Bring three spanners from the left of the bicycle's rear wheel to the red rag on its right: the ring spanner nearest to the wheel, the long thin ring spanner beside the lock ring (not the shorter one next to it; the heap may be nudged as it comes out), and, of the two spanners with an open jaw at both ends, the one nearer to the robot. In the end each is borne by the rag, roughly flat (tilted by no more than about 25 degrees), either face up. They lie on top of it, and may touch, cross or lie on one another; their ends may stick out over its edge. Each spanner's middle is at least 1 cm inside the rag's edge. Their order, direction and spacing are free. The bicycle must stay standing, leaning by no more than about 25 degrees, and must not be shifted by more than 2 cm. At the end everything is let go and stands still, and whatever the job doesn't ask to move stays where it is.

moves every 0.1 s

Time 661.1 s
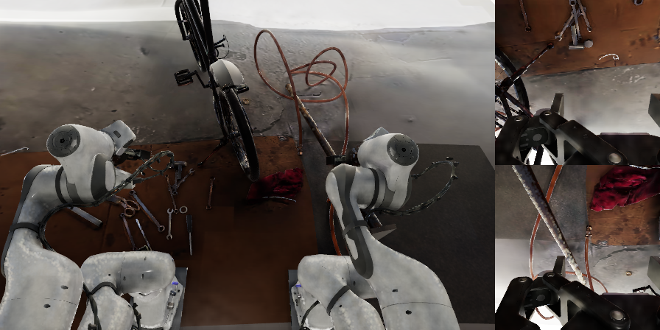C558 R584691373501588547400501500089e568646223 L406689376501588548400498505089e416646226

R489506499499500500460
R478513498499500500460
R461522497498500500460
R448528497498500501460
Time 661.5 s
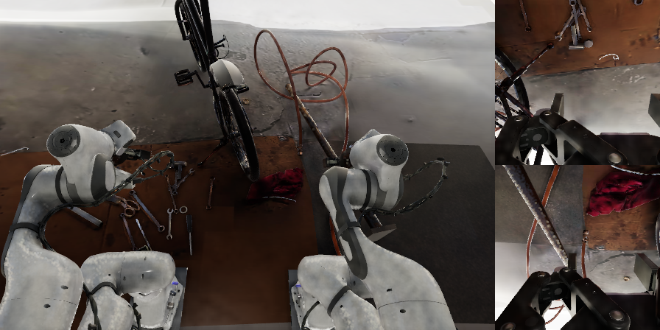C558 R578695372501590544400502499061e568646223 L406689376501588548400498505089e416646226

R436534496497500501468
R429539495497500501478
R424542495497500501487
R421544496496500501500
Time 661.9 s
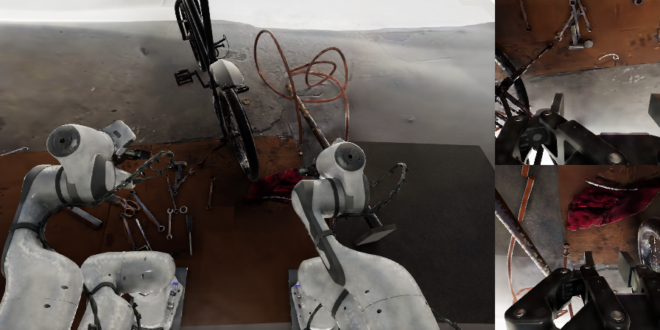C558 R557706369501592540400503497034e571645224 L406689376501588548400498505089e416646226

R420545497495500502500
R420545498494500502500
R419545499492500502500
R417545500491499502500
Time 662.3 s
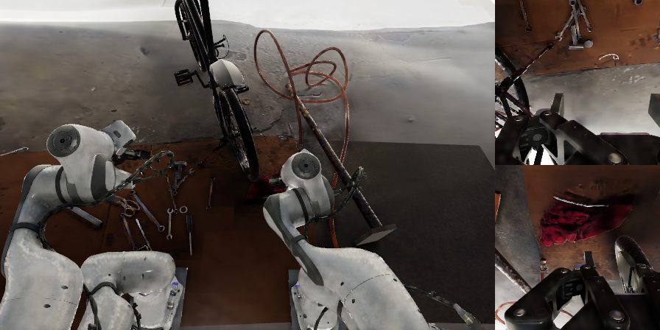C558 R537718366501593536400503496034e572639230 L406689376501588548400498505089e416646226

R414543501490499502500
R411542502490499502500
R409542503489499503500
R408543502489500503500
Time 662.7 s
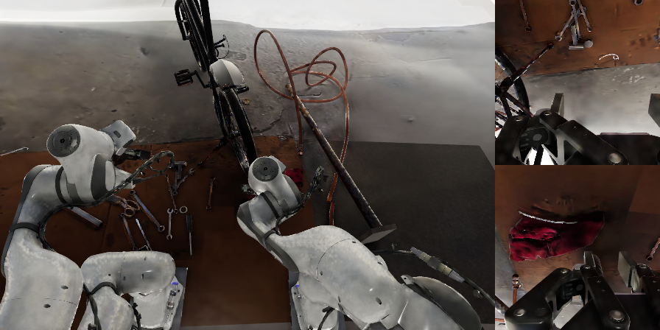C558 R511732363502596528400504492034e565628249 L406689376501588548400498505089e416646226

R408543503488500503500
R409542505488500503500
R409541507489500502500
R408541508489500503500
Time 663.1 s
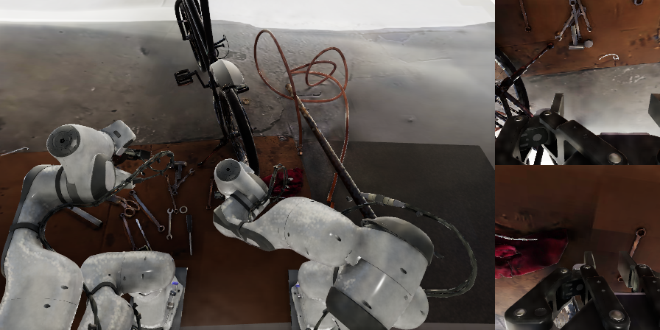C558 R487744361502598519401504490034e556622274 L406689376501588548400498505089e416646226

R405541508489500504500
R403540507488500505500
R403541507487501505500
R405542505487502503500
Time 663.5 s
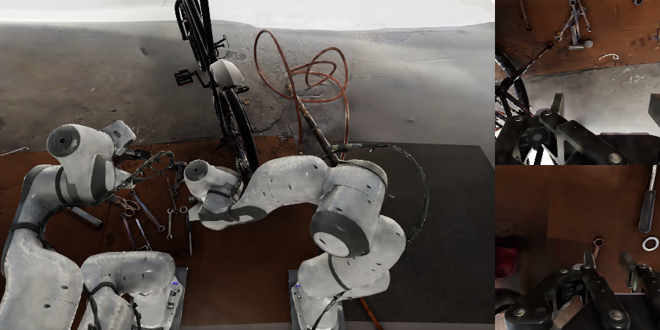C558 R461754360499599511401500487034e551627307 L406689376501588548400498505089e416646226

R407544505488502501500
R408545504490502499500
R411546505492501498500
R413547506494501498500
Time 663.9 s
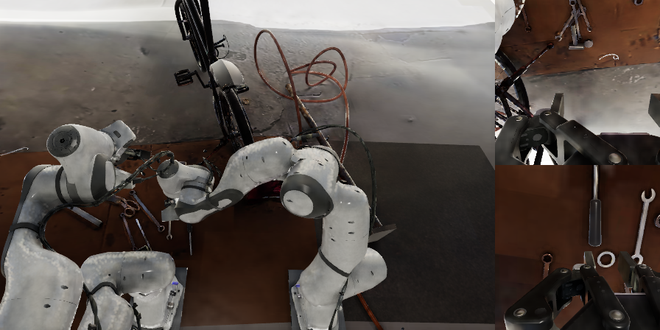C558 R436766358497600501401497487034e538643329 L406689376501588548400498505089e416646226

R425550509497502498500
R436553510499502498500
R455553511501502497500
R469551511501502497500
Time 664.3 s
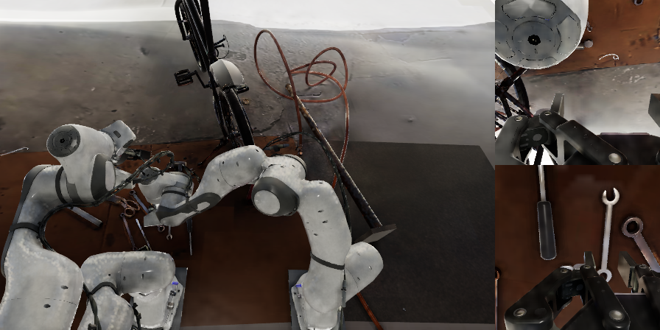C558 R418781356498600497401497487034e523660335 L406689376501588548400498505089e416646226

R482540512502502497500
R490531512502502498500
R495516511503502498500
R497506510503502499500
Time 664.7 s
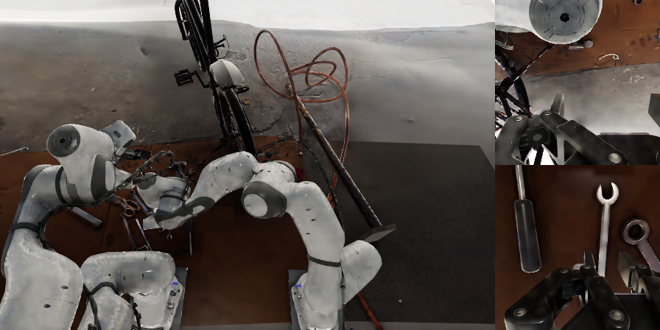C558 R415791357499600496401498487034e518669337 L406689376501588548400498505089e416646226

R497499509503501499500
R498497508503501499500
R499497507503501499500
R500498506503501499500
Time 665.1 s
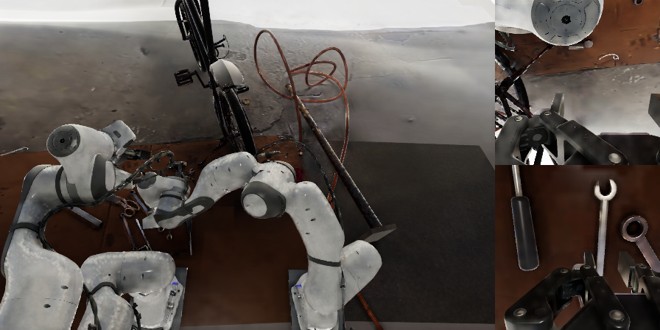C558 R415791358498600496401498488034e518670337 L406689376501588548400498505089e416646226

R500498505503501499500
R500499505503501499500
R500498505503501499500
R500498505503501499500
R500498505503501499500
R500498505503501499500
R500499505503501499500
R500499505503501499500
R500498504
R501498503
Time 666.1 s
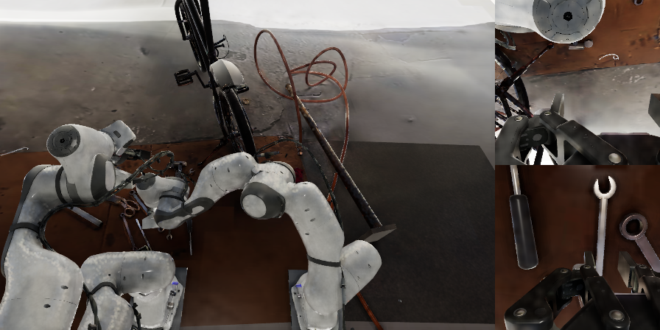C558 R414791358499600498401498488034e517670336 L406689376501588548400498505089e416646226

R501498503
R502498503
R501498503
R501498503
R501498503
R502498503
R502498503
R502498503
R501498502
R501498502
R501498501
R501498501
R501501501
R501504500
R500506500
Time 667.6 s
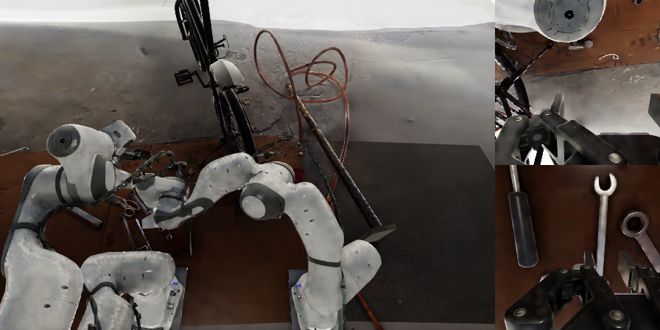C558 R414792359499600499401499489034e517670336 L406689376501588548400498505089e416646226

R499508499
R498510499500499500500
R497511499
R497511500
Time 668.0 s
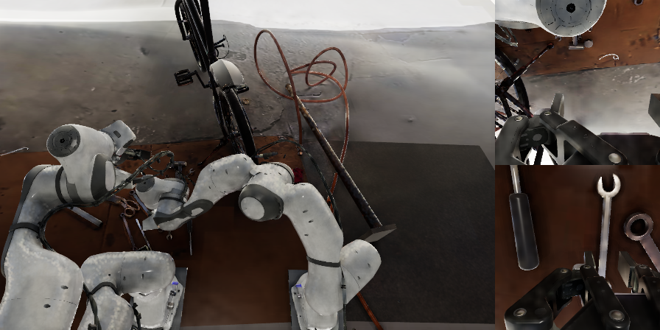C558 R415793359500600500401500488034e516670336 L406689376501588548400498505089e416646226

R496511500
R496511500
R496511500
R495511500
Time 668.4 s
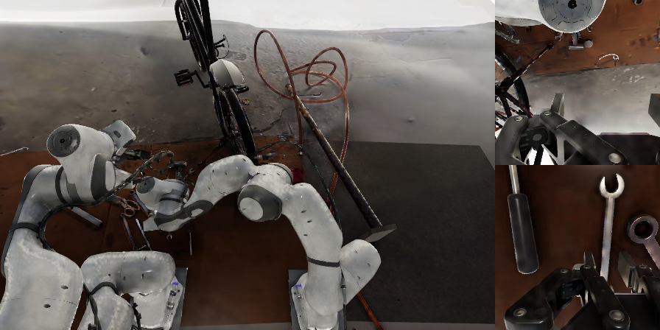C558 R415795358501600500401501488034e515672336 L406689376501588548400498505089e416646226

R495511501
R495511501
R495511501
R495511500
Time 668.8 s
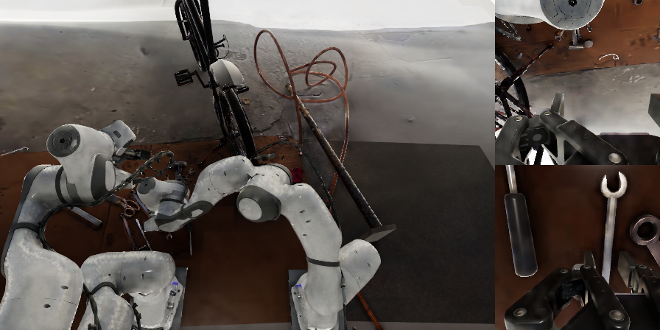C558 R415797359501600500401501488034e515673336 L406689376501588548400498505089e416646226

R495511500
R495511500
R495511500
R495513500
R496515500
R500500500500500500500
hold
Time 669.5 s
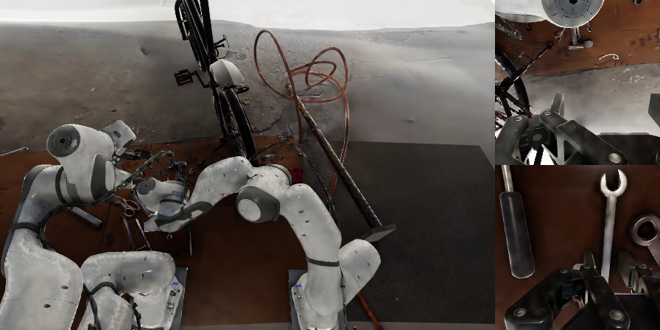C558 R415798359501600500401501488034e514674336 L406689376501588548400498505089e416646226

hold
hold
R500500500500500500466
R500500500500500500466
R500500500500500500469
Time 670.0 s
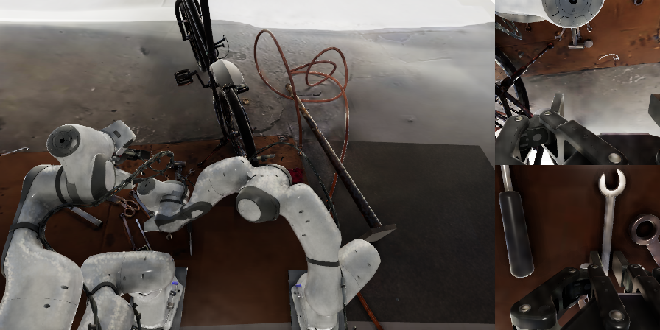C558 R414798359500600500401500488016e514674336 L406689376501588548400498505089e416646226

R501501499500500500479
R501501499500500500489
R501501499500500500492
R501501499500500500492
R501501499500500500492
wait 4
R502488499
R503476499
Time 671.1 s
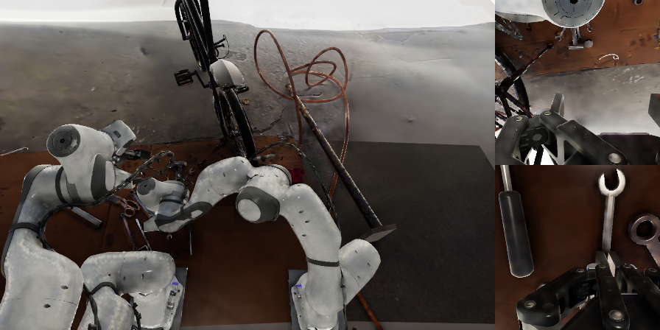C558 R414798359500600500401500488008e515673335 L406689376501588548400498505089e416646226

R514461498
R526449496
R551450493498497499492
R571455489497495499492
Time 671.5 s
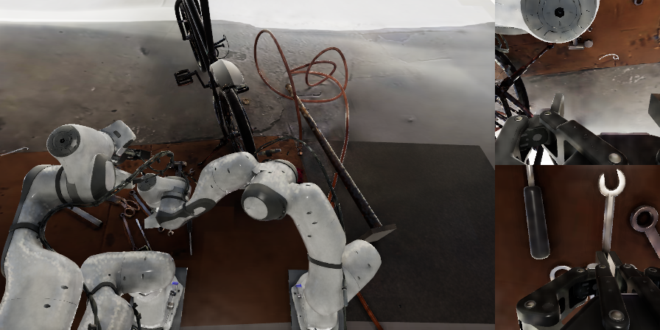C558 R420788360500600502401501487008e520664334 L406689376501588548400498505089e416646226

R588469486497492499492
R597481484497489500492
R600488481497488501492
R599490479497486501492
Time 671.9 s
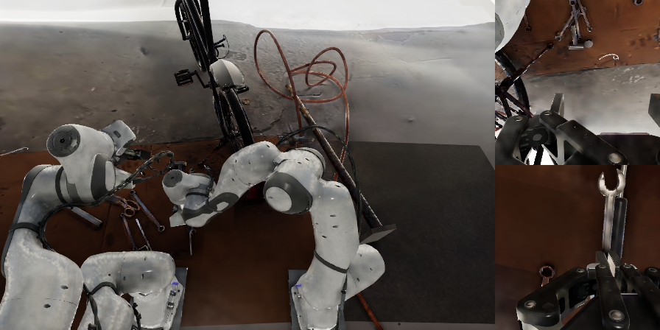C558 R445785360502600501402502479008e534649333 L406689376501588548400498505089e416646226

R597489479498485502492
R595488480499485502492
R593487483499484502492
R592487485500483501492
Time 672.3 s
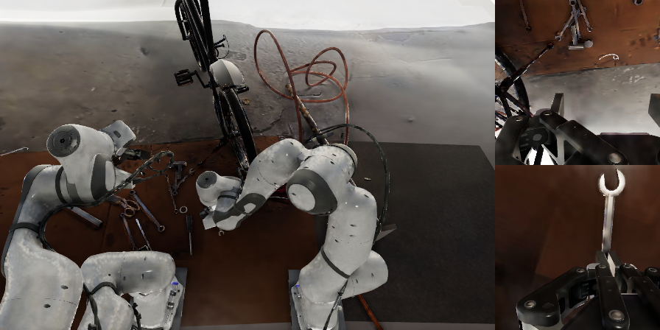C558 R470785358501600499405501469008e546639329 L406689376501588548400498505089e416646226

R591487491500483501492
R589487495501482501492
R587488502501482502492
R586489507502482502492
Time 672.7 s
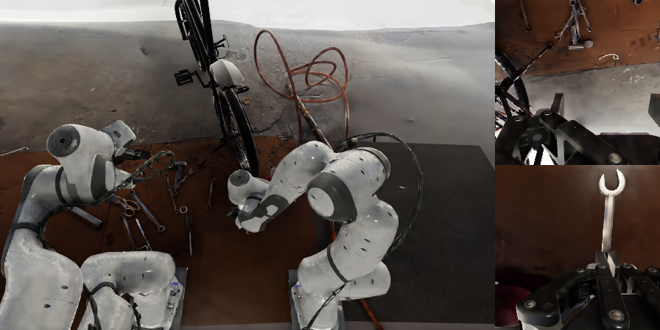C558 R500785359501600497412500453008e559630320 L406689376501588548400498505089e416646226

R584490516502482501492
R582491523502482501492
R576492534502483501492
R570493542502483501492
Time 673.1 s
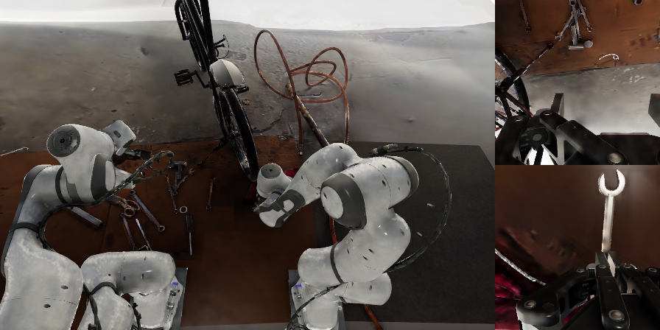C558 R527784367501600498419500441008e567627315 L406689376501588548400498505089e416646226

R561494554502484502492
R553496563501484502492
R543497571501485502492
R536500573499486502492
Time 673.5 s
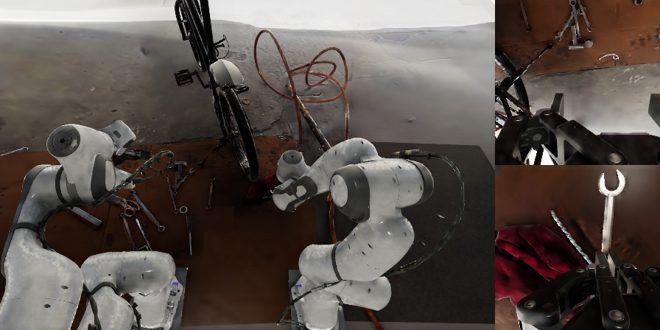C558 R545782383502600500426501433008e573628318 L406689376501588548400498505089e416646226

R530504570498487502492
R527507567498488502492
R522512562498491502492
R519515557498493502492
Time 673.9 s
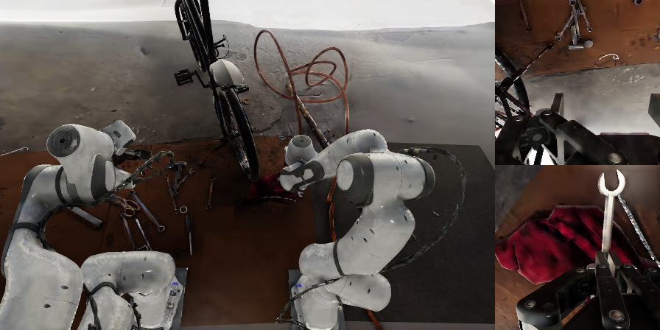C558 R554783401501600500431501428008e580633326 L406689376501588548400498505089e416646226

R513520549499494502492
R508524543499495501492
R502526533499495501492
R497526526498495501492
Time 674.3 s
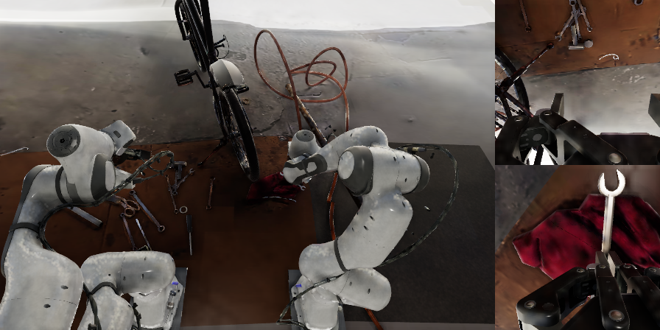C558 R558789410500600500432500427008e584640334 L406689376501588548400498505089e416646226

R494521519499496500492
R493516515499496500492
R494509513500497500492
R495504512
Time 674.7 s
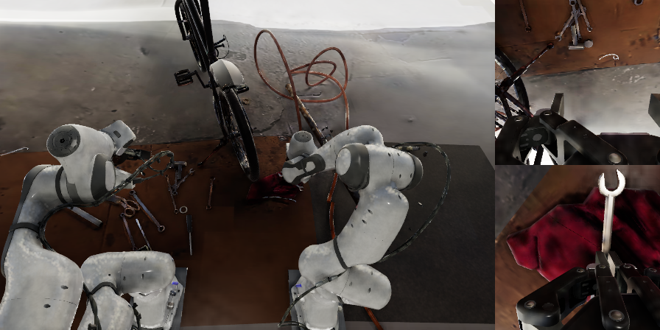C558 R557794412500600498433499426008e585644339 L406689376501588548400498505089e416646226

R496501511
R497500510
R496500510
R496500508
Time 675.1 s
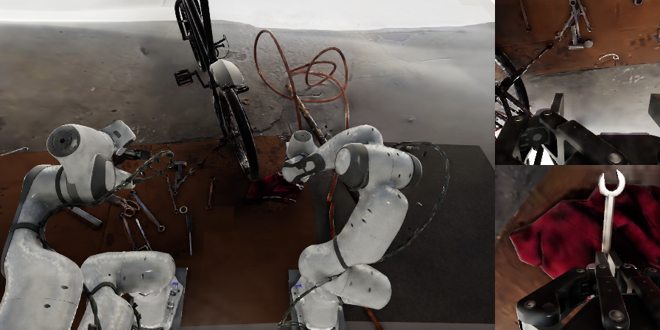C558 R557794414500600499434499425008e585645340 L406689376501588548400498505089e416646226

R497500505
R497500503
R498500502
R498500501
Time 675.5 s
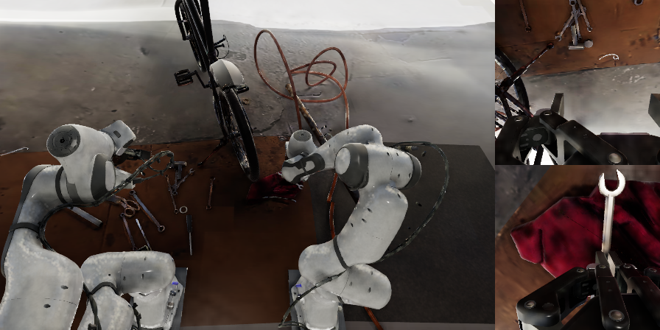C558 R557794414500600499434499425008e585645340 L406689376501588548400498505089e416646226

R498500501
R498499501
R498499501
R498499501
R498499501
R498499501
R498499501
R498500501
R498500501
hold
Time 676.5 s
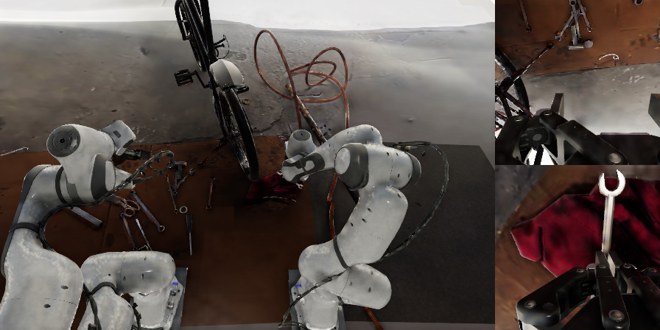C558 R556794415500600499434500425008e585645340 L406689376501588548400498505089e416646226

hold
hold
hold
hold
hold
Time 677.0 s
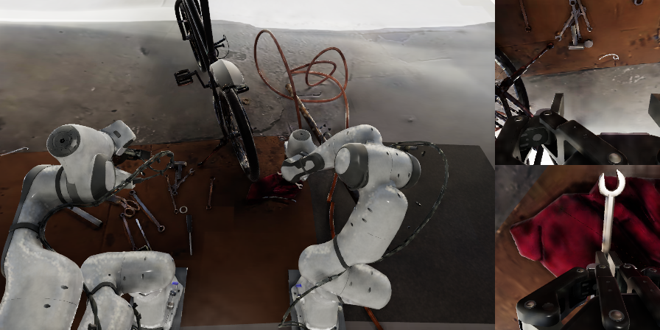C558 R556794415500600499434499425008e585646340 L406689376501588548400498505089e416646226

hold
R501500499500500500514
R501500499500500500514
R501500499500500500514
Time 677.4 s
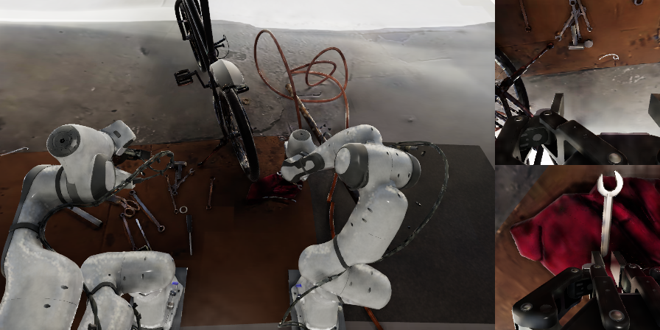C558 R556794415500600499434499425020e585646340 L406689376501588548400498505089e416646226

R500500499500500500505
hold
hold
hold
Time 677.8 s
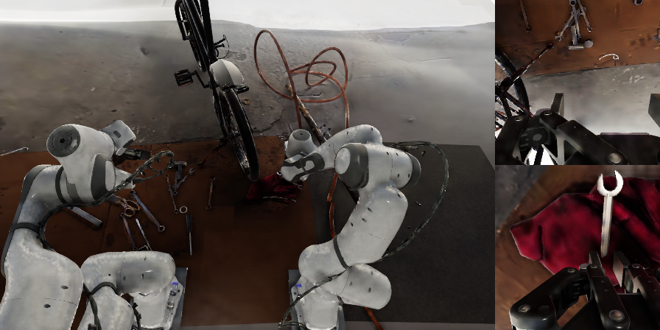C558 R556794415500600499434499425023e585645340 L406689376501588548400498505089e416646226

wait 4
R500487498
R499475496
R492463484
R487454470
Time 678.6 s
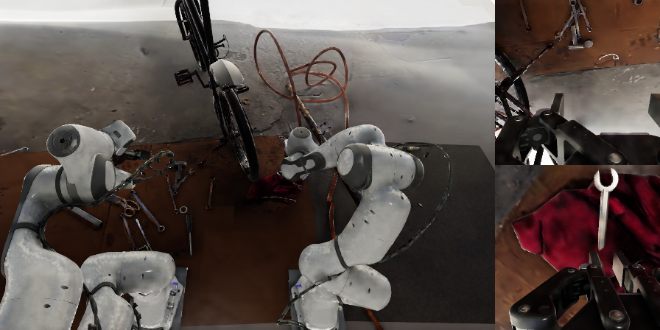C558 R554790415499600499434499425023e585643337 L406689376501588548400498505089e416646226

R476460447499502499500
R470468429499503499500
R466480416500506498500
R464487412501508499500
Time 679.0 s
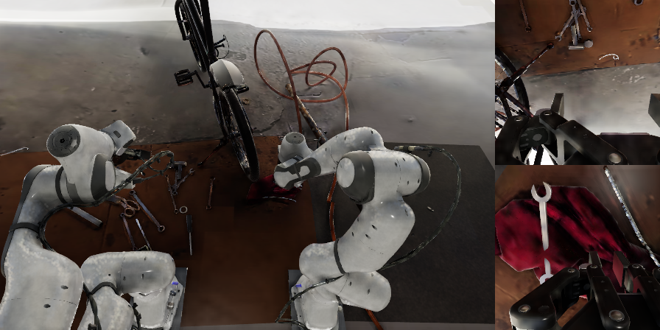C558 R544783397499600496432497426023e579634327 L406689376501588548400498505089e416646226

R460492415502509499500
R456493420503510499500
R447492434504511499500
R439492445504511499500
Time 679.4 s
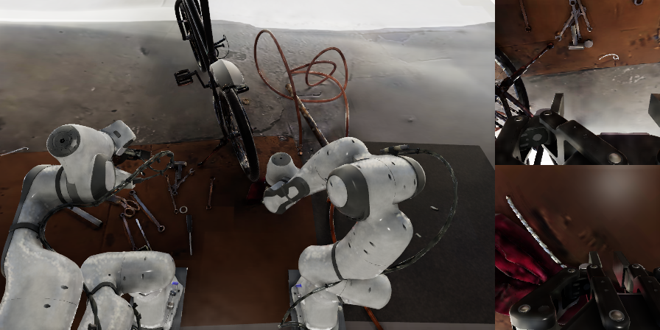C558 R529784373500600495427496432023e570628319 L406689376501588548400498505089e416646226

R429491462505512499500
R422491475504512500500
R417492490504512500500
R414493502503512500500
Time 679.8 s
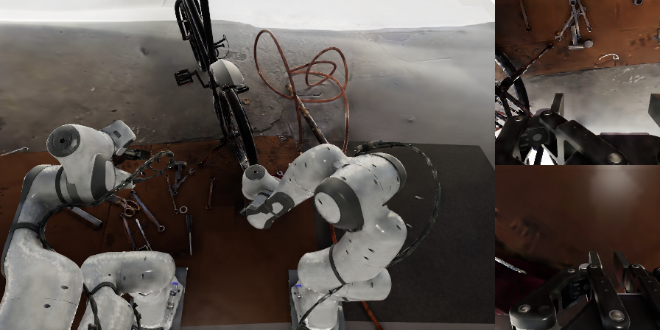C558 R506782362500600498420499440023e560628316 L406689376501588548400498505089e416646226

R414496514502512500500
R413500520500512501500
R413504526499512501500
R413506529498511500500
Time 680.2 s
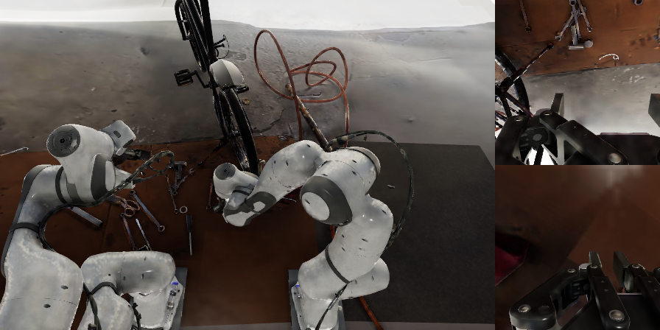C558 R480779365499600500414500450023e552633322 L406689376501588548400498505089e416646226

R412507532498510500500
R411508533498510500500
R410508534499509500500
R410509534499509499500
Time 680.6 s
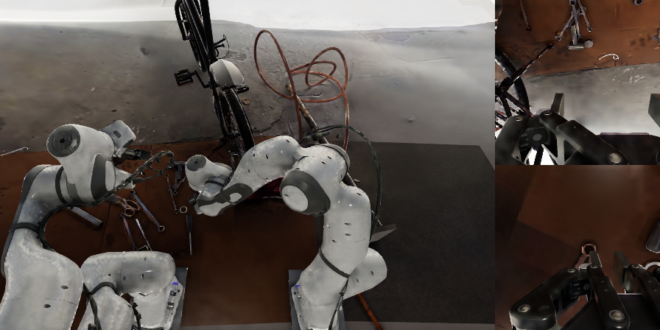C558 R455778371499600500409499458023e541643331 L406689376501588548400498505089e416646226

R410509533499508499500
R410510533499507499500
R416516531499505499500
R422523528499503499500
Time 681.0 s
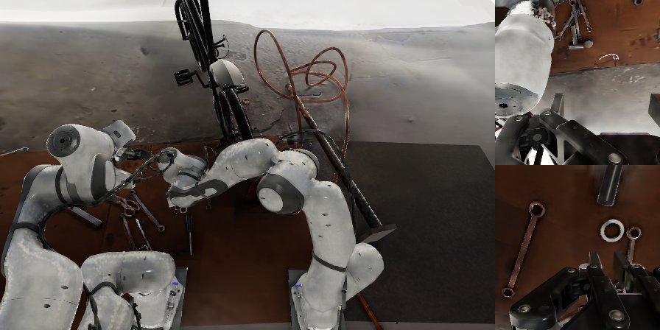C558 R431778379499600500407499464023e528657336 L406689376501588548400498505089e416646226

R438534523
R451541518
R468541512
R480537508
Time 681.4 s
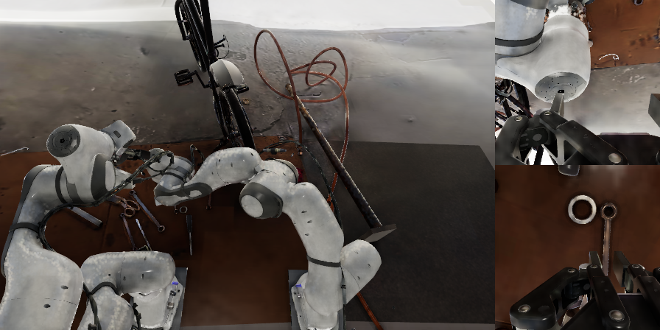C558 R418787382499600498406499466023e518672338 L406689376501588548400498505089e416646226

R488524506
R492512504
R493504503
R495501501
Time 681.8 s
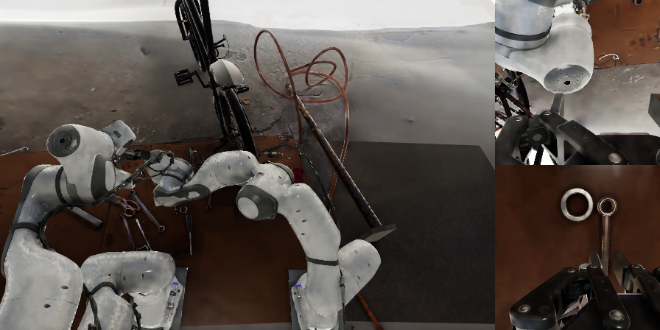C558 R416792384499600498406498467023e516677338 L406689376501588548400498505089e416646226

R496501500501497499500
R497502499501497499500
R498503498501497499500
R498503498501497499500
R498503498501497499500
R498503498501497499500
R498503498501497499500
R498503498
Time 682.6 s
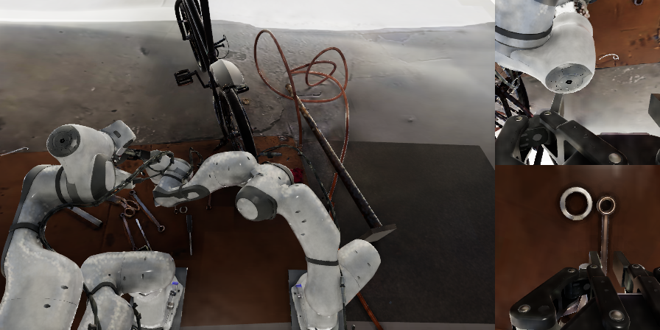C558 R416792384499600499406499466023e515677338 L406689376501588548400498505089e416646226

R498501499
R498500500
hold
hold
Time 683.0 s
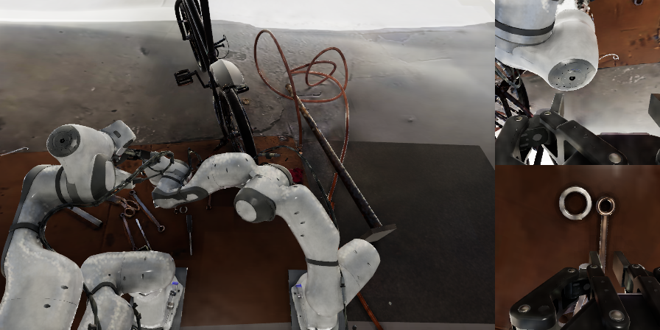C558 R416792383500600500406500465023e514677337 L406689376501588548400498505089e416646226

hold
hold
hold
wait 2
R499504498499500500511
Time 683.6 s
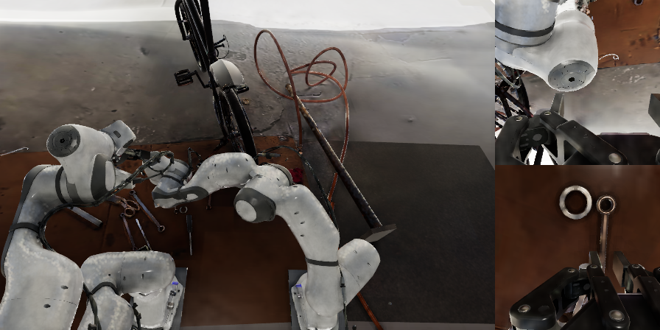C558 R416792384500600499406500465023e514677337 L406689376501588548400498505089e416646226

R499506498499500500511
R499508498500499500509
R499509498
R498510499
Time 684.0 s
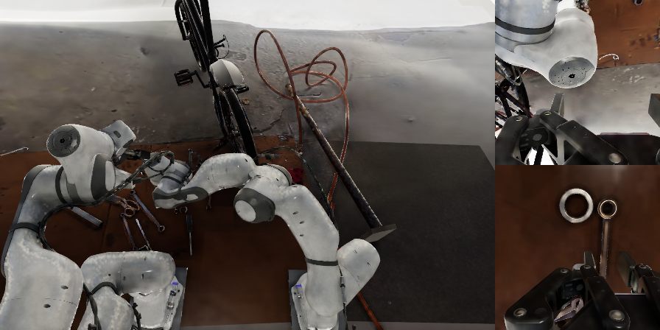C558 R416794383500600499407500464034e514678337 L406689376501588548400498505089e416646226

R497509499
R497508500
R496507501
R496507502
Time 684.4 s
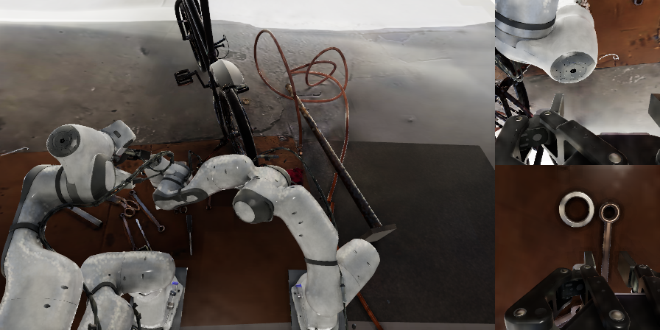C558 R416796382501600498407500464034e513680337 L406689376501588548400498505089e416646226

R496507502
R496508502
R496508502
R495508502
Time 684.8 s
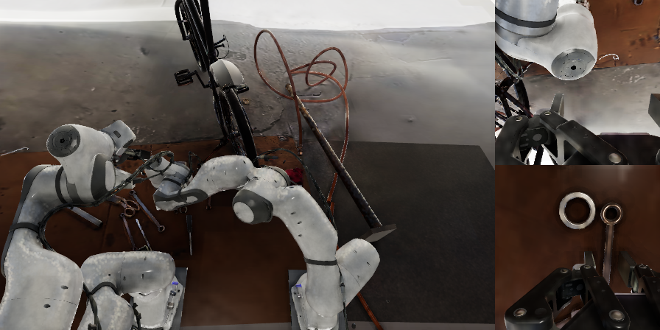C558 R416798382501600498407500464034e513681337 L406689376501588548400498505089e416646226

R495508502
R495508503
R495508503
R496509502
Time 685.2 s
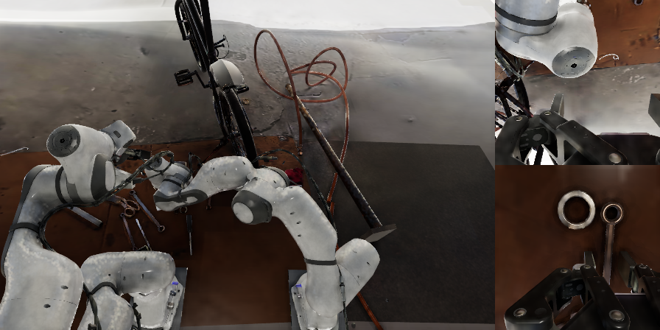C558 R416799382501600498407500464034e513682337 L406689376501588548400498505089e416646226

R500500500500500500500
hold
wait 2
R500500500500500500467
R500500500500500500467
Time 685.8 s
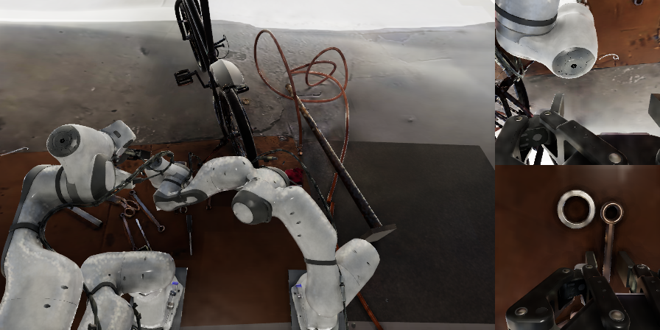C558 R416799383501600498407500464026e513682337 L406689376501588548400498505089e416646226

R500500500500500500469
R501501499500500500479
R500501499500500500489
R500501499500500500492
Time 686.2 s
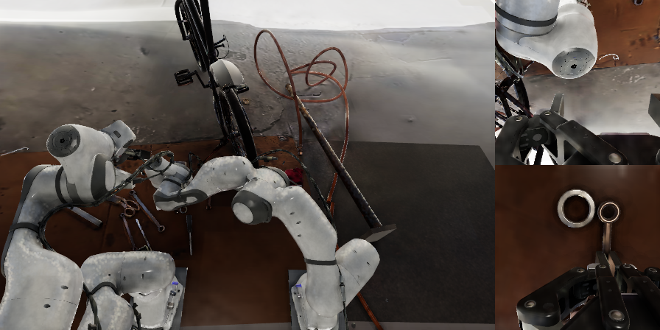C558 R416799383501600498407500464008e513682337 L406689376501588548400498505089e416646226

R500501499500500500492
R500501499500500500492
R500501499
R500501499
R500501499
R500500499
R501488499
R502475499
R512459496
R523445493
R549445485500497499492
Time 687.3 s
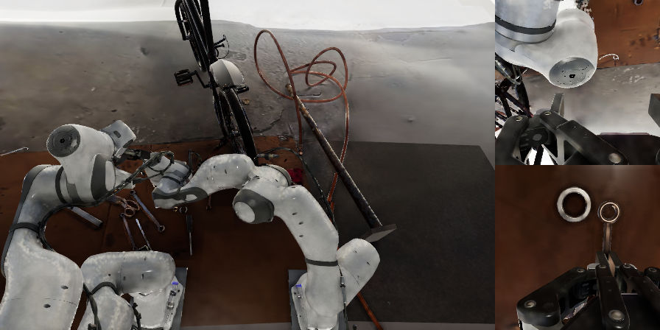C558 R416792383500600498407499464008e515676337 L406689376501588548400498505089e416646226

R572450478500496498492
R591465471500494499492
R601477466500493500492
R606486462500492500492
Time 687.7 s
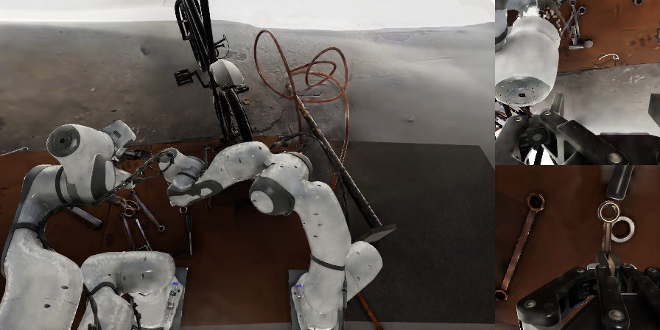C558 R437785380501600497408500460008e527658336 L406689376501588548400498505089e416646226

R606489459501492500492
R603488458501491501492
R600486458502490501492
R599485459502490502492
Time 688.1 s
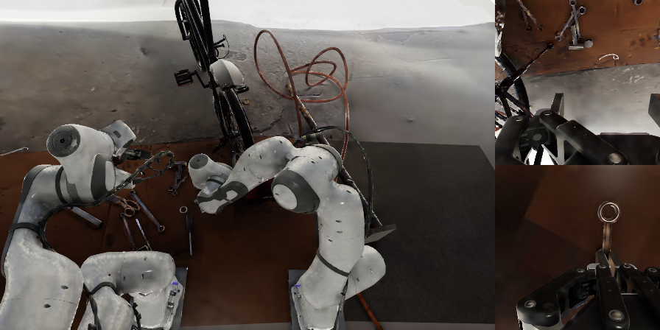C558 R465785373502600496412500453008e540644332 L406689376501588548400498505089e416646226

R598485460503490502492
R597486461503489502492
R596486462503489501492
R595487463503488501492
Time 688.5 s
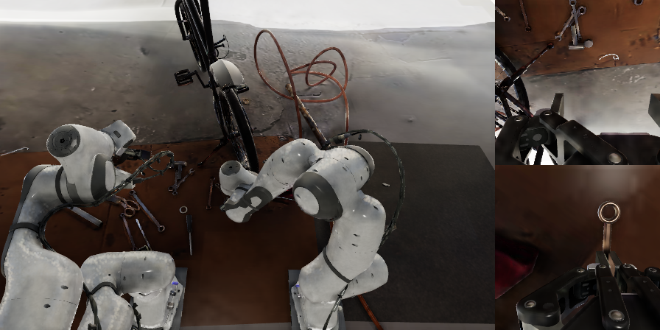C558 R492785366501600495417498445008e552633323 L406689376501588548400498505089e416646226

R594487465504488501492
R594488469504488501492
R594488472505489500492
R595489480505489499492
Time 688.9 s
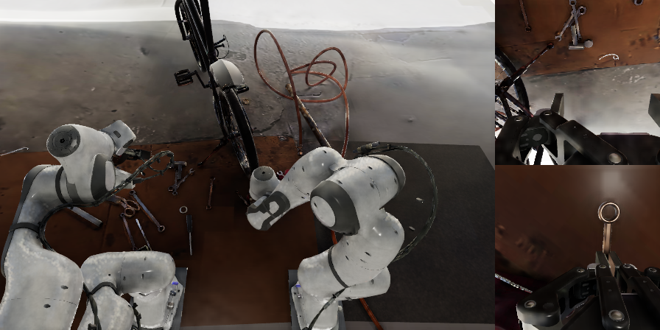C558 R519785359499600494422495437008e560626312 L406689376501588548400498505089e416646226

R596490486506489499492
R592490502506489499492
R589491517506489498492
R567492540505490498492
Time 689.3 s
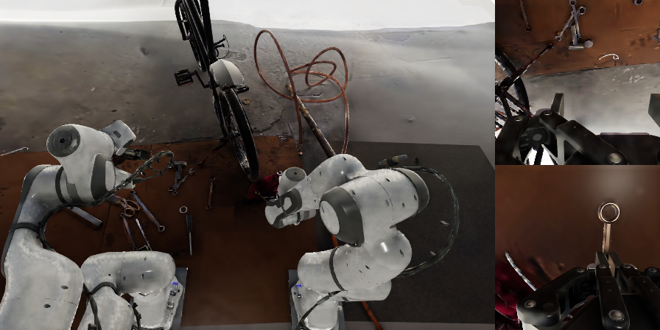C558 R545783361499600496428496431008e564623306 L406689376501588548400498505089e416646226

R544494558504491499492
R520497567503492499492
R503502569501492499492
R495510563499494500492
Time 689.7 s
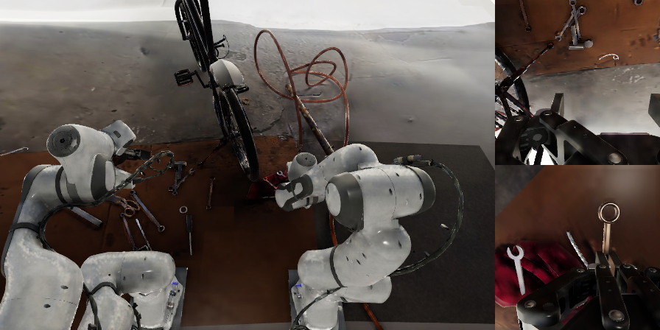C558 R553781380499600500432500426008e569626312 L406689376501588548400498505089e416646226

R492515558499496500492
R491522548
R491526540
R491527528
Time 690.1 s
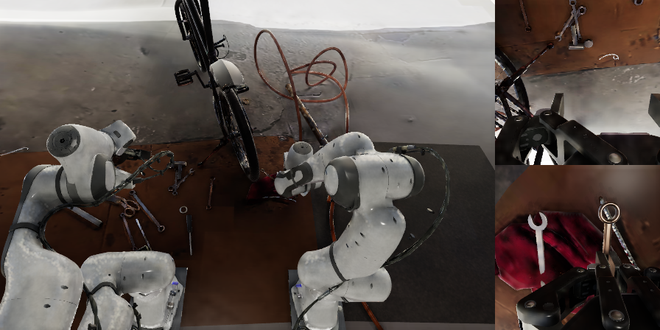C558 R551786394498600500434499425008e572632325 L406689376501588548400498505089e416646226

R492526520
R493521513
R494516509
R494508506
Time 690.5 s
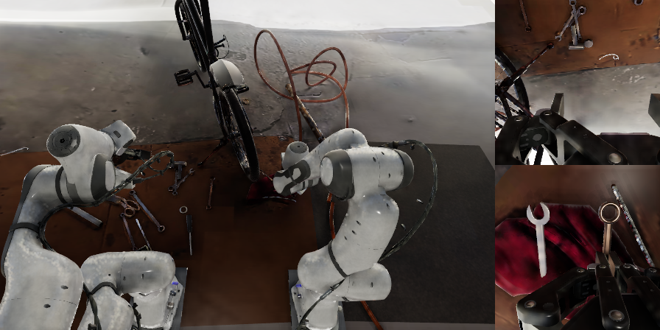C558 R550793397499600497434497425008e572637332 L406689376501588548400498505089e416646226

R495503505
R495499504
R496498504
R496498503
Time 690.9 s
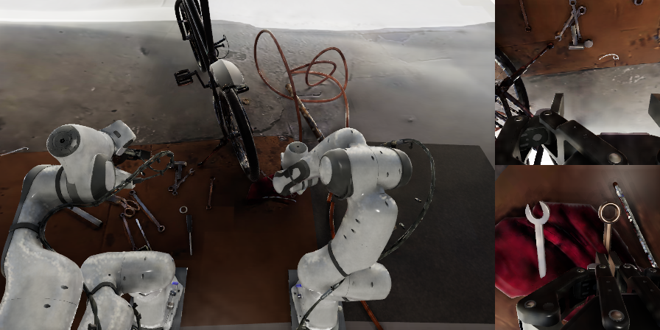C558 R550794397499600497434497425008e572637333 L406689376501588548400498505089e416646226

R496498503
R496498503
R496498503
R496498503
R496498503
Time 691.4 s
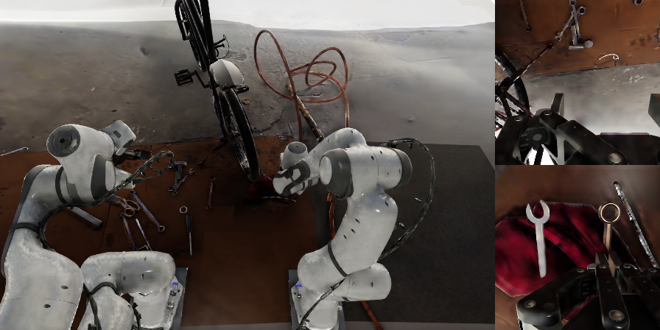C558 R550794397500600498434498425008e572637333 L406689376501588548400498505089e416646226

R496498503
R497498501
R498499500
hold
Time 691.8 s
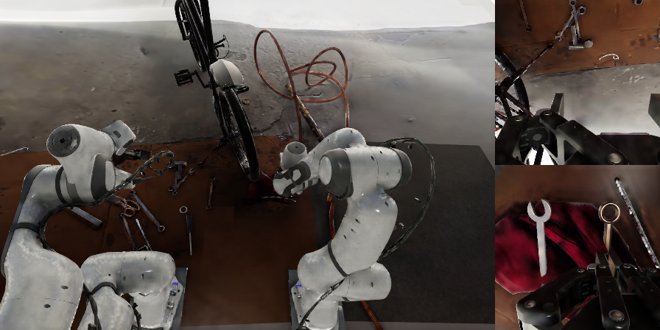C558 R549793398500600499434499425008e572637333 L406689376501588548400498505089e416646226

hold
hold
hold
hold
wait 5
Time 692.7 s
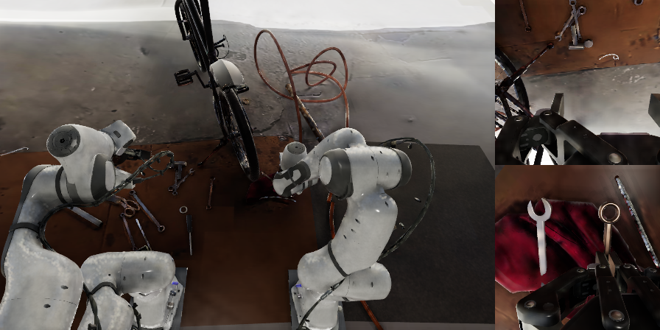C558 R549793398500600499434499425008e572637333 L406689376501588548400498505089e416646226

hold
hold
hold
hold
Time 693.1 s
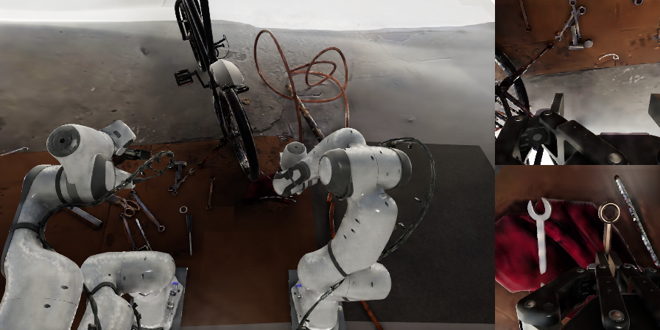C558 R549793398500600499434499425008e572637333 L406689376501588548400498505089e416646226

hold
hold
hold
hold
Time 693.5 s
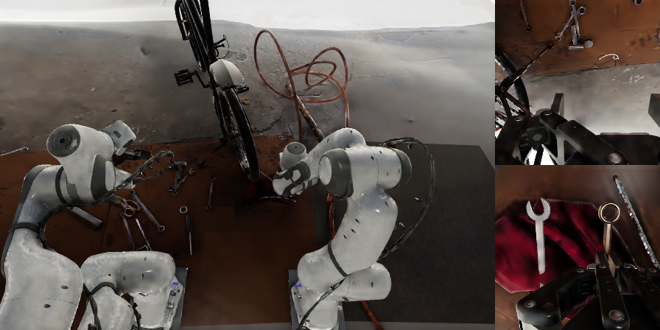C558 R548793398500600499434499425008e572637333 L406689376501588548400498505089e416646226

hold
hold
hold
hold
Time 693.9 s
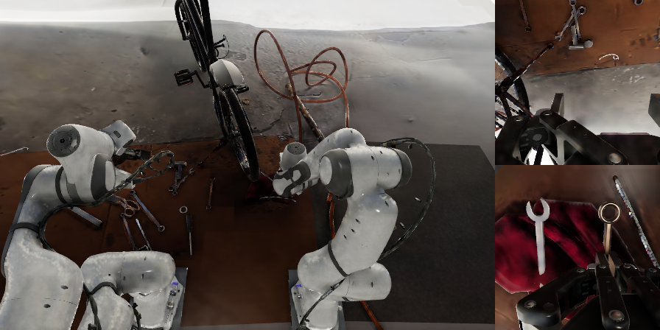C558 R548793398500600499434499425008e572637333 L406689376501588548400498505089e416646226

hold
hold
hold
hold
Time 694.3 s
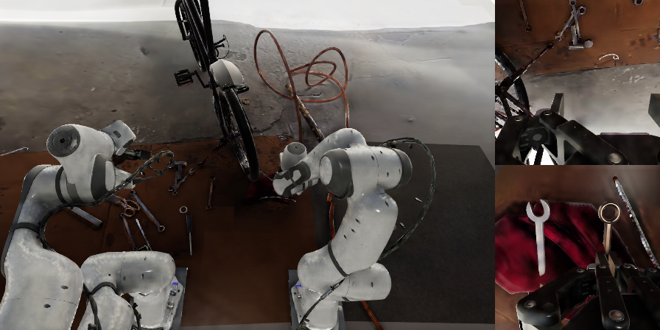C558 R549793398500600499434499425008e572637333 L406689376501588548400498505089e416646226

hold
hold
hold
R500499501500500500514
R500499501500500500514
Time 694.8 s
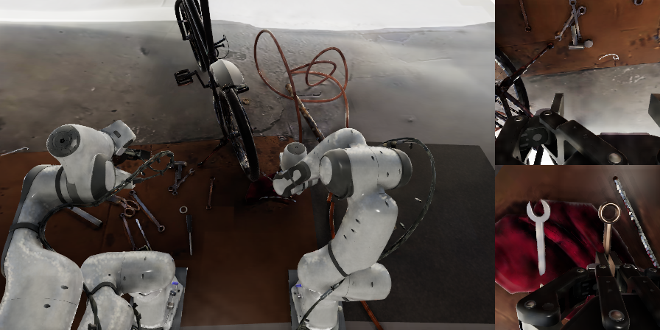C558 R549793398500600499434499425013e572637333 L406689376501588548400498505089e416646226

R500499500500500500514
R500500500499500500505
hold
hold
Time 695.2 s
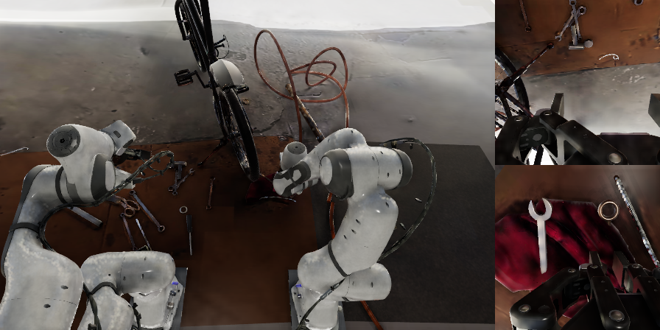C558 R549793398499600500434499425022e572637333 L406689376501588548400498505089e416646226

hold
hold
hold
hold
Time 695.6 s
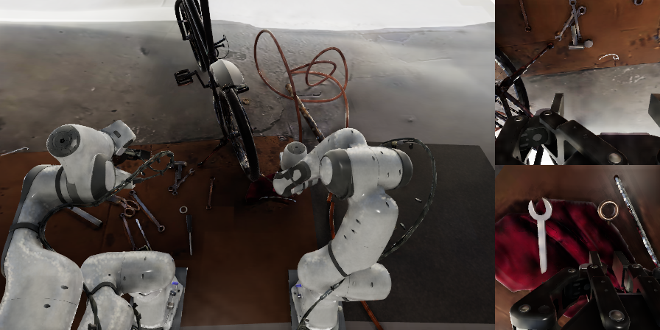C558 R549793398499600500434499425022e572637333 L406689376501588548400498505089e416646226

hold
R499489497
R498476496
R488464485500501500500
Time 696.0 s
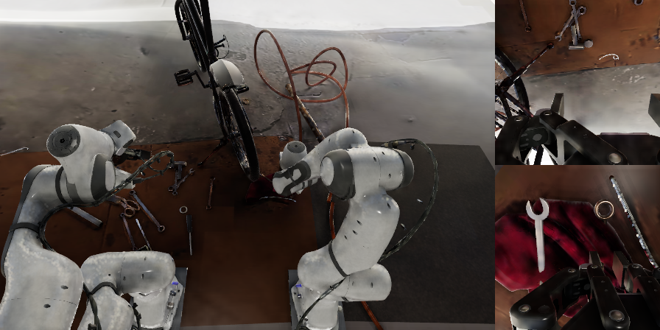C558 R548791398499600498434498425022e572636331 L406689376501588548400498505089e416646226

R481455474500502499500
R467463452500506499500
R458473437501511499500
R451485426501518498500
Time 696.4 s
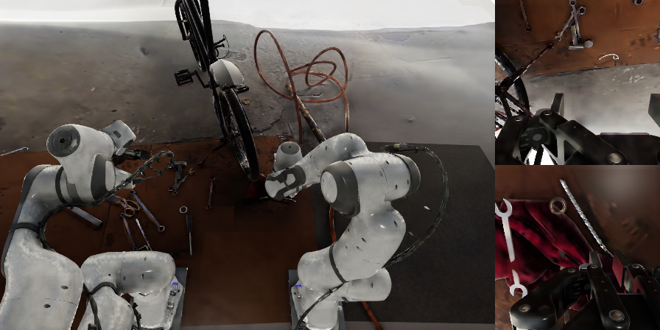C558 R538782386499600497429497429022e567629320 L406689376501588548400498505089e416646226

R447493423501522499500
R440497433503525499500
R435498443503527500500
R428497466504528500500
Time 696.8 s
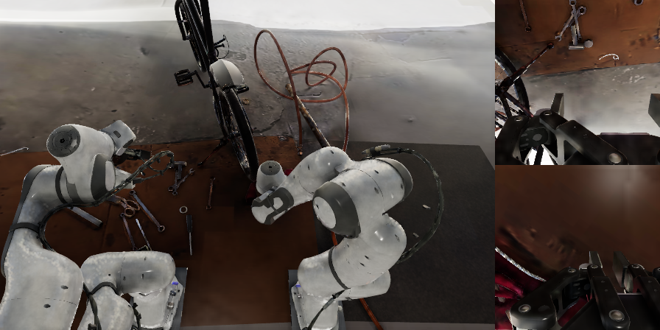C558 R520782364501600496415499448022e560626311 L406689376501588548400498505089e416646226

R421497485504529501500
R419496511503529501500
R417498530502528501500
R421501548500528501500
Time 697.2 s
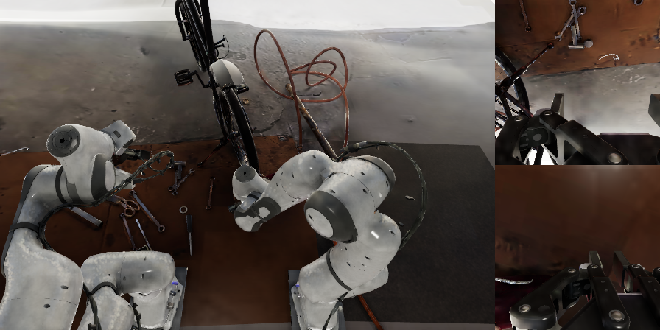C558 R497779363499600500404499473022e553627312 L406689376501588548400498505089e416646226

R424506560499527500500
R426509567498525500500
R427512570498522499500
R431520566499516499500
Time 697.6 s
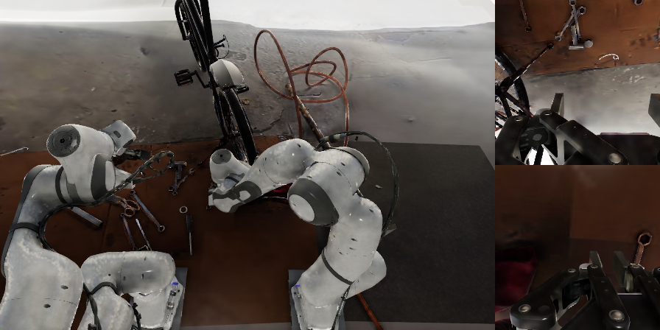C558 R476776378498600500400498497022e546635323 L406689376501588548400498505089e416646226

R435528562499511498500
R449540549499507498500
R462549538499504498500
R477550526500502498500
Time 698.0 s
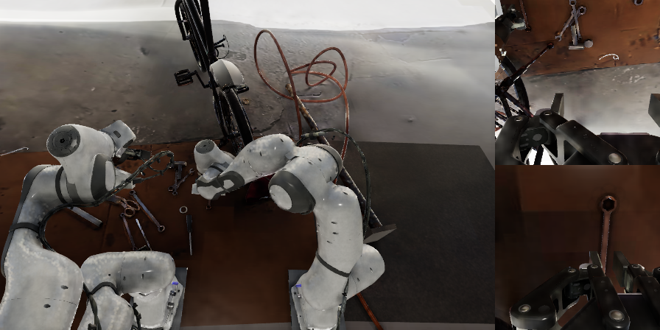C558 R461783390497600498400497504022e537646333 L406689376501588548400498505089e416646226

R487546518501501497500
R492532512501501497500
R494520510
R495511508
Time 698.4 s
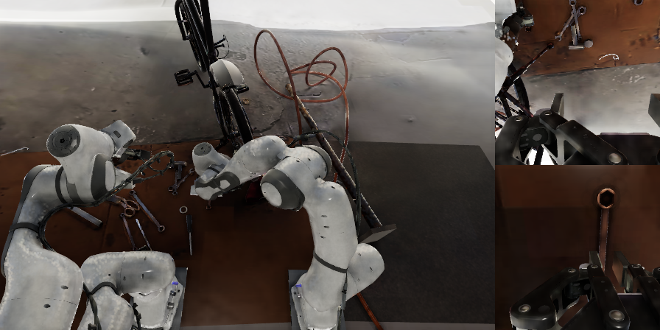C558 R459791392498600497400498505022e534653338 L406689376501588548400498505089e416646226

R497507507503501498500
R499507506502501498500
R500508505
R500508505
R500508504
R500508504
R500508504
R500508504
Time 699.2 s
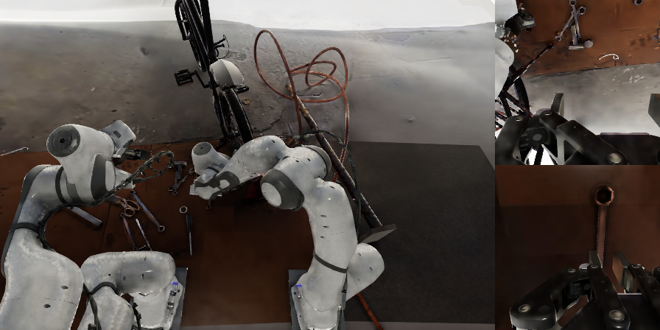C558 R459791393498600498400498505022e533654338 L406689376501588548400498505089e416646226

R500508504
R499508504
R499506503
R499504502
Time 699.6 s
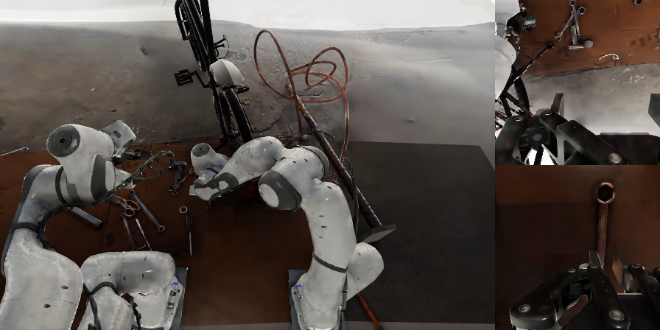C558 R459793393499600499400499505022e532655338 L406689376501588548400498505089e416646226

R500502502
hold
hold
hold
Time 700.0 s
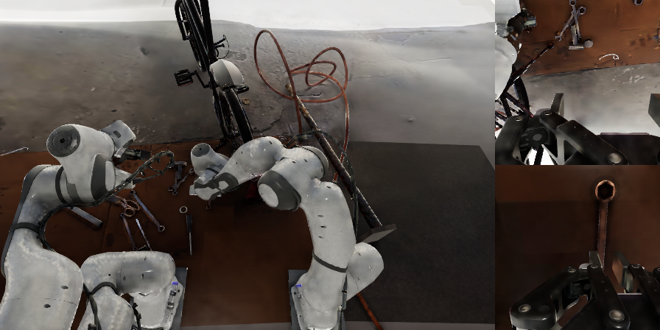C558 R459793394499600499400499505022e532655338 L406689376501588548400498505089e416646226

hold
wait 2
R500503499500499500512
R500506500500499500512
R500508500500499500509
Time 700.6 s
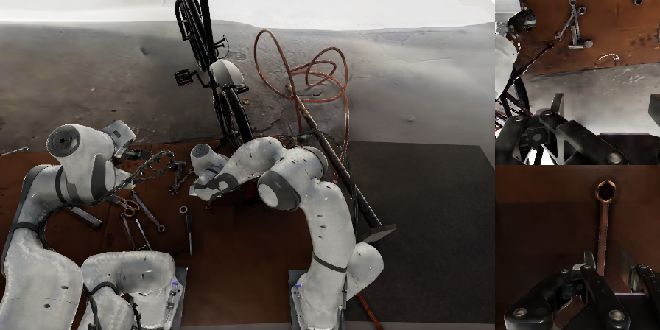C558 R459794394500600499400500505034e532655338 L406689376501588548400498505089e416646226

R499509500
R498510501
R497509501
R497508502
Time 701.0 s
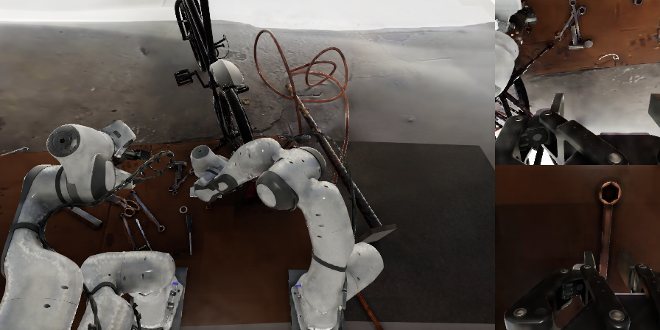C558 R459796393501600498400501505033e531657339 L406689376501588548400498505089e416646226

R497508502
R497507502
R497507502
R497507502
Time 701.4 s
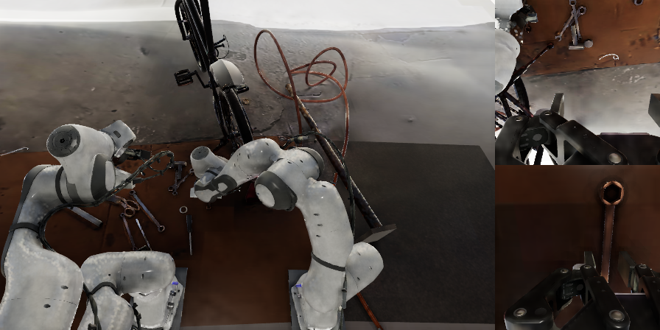C558 R459798393502600498400502504033e530658339 L406689376501588548400498505089e416646226

R497508502
R497508502502499502500
R496508502502499503500
R496508502502500503500
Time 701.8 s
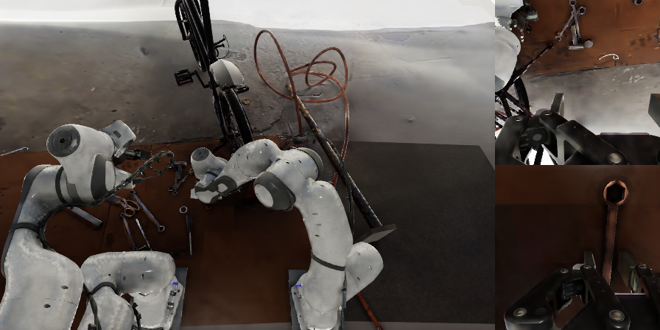C558 R459800393502600498400502504033e530659340 L406689376501588548400498505089e416646226

R496508502
R497510501
R500500500500500500500
hold
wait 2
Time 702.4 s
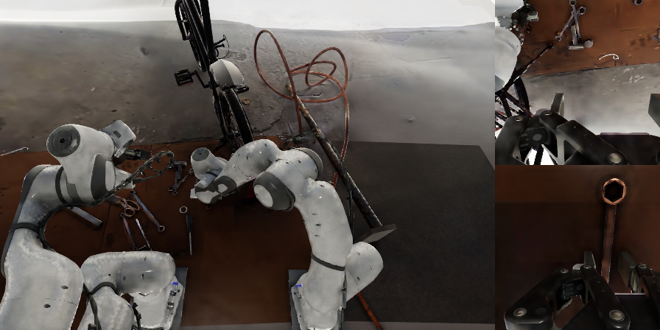C558 R459800394501600499400501504033e530659340 L406689376501588548400498505089e416646226

R500500500500500500467
R500500500500500500467
R500500499500500500470
R501501499500500500480
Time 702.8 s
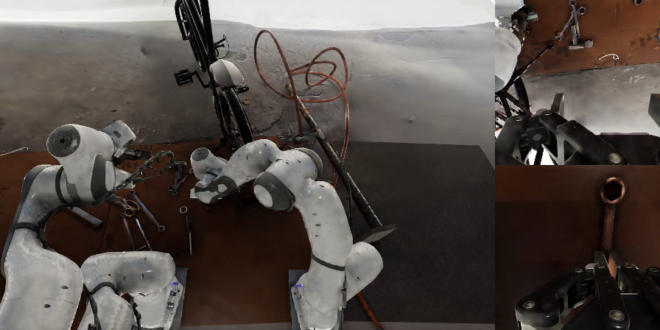C558 R459800394501600499400501504010e529659340 L406689376501588548400498505089e416646226

R501501499500500500489
R501501499500500500491
R501501499500500500491
R501501499500500500491
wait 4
R502488498
R502476498
R509460492
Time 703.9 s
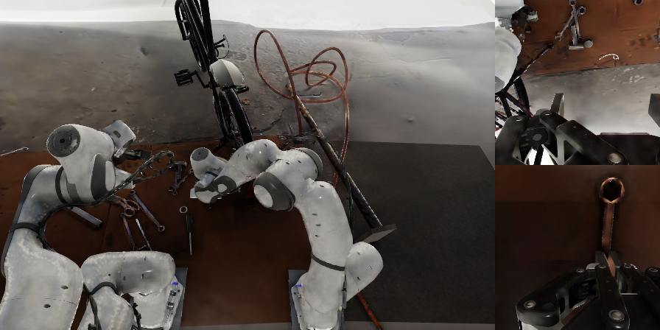C558 R459799394501600500400501504009e530658339 L406689376501588548400498505089e416646226

R515444485499499500491
R532442466499495500491
R547446448498491501491
R562462433498486501491
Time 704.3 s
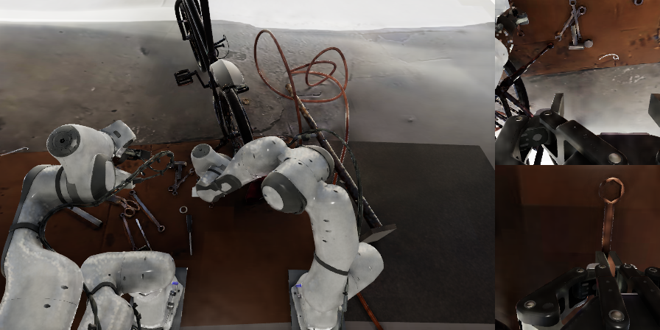C558 R465787389503600500400503499009e535648333 L406689376501588548400498505089e416646226

R570475426498483502491
R573484424498480503491
R574488425499479504491
R577488432500477504491
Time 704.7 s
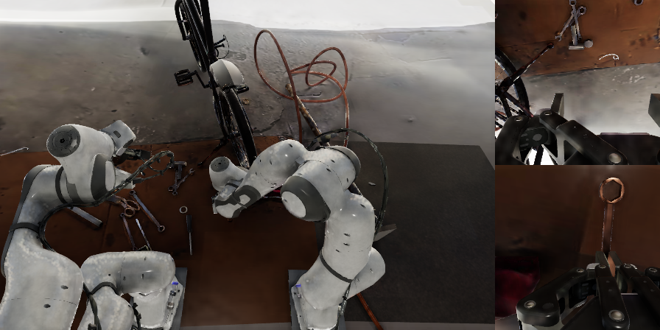C558 R485785370504600498402503481009e545636323 L406689376501588548400498505089e416646226

R581488440501476504491
R587487459501475504491
R591487476502475504491
R589486504503475503491
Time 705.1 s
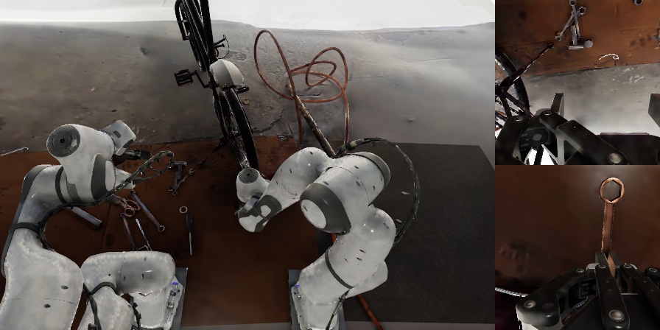C558 R509785360503600496409501458009e554628315 L406689376501588548400498505089e416646226

R586487524503476503491
R575489543503476503491
R566491556503477503491
R556493562503479503491
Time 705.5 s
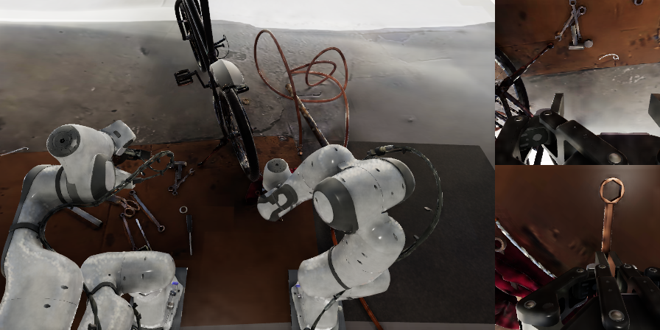C558 R532783372502600498421500439009e562626313 L406689376501588548400498505089e416646226

R548495565502481503491
R542499562501484502491
R538502559500486502491
R533507554499489502491
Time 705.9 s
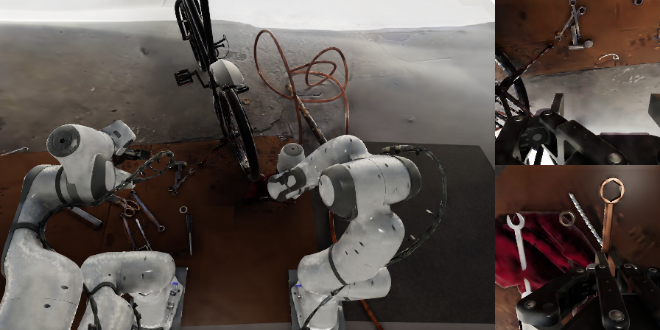C558 R545782390501600499430500429009e567629320 L406689376501588548400498505089e416646226

R529511550499492501491
R522517543499494501491
R517522537500496501491
R509524528500496501491
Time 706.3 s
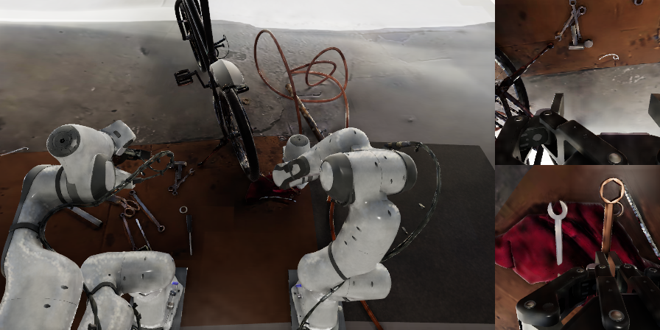C558 R552786402501600498432499427009e571634329 L406689376501588548400498505089e416646226

R504525521500497501491
R501520516501497501491
R498515513502497501491
R497508511502498501491
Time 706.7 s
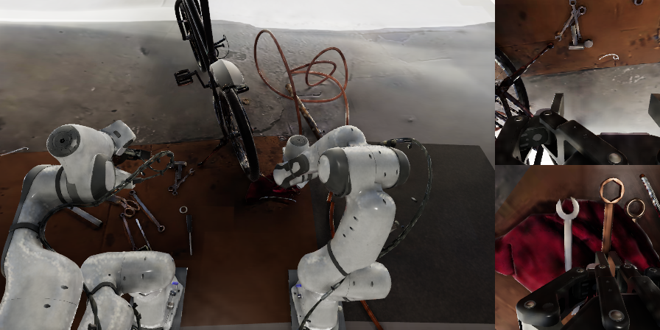C558 R553793404501600496433498426009e572639335 L406689376501588548400498505089e416646226

R497502510503498501491
R498499509503498501491
R499497508503498501491
R499497507503498501491
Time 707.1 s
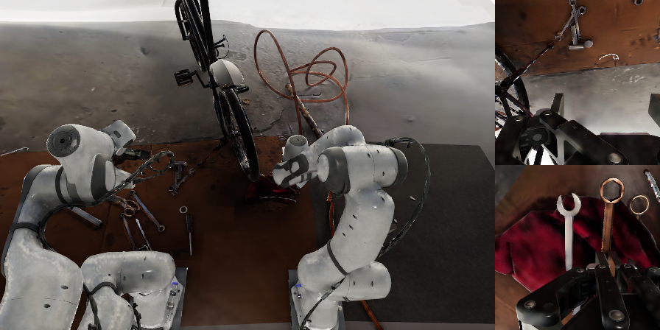C558 R553794405501600496433498426009e571640336 L406689376501588548400498505089e416646226

R499497506503498501491
R499498506503498501491
R499498506503498501491
R499498506503498501491
R499497506503498501491
R499497506503498501491
R499498505503499501491
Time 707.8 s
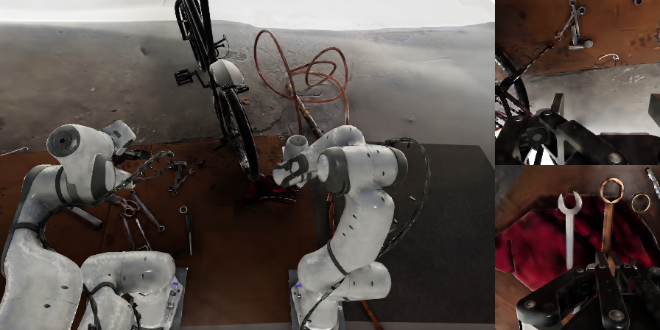C558 R552794405501600497433498425009e571640336 L406689376501588548400498505089e416646226

R500498504
R500498504
R500498503
R499498503
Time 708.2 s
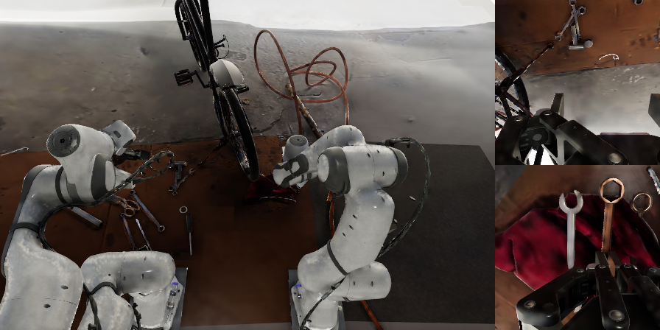C558 R552793406501600497433498426009e571640336 L406689376501588548400498505089e416646226

R499498503
R499498503
R499498503
R499498503
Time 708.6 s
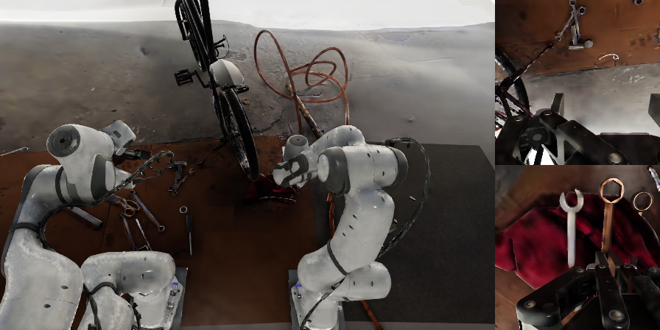C558 R552793406500600498433499426009e571640336 L406689376501588548400498505089e416646226

R500499502
hold
hold
hold
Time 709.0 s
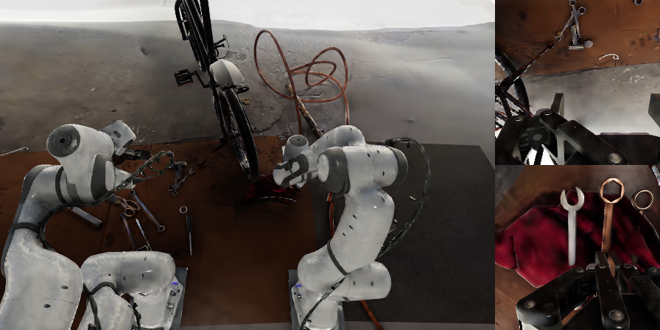C558 R552793406500600499433499425009e571640336 L406689376501588548400498505089e416646226

hold
hold
hold
hold
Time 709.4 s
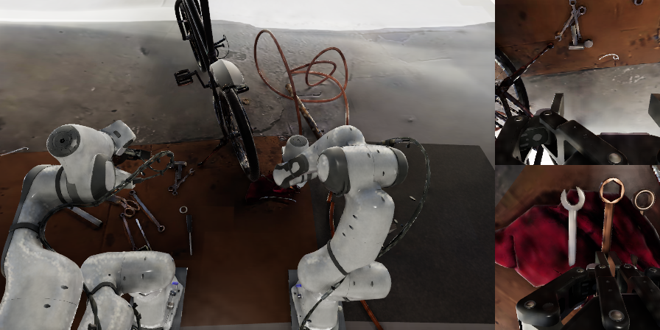C558 R552793407500600499434499425009e572640336 L406689376501588548400498505089e416646226

hold
hold
hold
R500499500500500500514
R500499500500500500514
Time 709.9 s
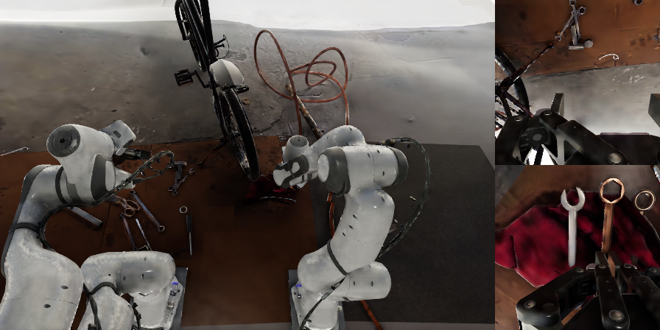C558 R552793406500600499434499425009e572640336 L406689376501588548400498505089e416646226

R500499500500500500514
R500499499499500500512
R499499498
R499499498
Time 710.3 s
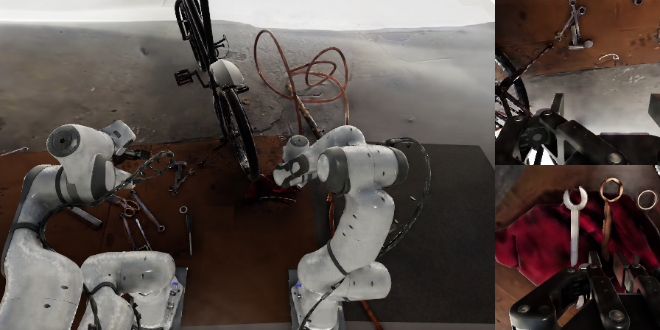C558 R552793407500600500434500425023e572640336 L406689376501588548400498505089e416646226

R499499498
R499499498
R499499498
R499499498
R499499498
R500499498
R500488497
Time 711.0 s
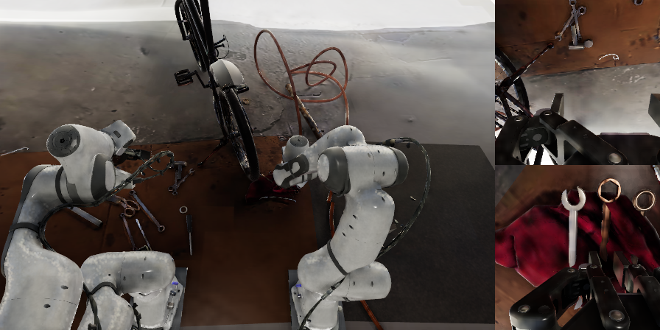C558 R552793406500600499434499425023e572639336 L406689376501588548400498505089e416646226

R501477498
R504462493
R507451486
R513445472
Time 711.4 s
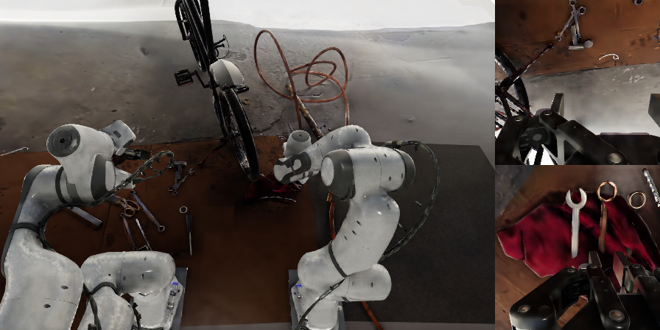C558 R553785406500600499435499424023e572635330 L406689376501588548400498505089e416646226

R518442460
R521447452
R522453449
R520462452
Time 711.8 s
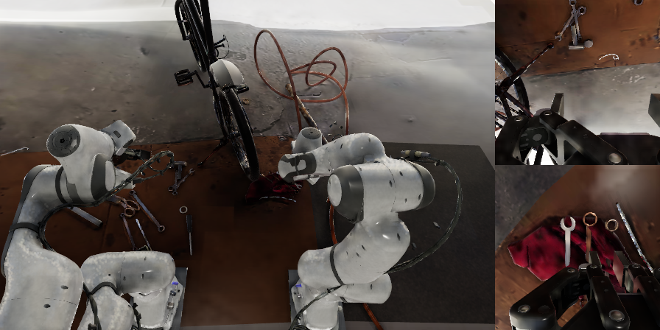C558 R559771396500600498435498424023e571626313 L406689376501588548400498505089e416646226

R517469457
R510479470
R505487481
R501493490
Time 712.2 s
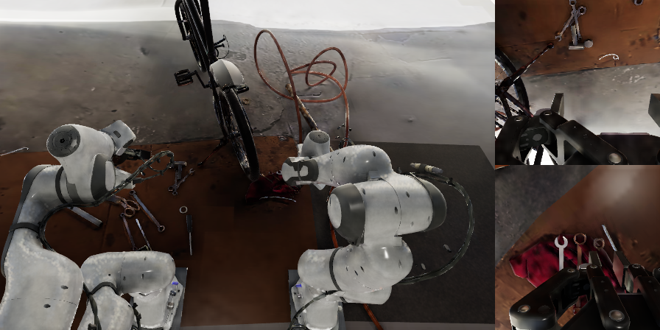C558 R564765388501600498435499424023e568622302 L406689376501588548400498505089e416646226

R499497495
R498498497
R498498498
R498498499
R498498499
R498498499
R498498499
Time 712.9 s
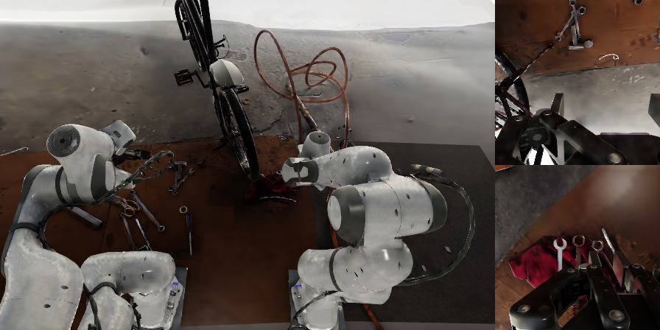C558 R564765388501600498435499424023e568622301 L406689376501588548400498505089e416646226

R498498499
R498498499
R499498499
R499498499
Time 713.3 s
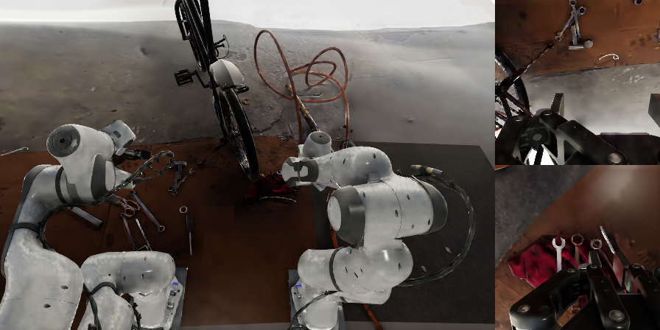C558 R563764388500600498434499425023e568622300 L406689376501588548400498505089e416646226

hold
hold
hold
hold
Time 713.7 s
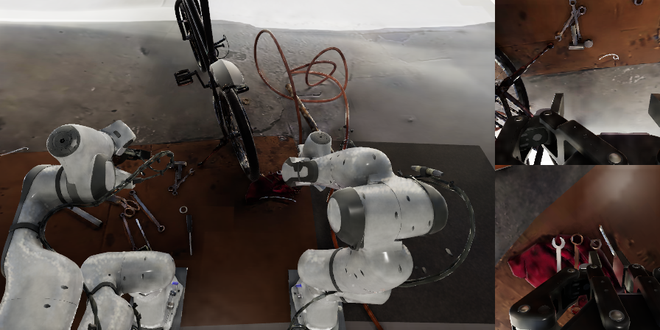C558 R563764387500600498434499425023e567622300 L406689376501588548400498505089e416646226

hold
hold
hold
hold
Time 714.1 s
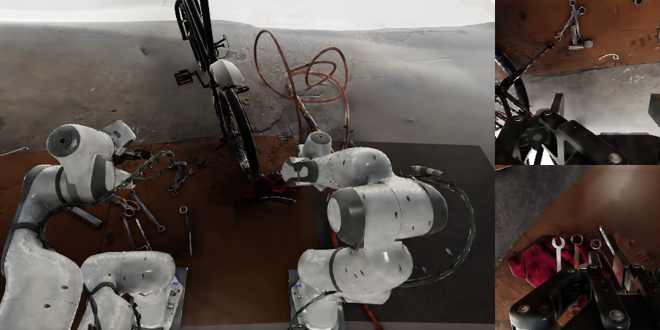C558 R563764387500600498434499425023e567622300 L406689376501588548400498505089e416646226

hold
hold
hold
hold
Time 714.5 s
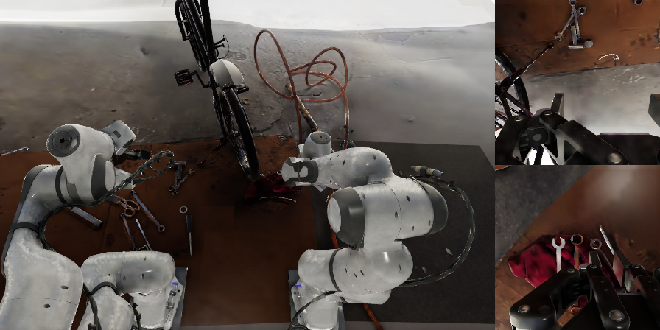C558 R563764387500600498434499425023e567622300 L406689376501588548400498505089e416646226

hold
hold
hold
hold
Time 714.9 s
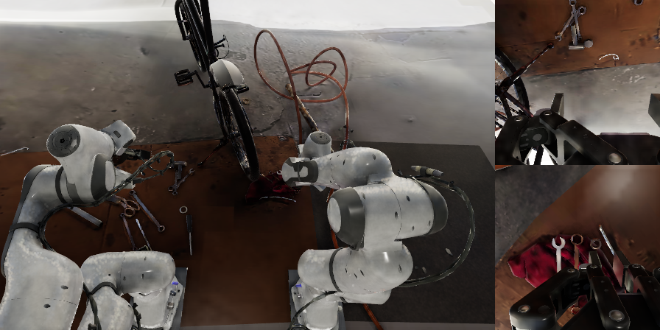C558 R563764387500600498434499425023e567622300 L406689376501588548400498505089e416646226

done
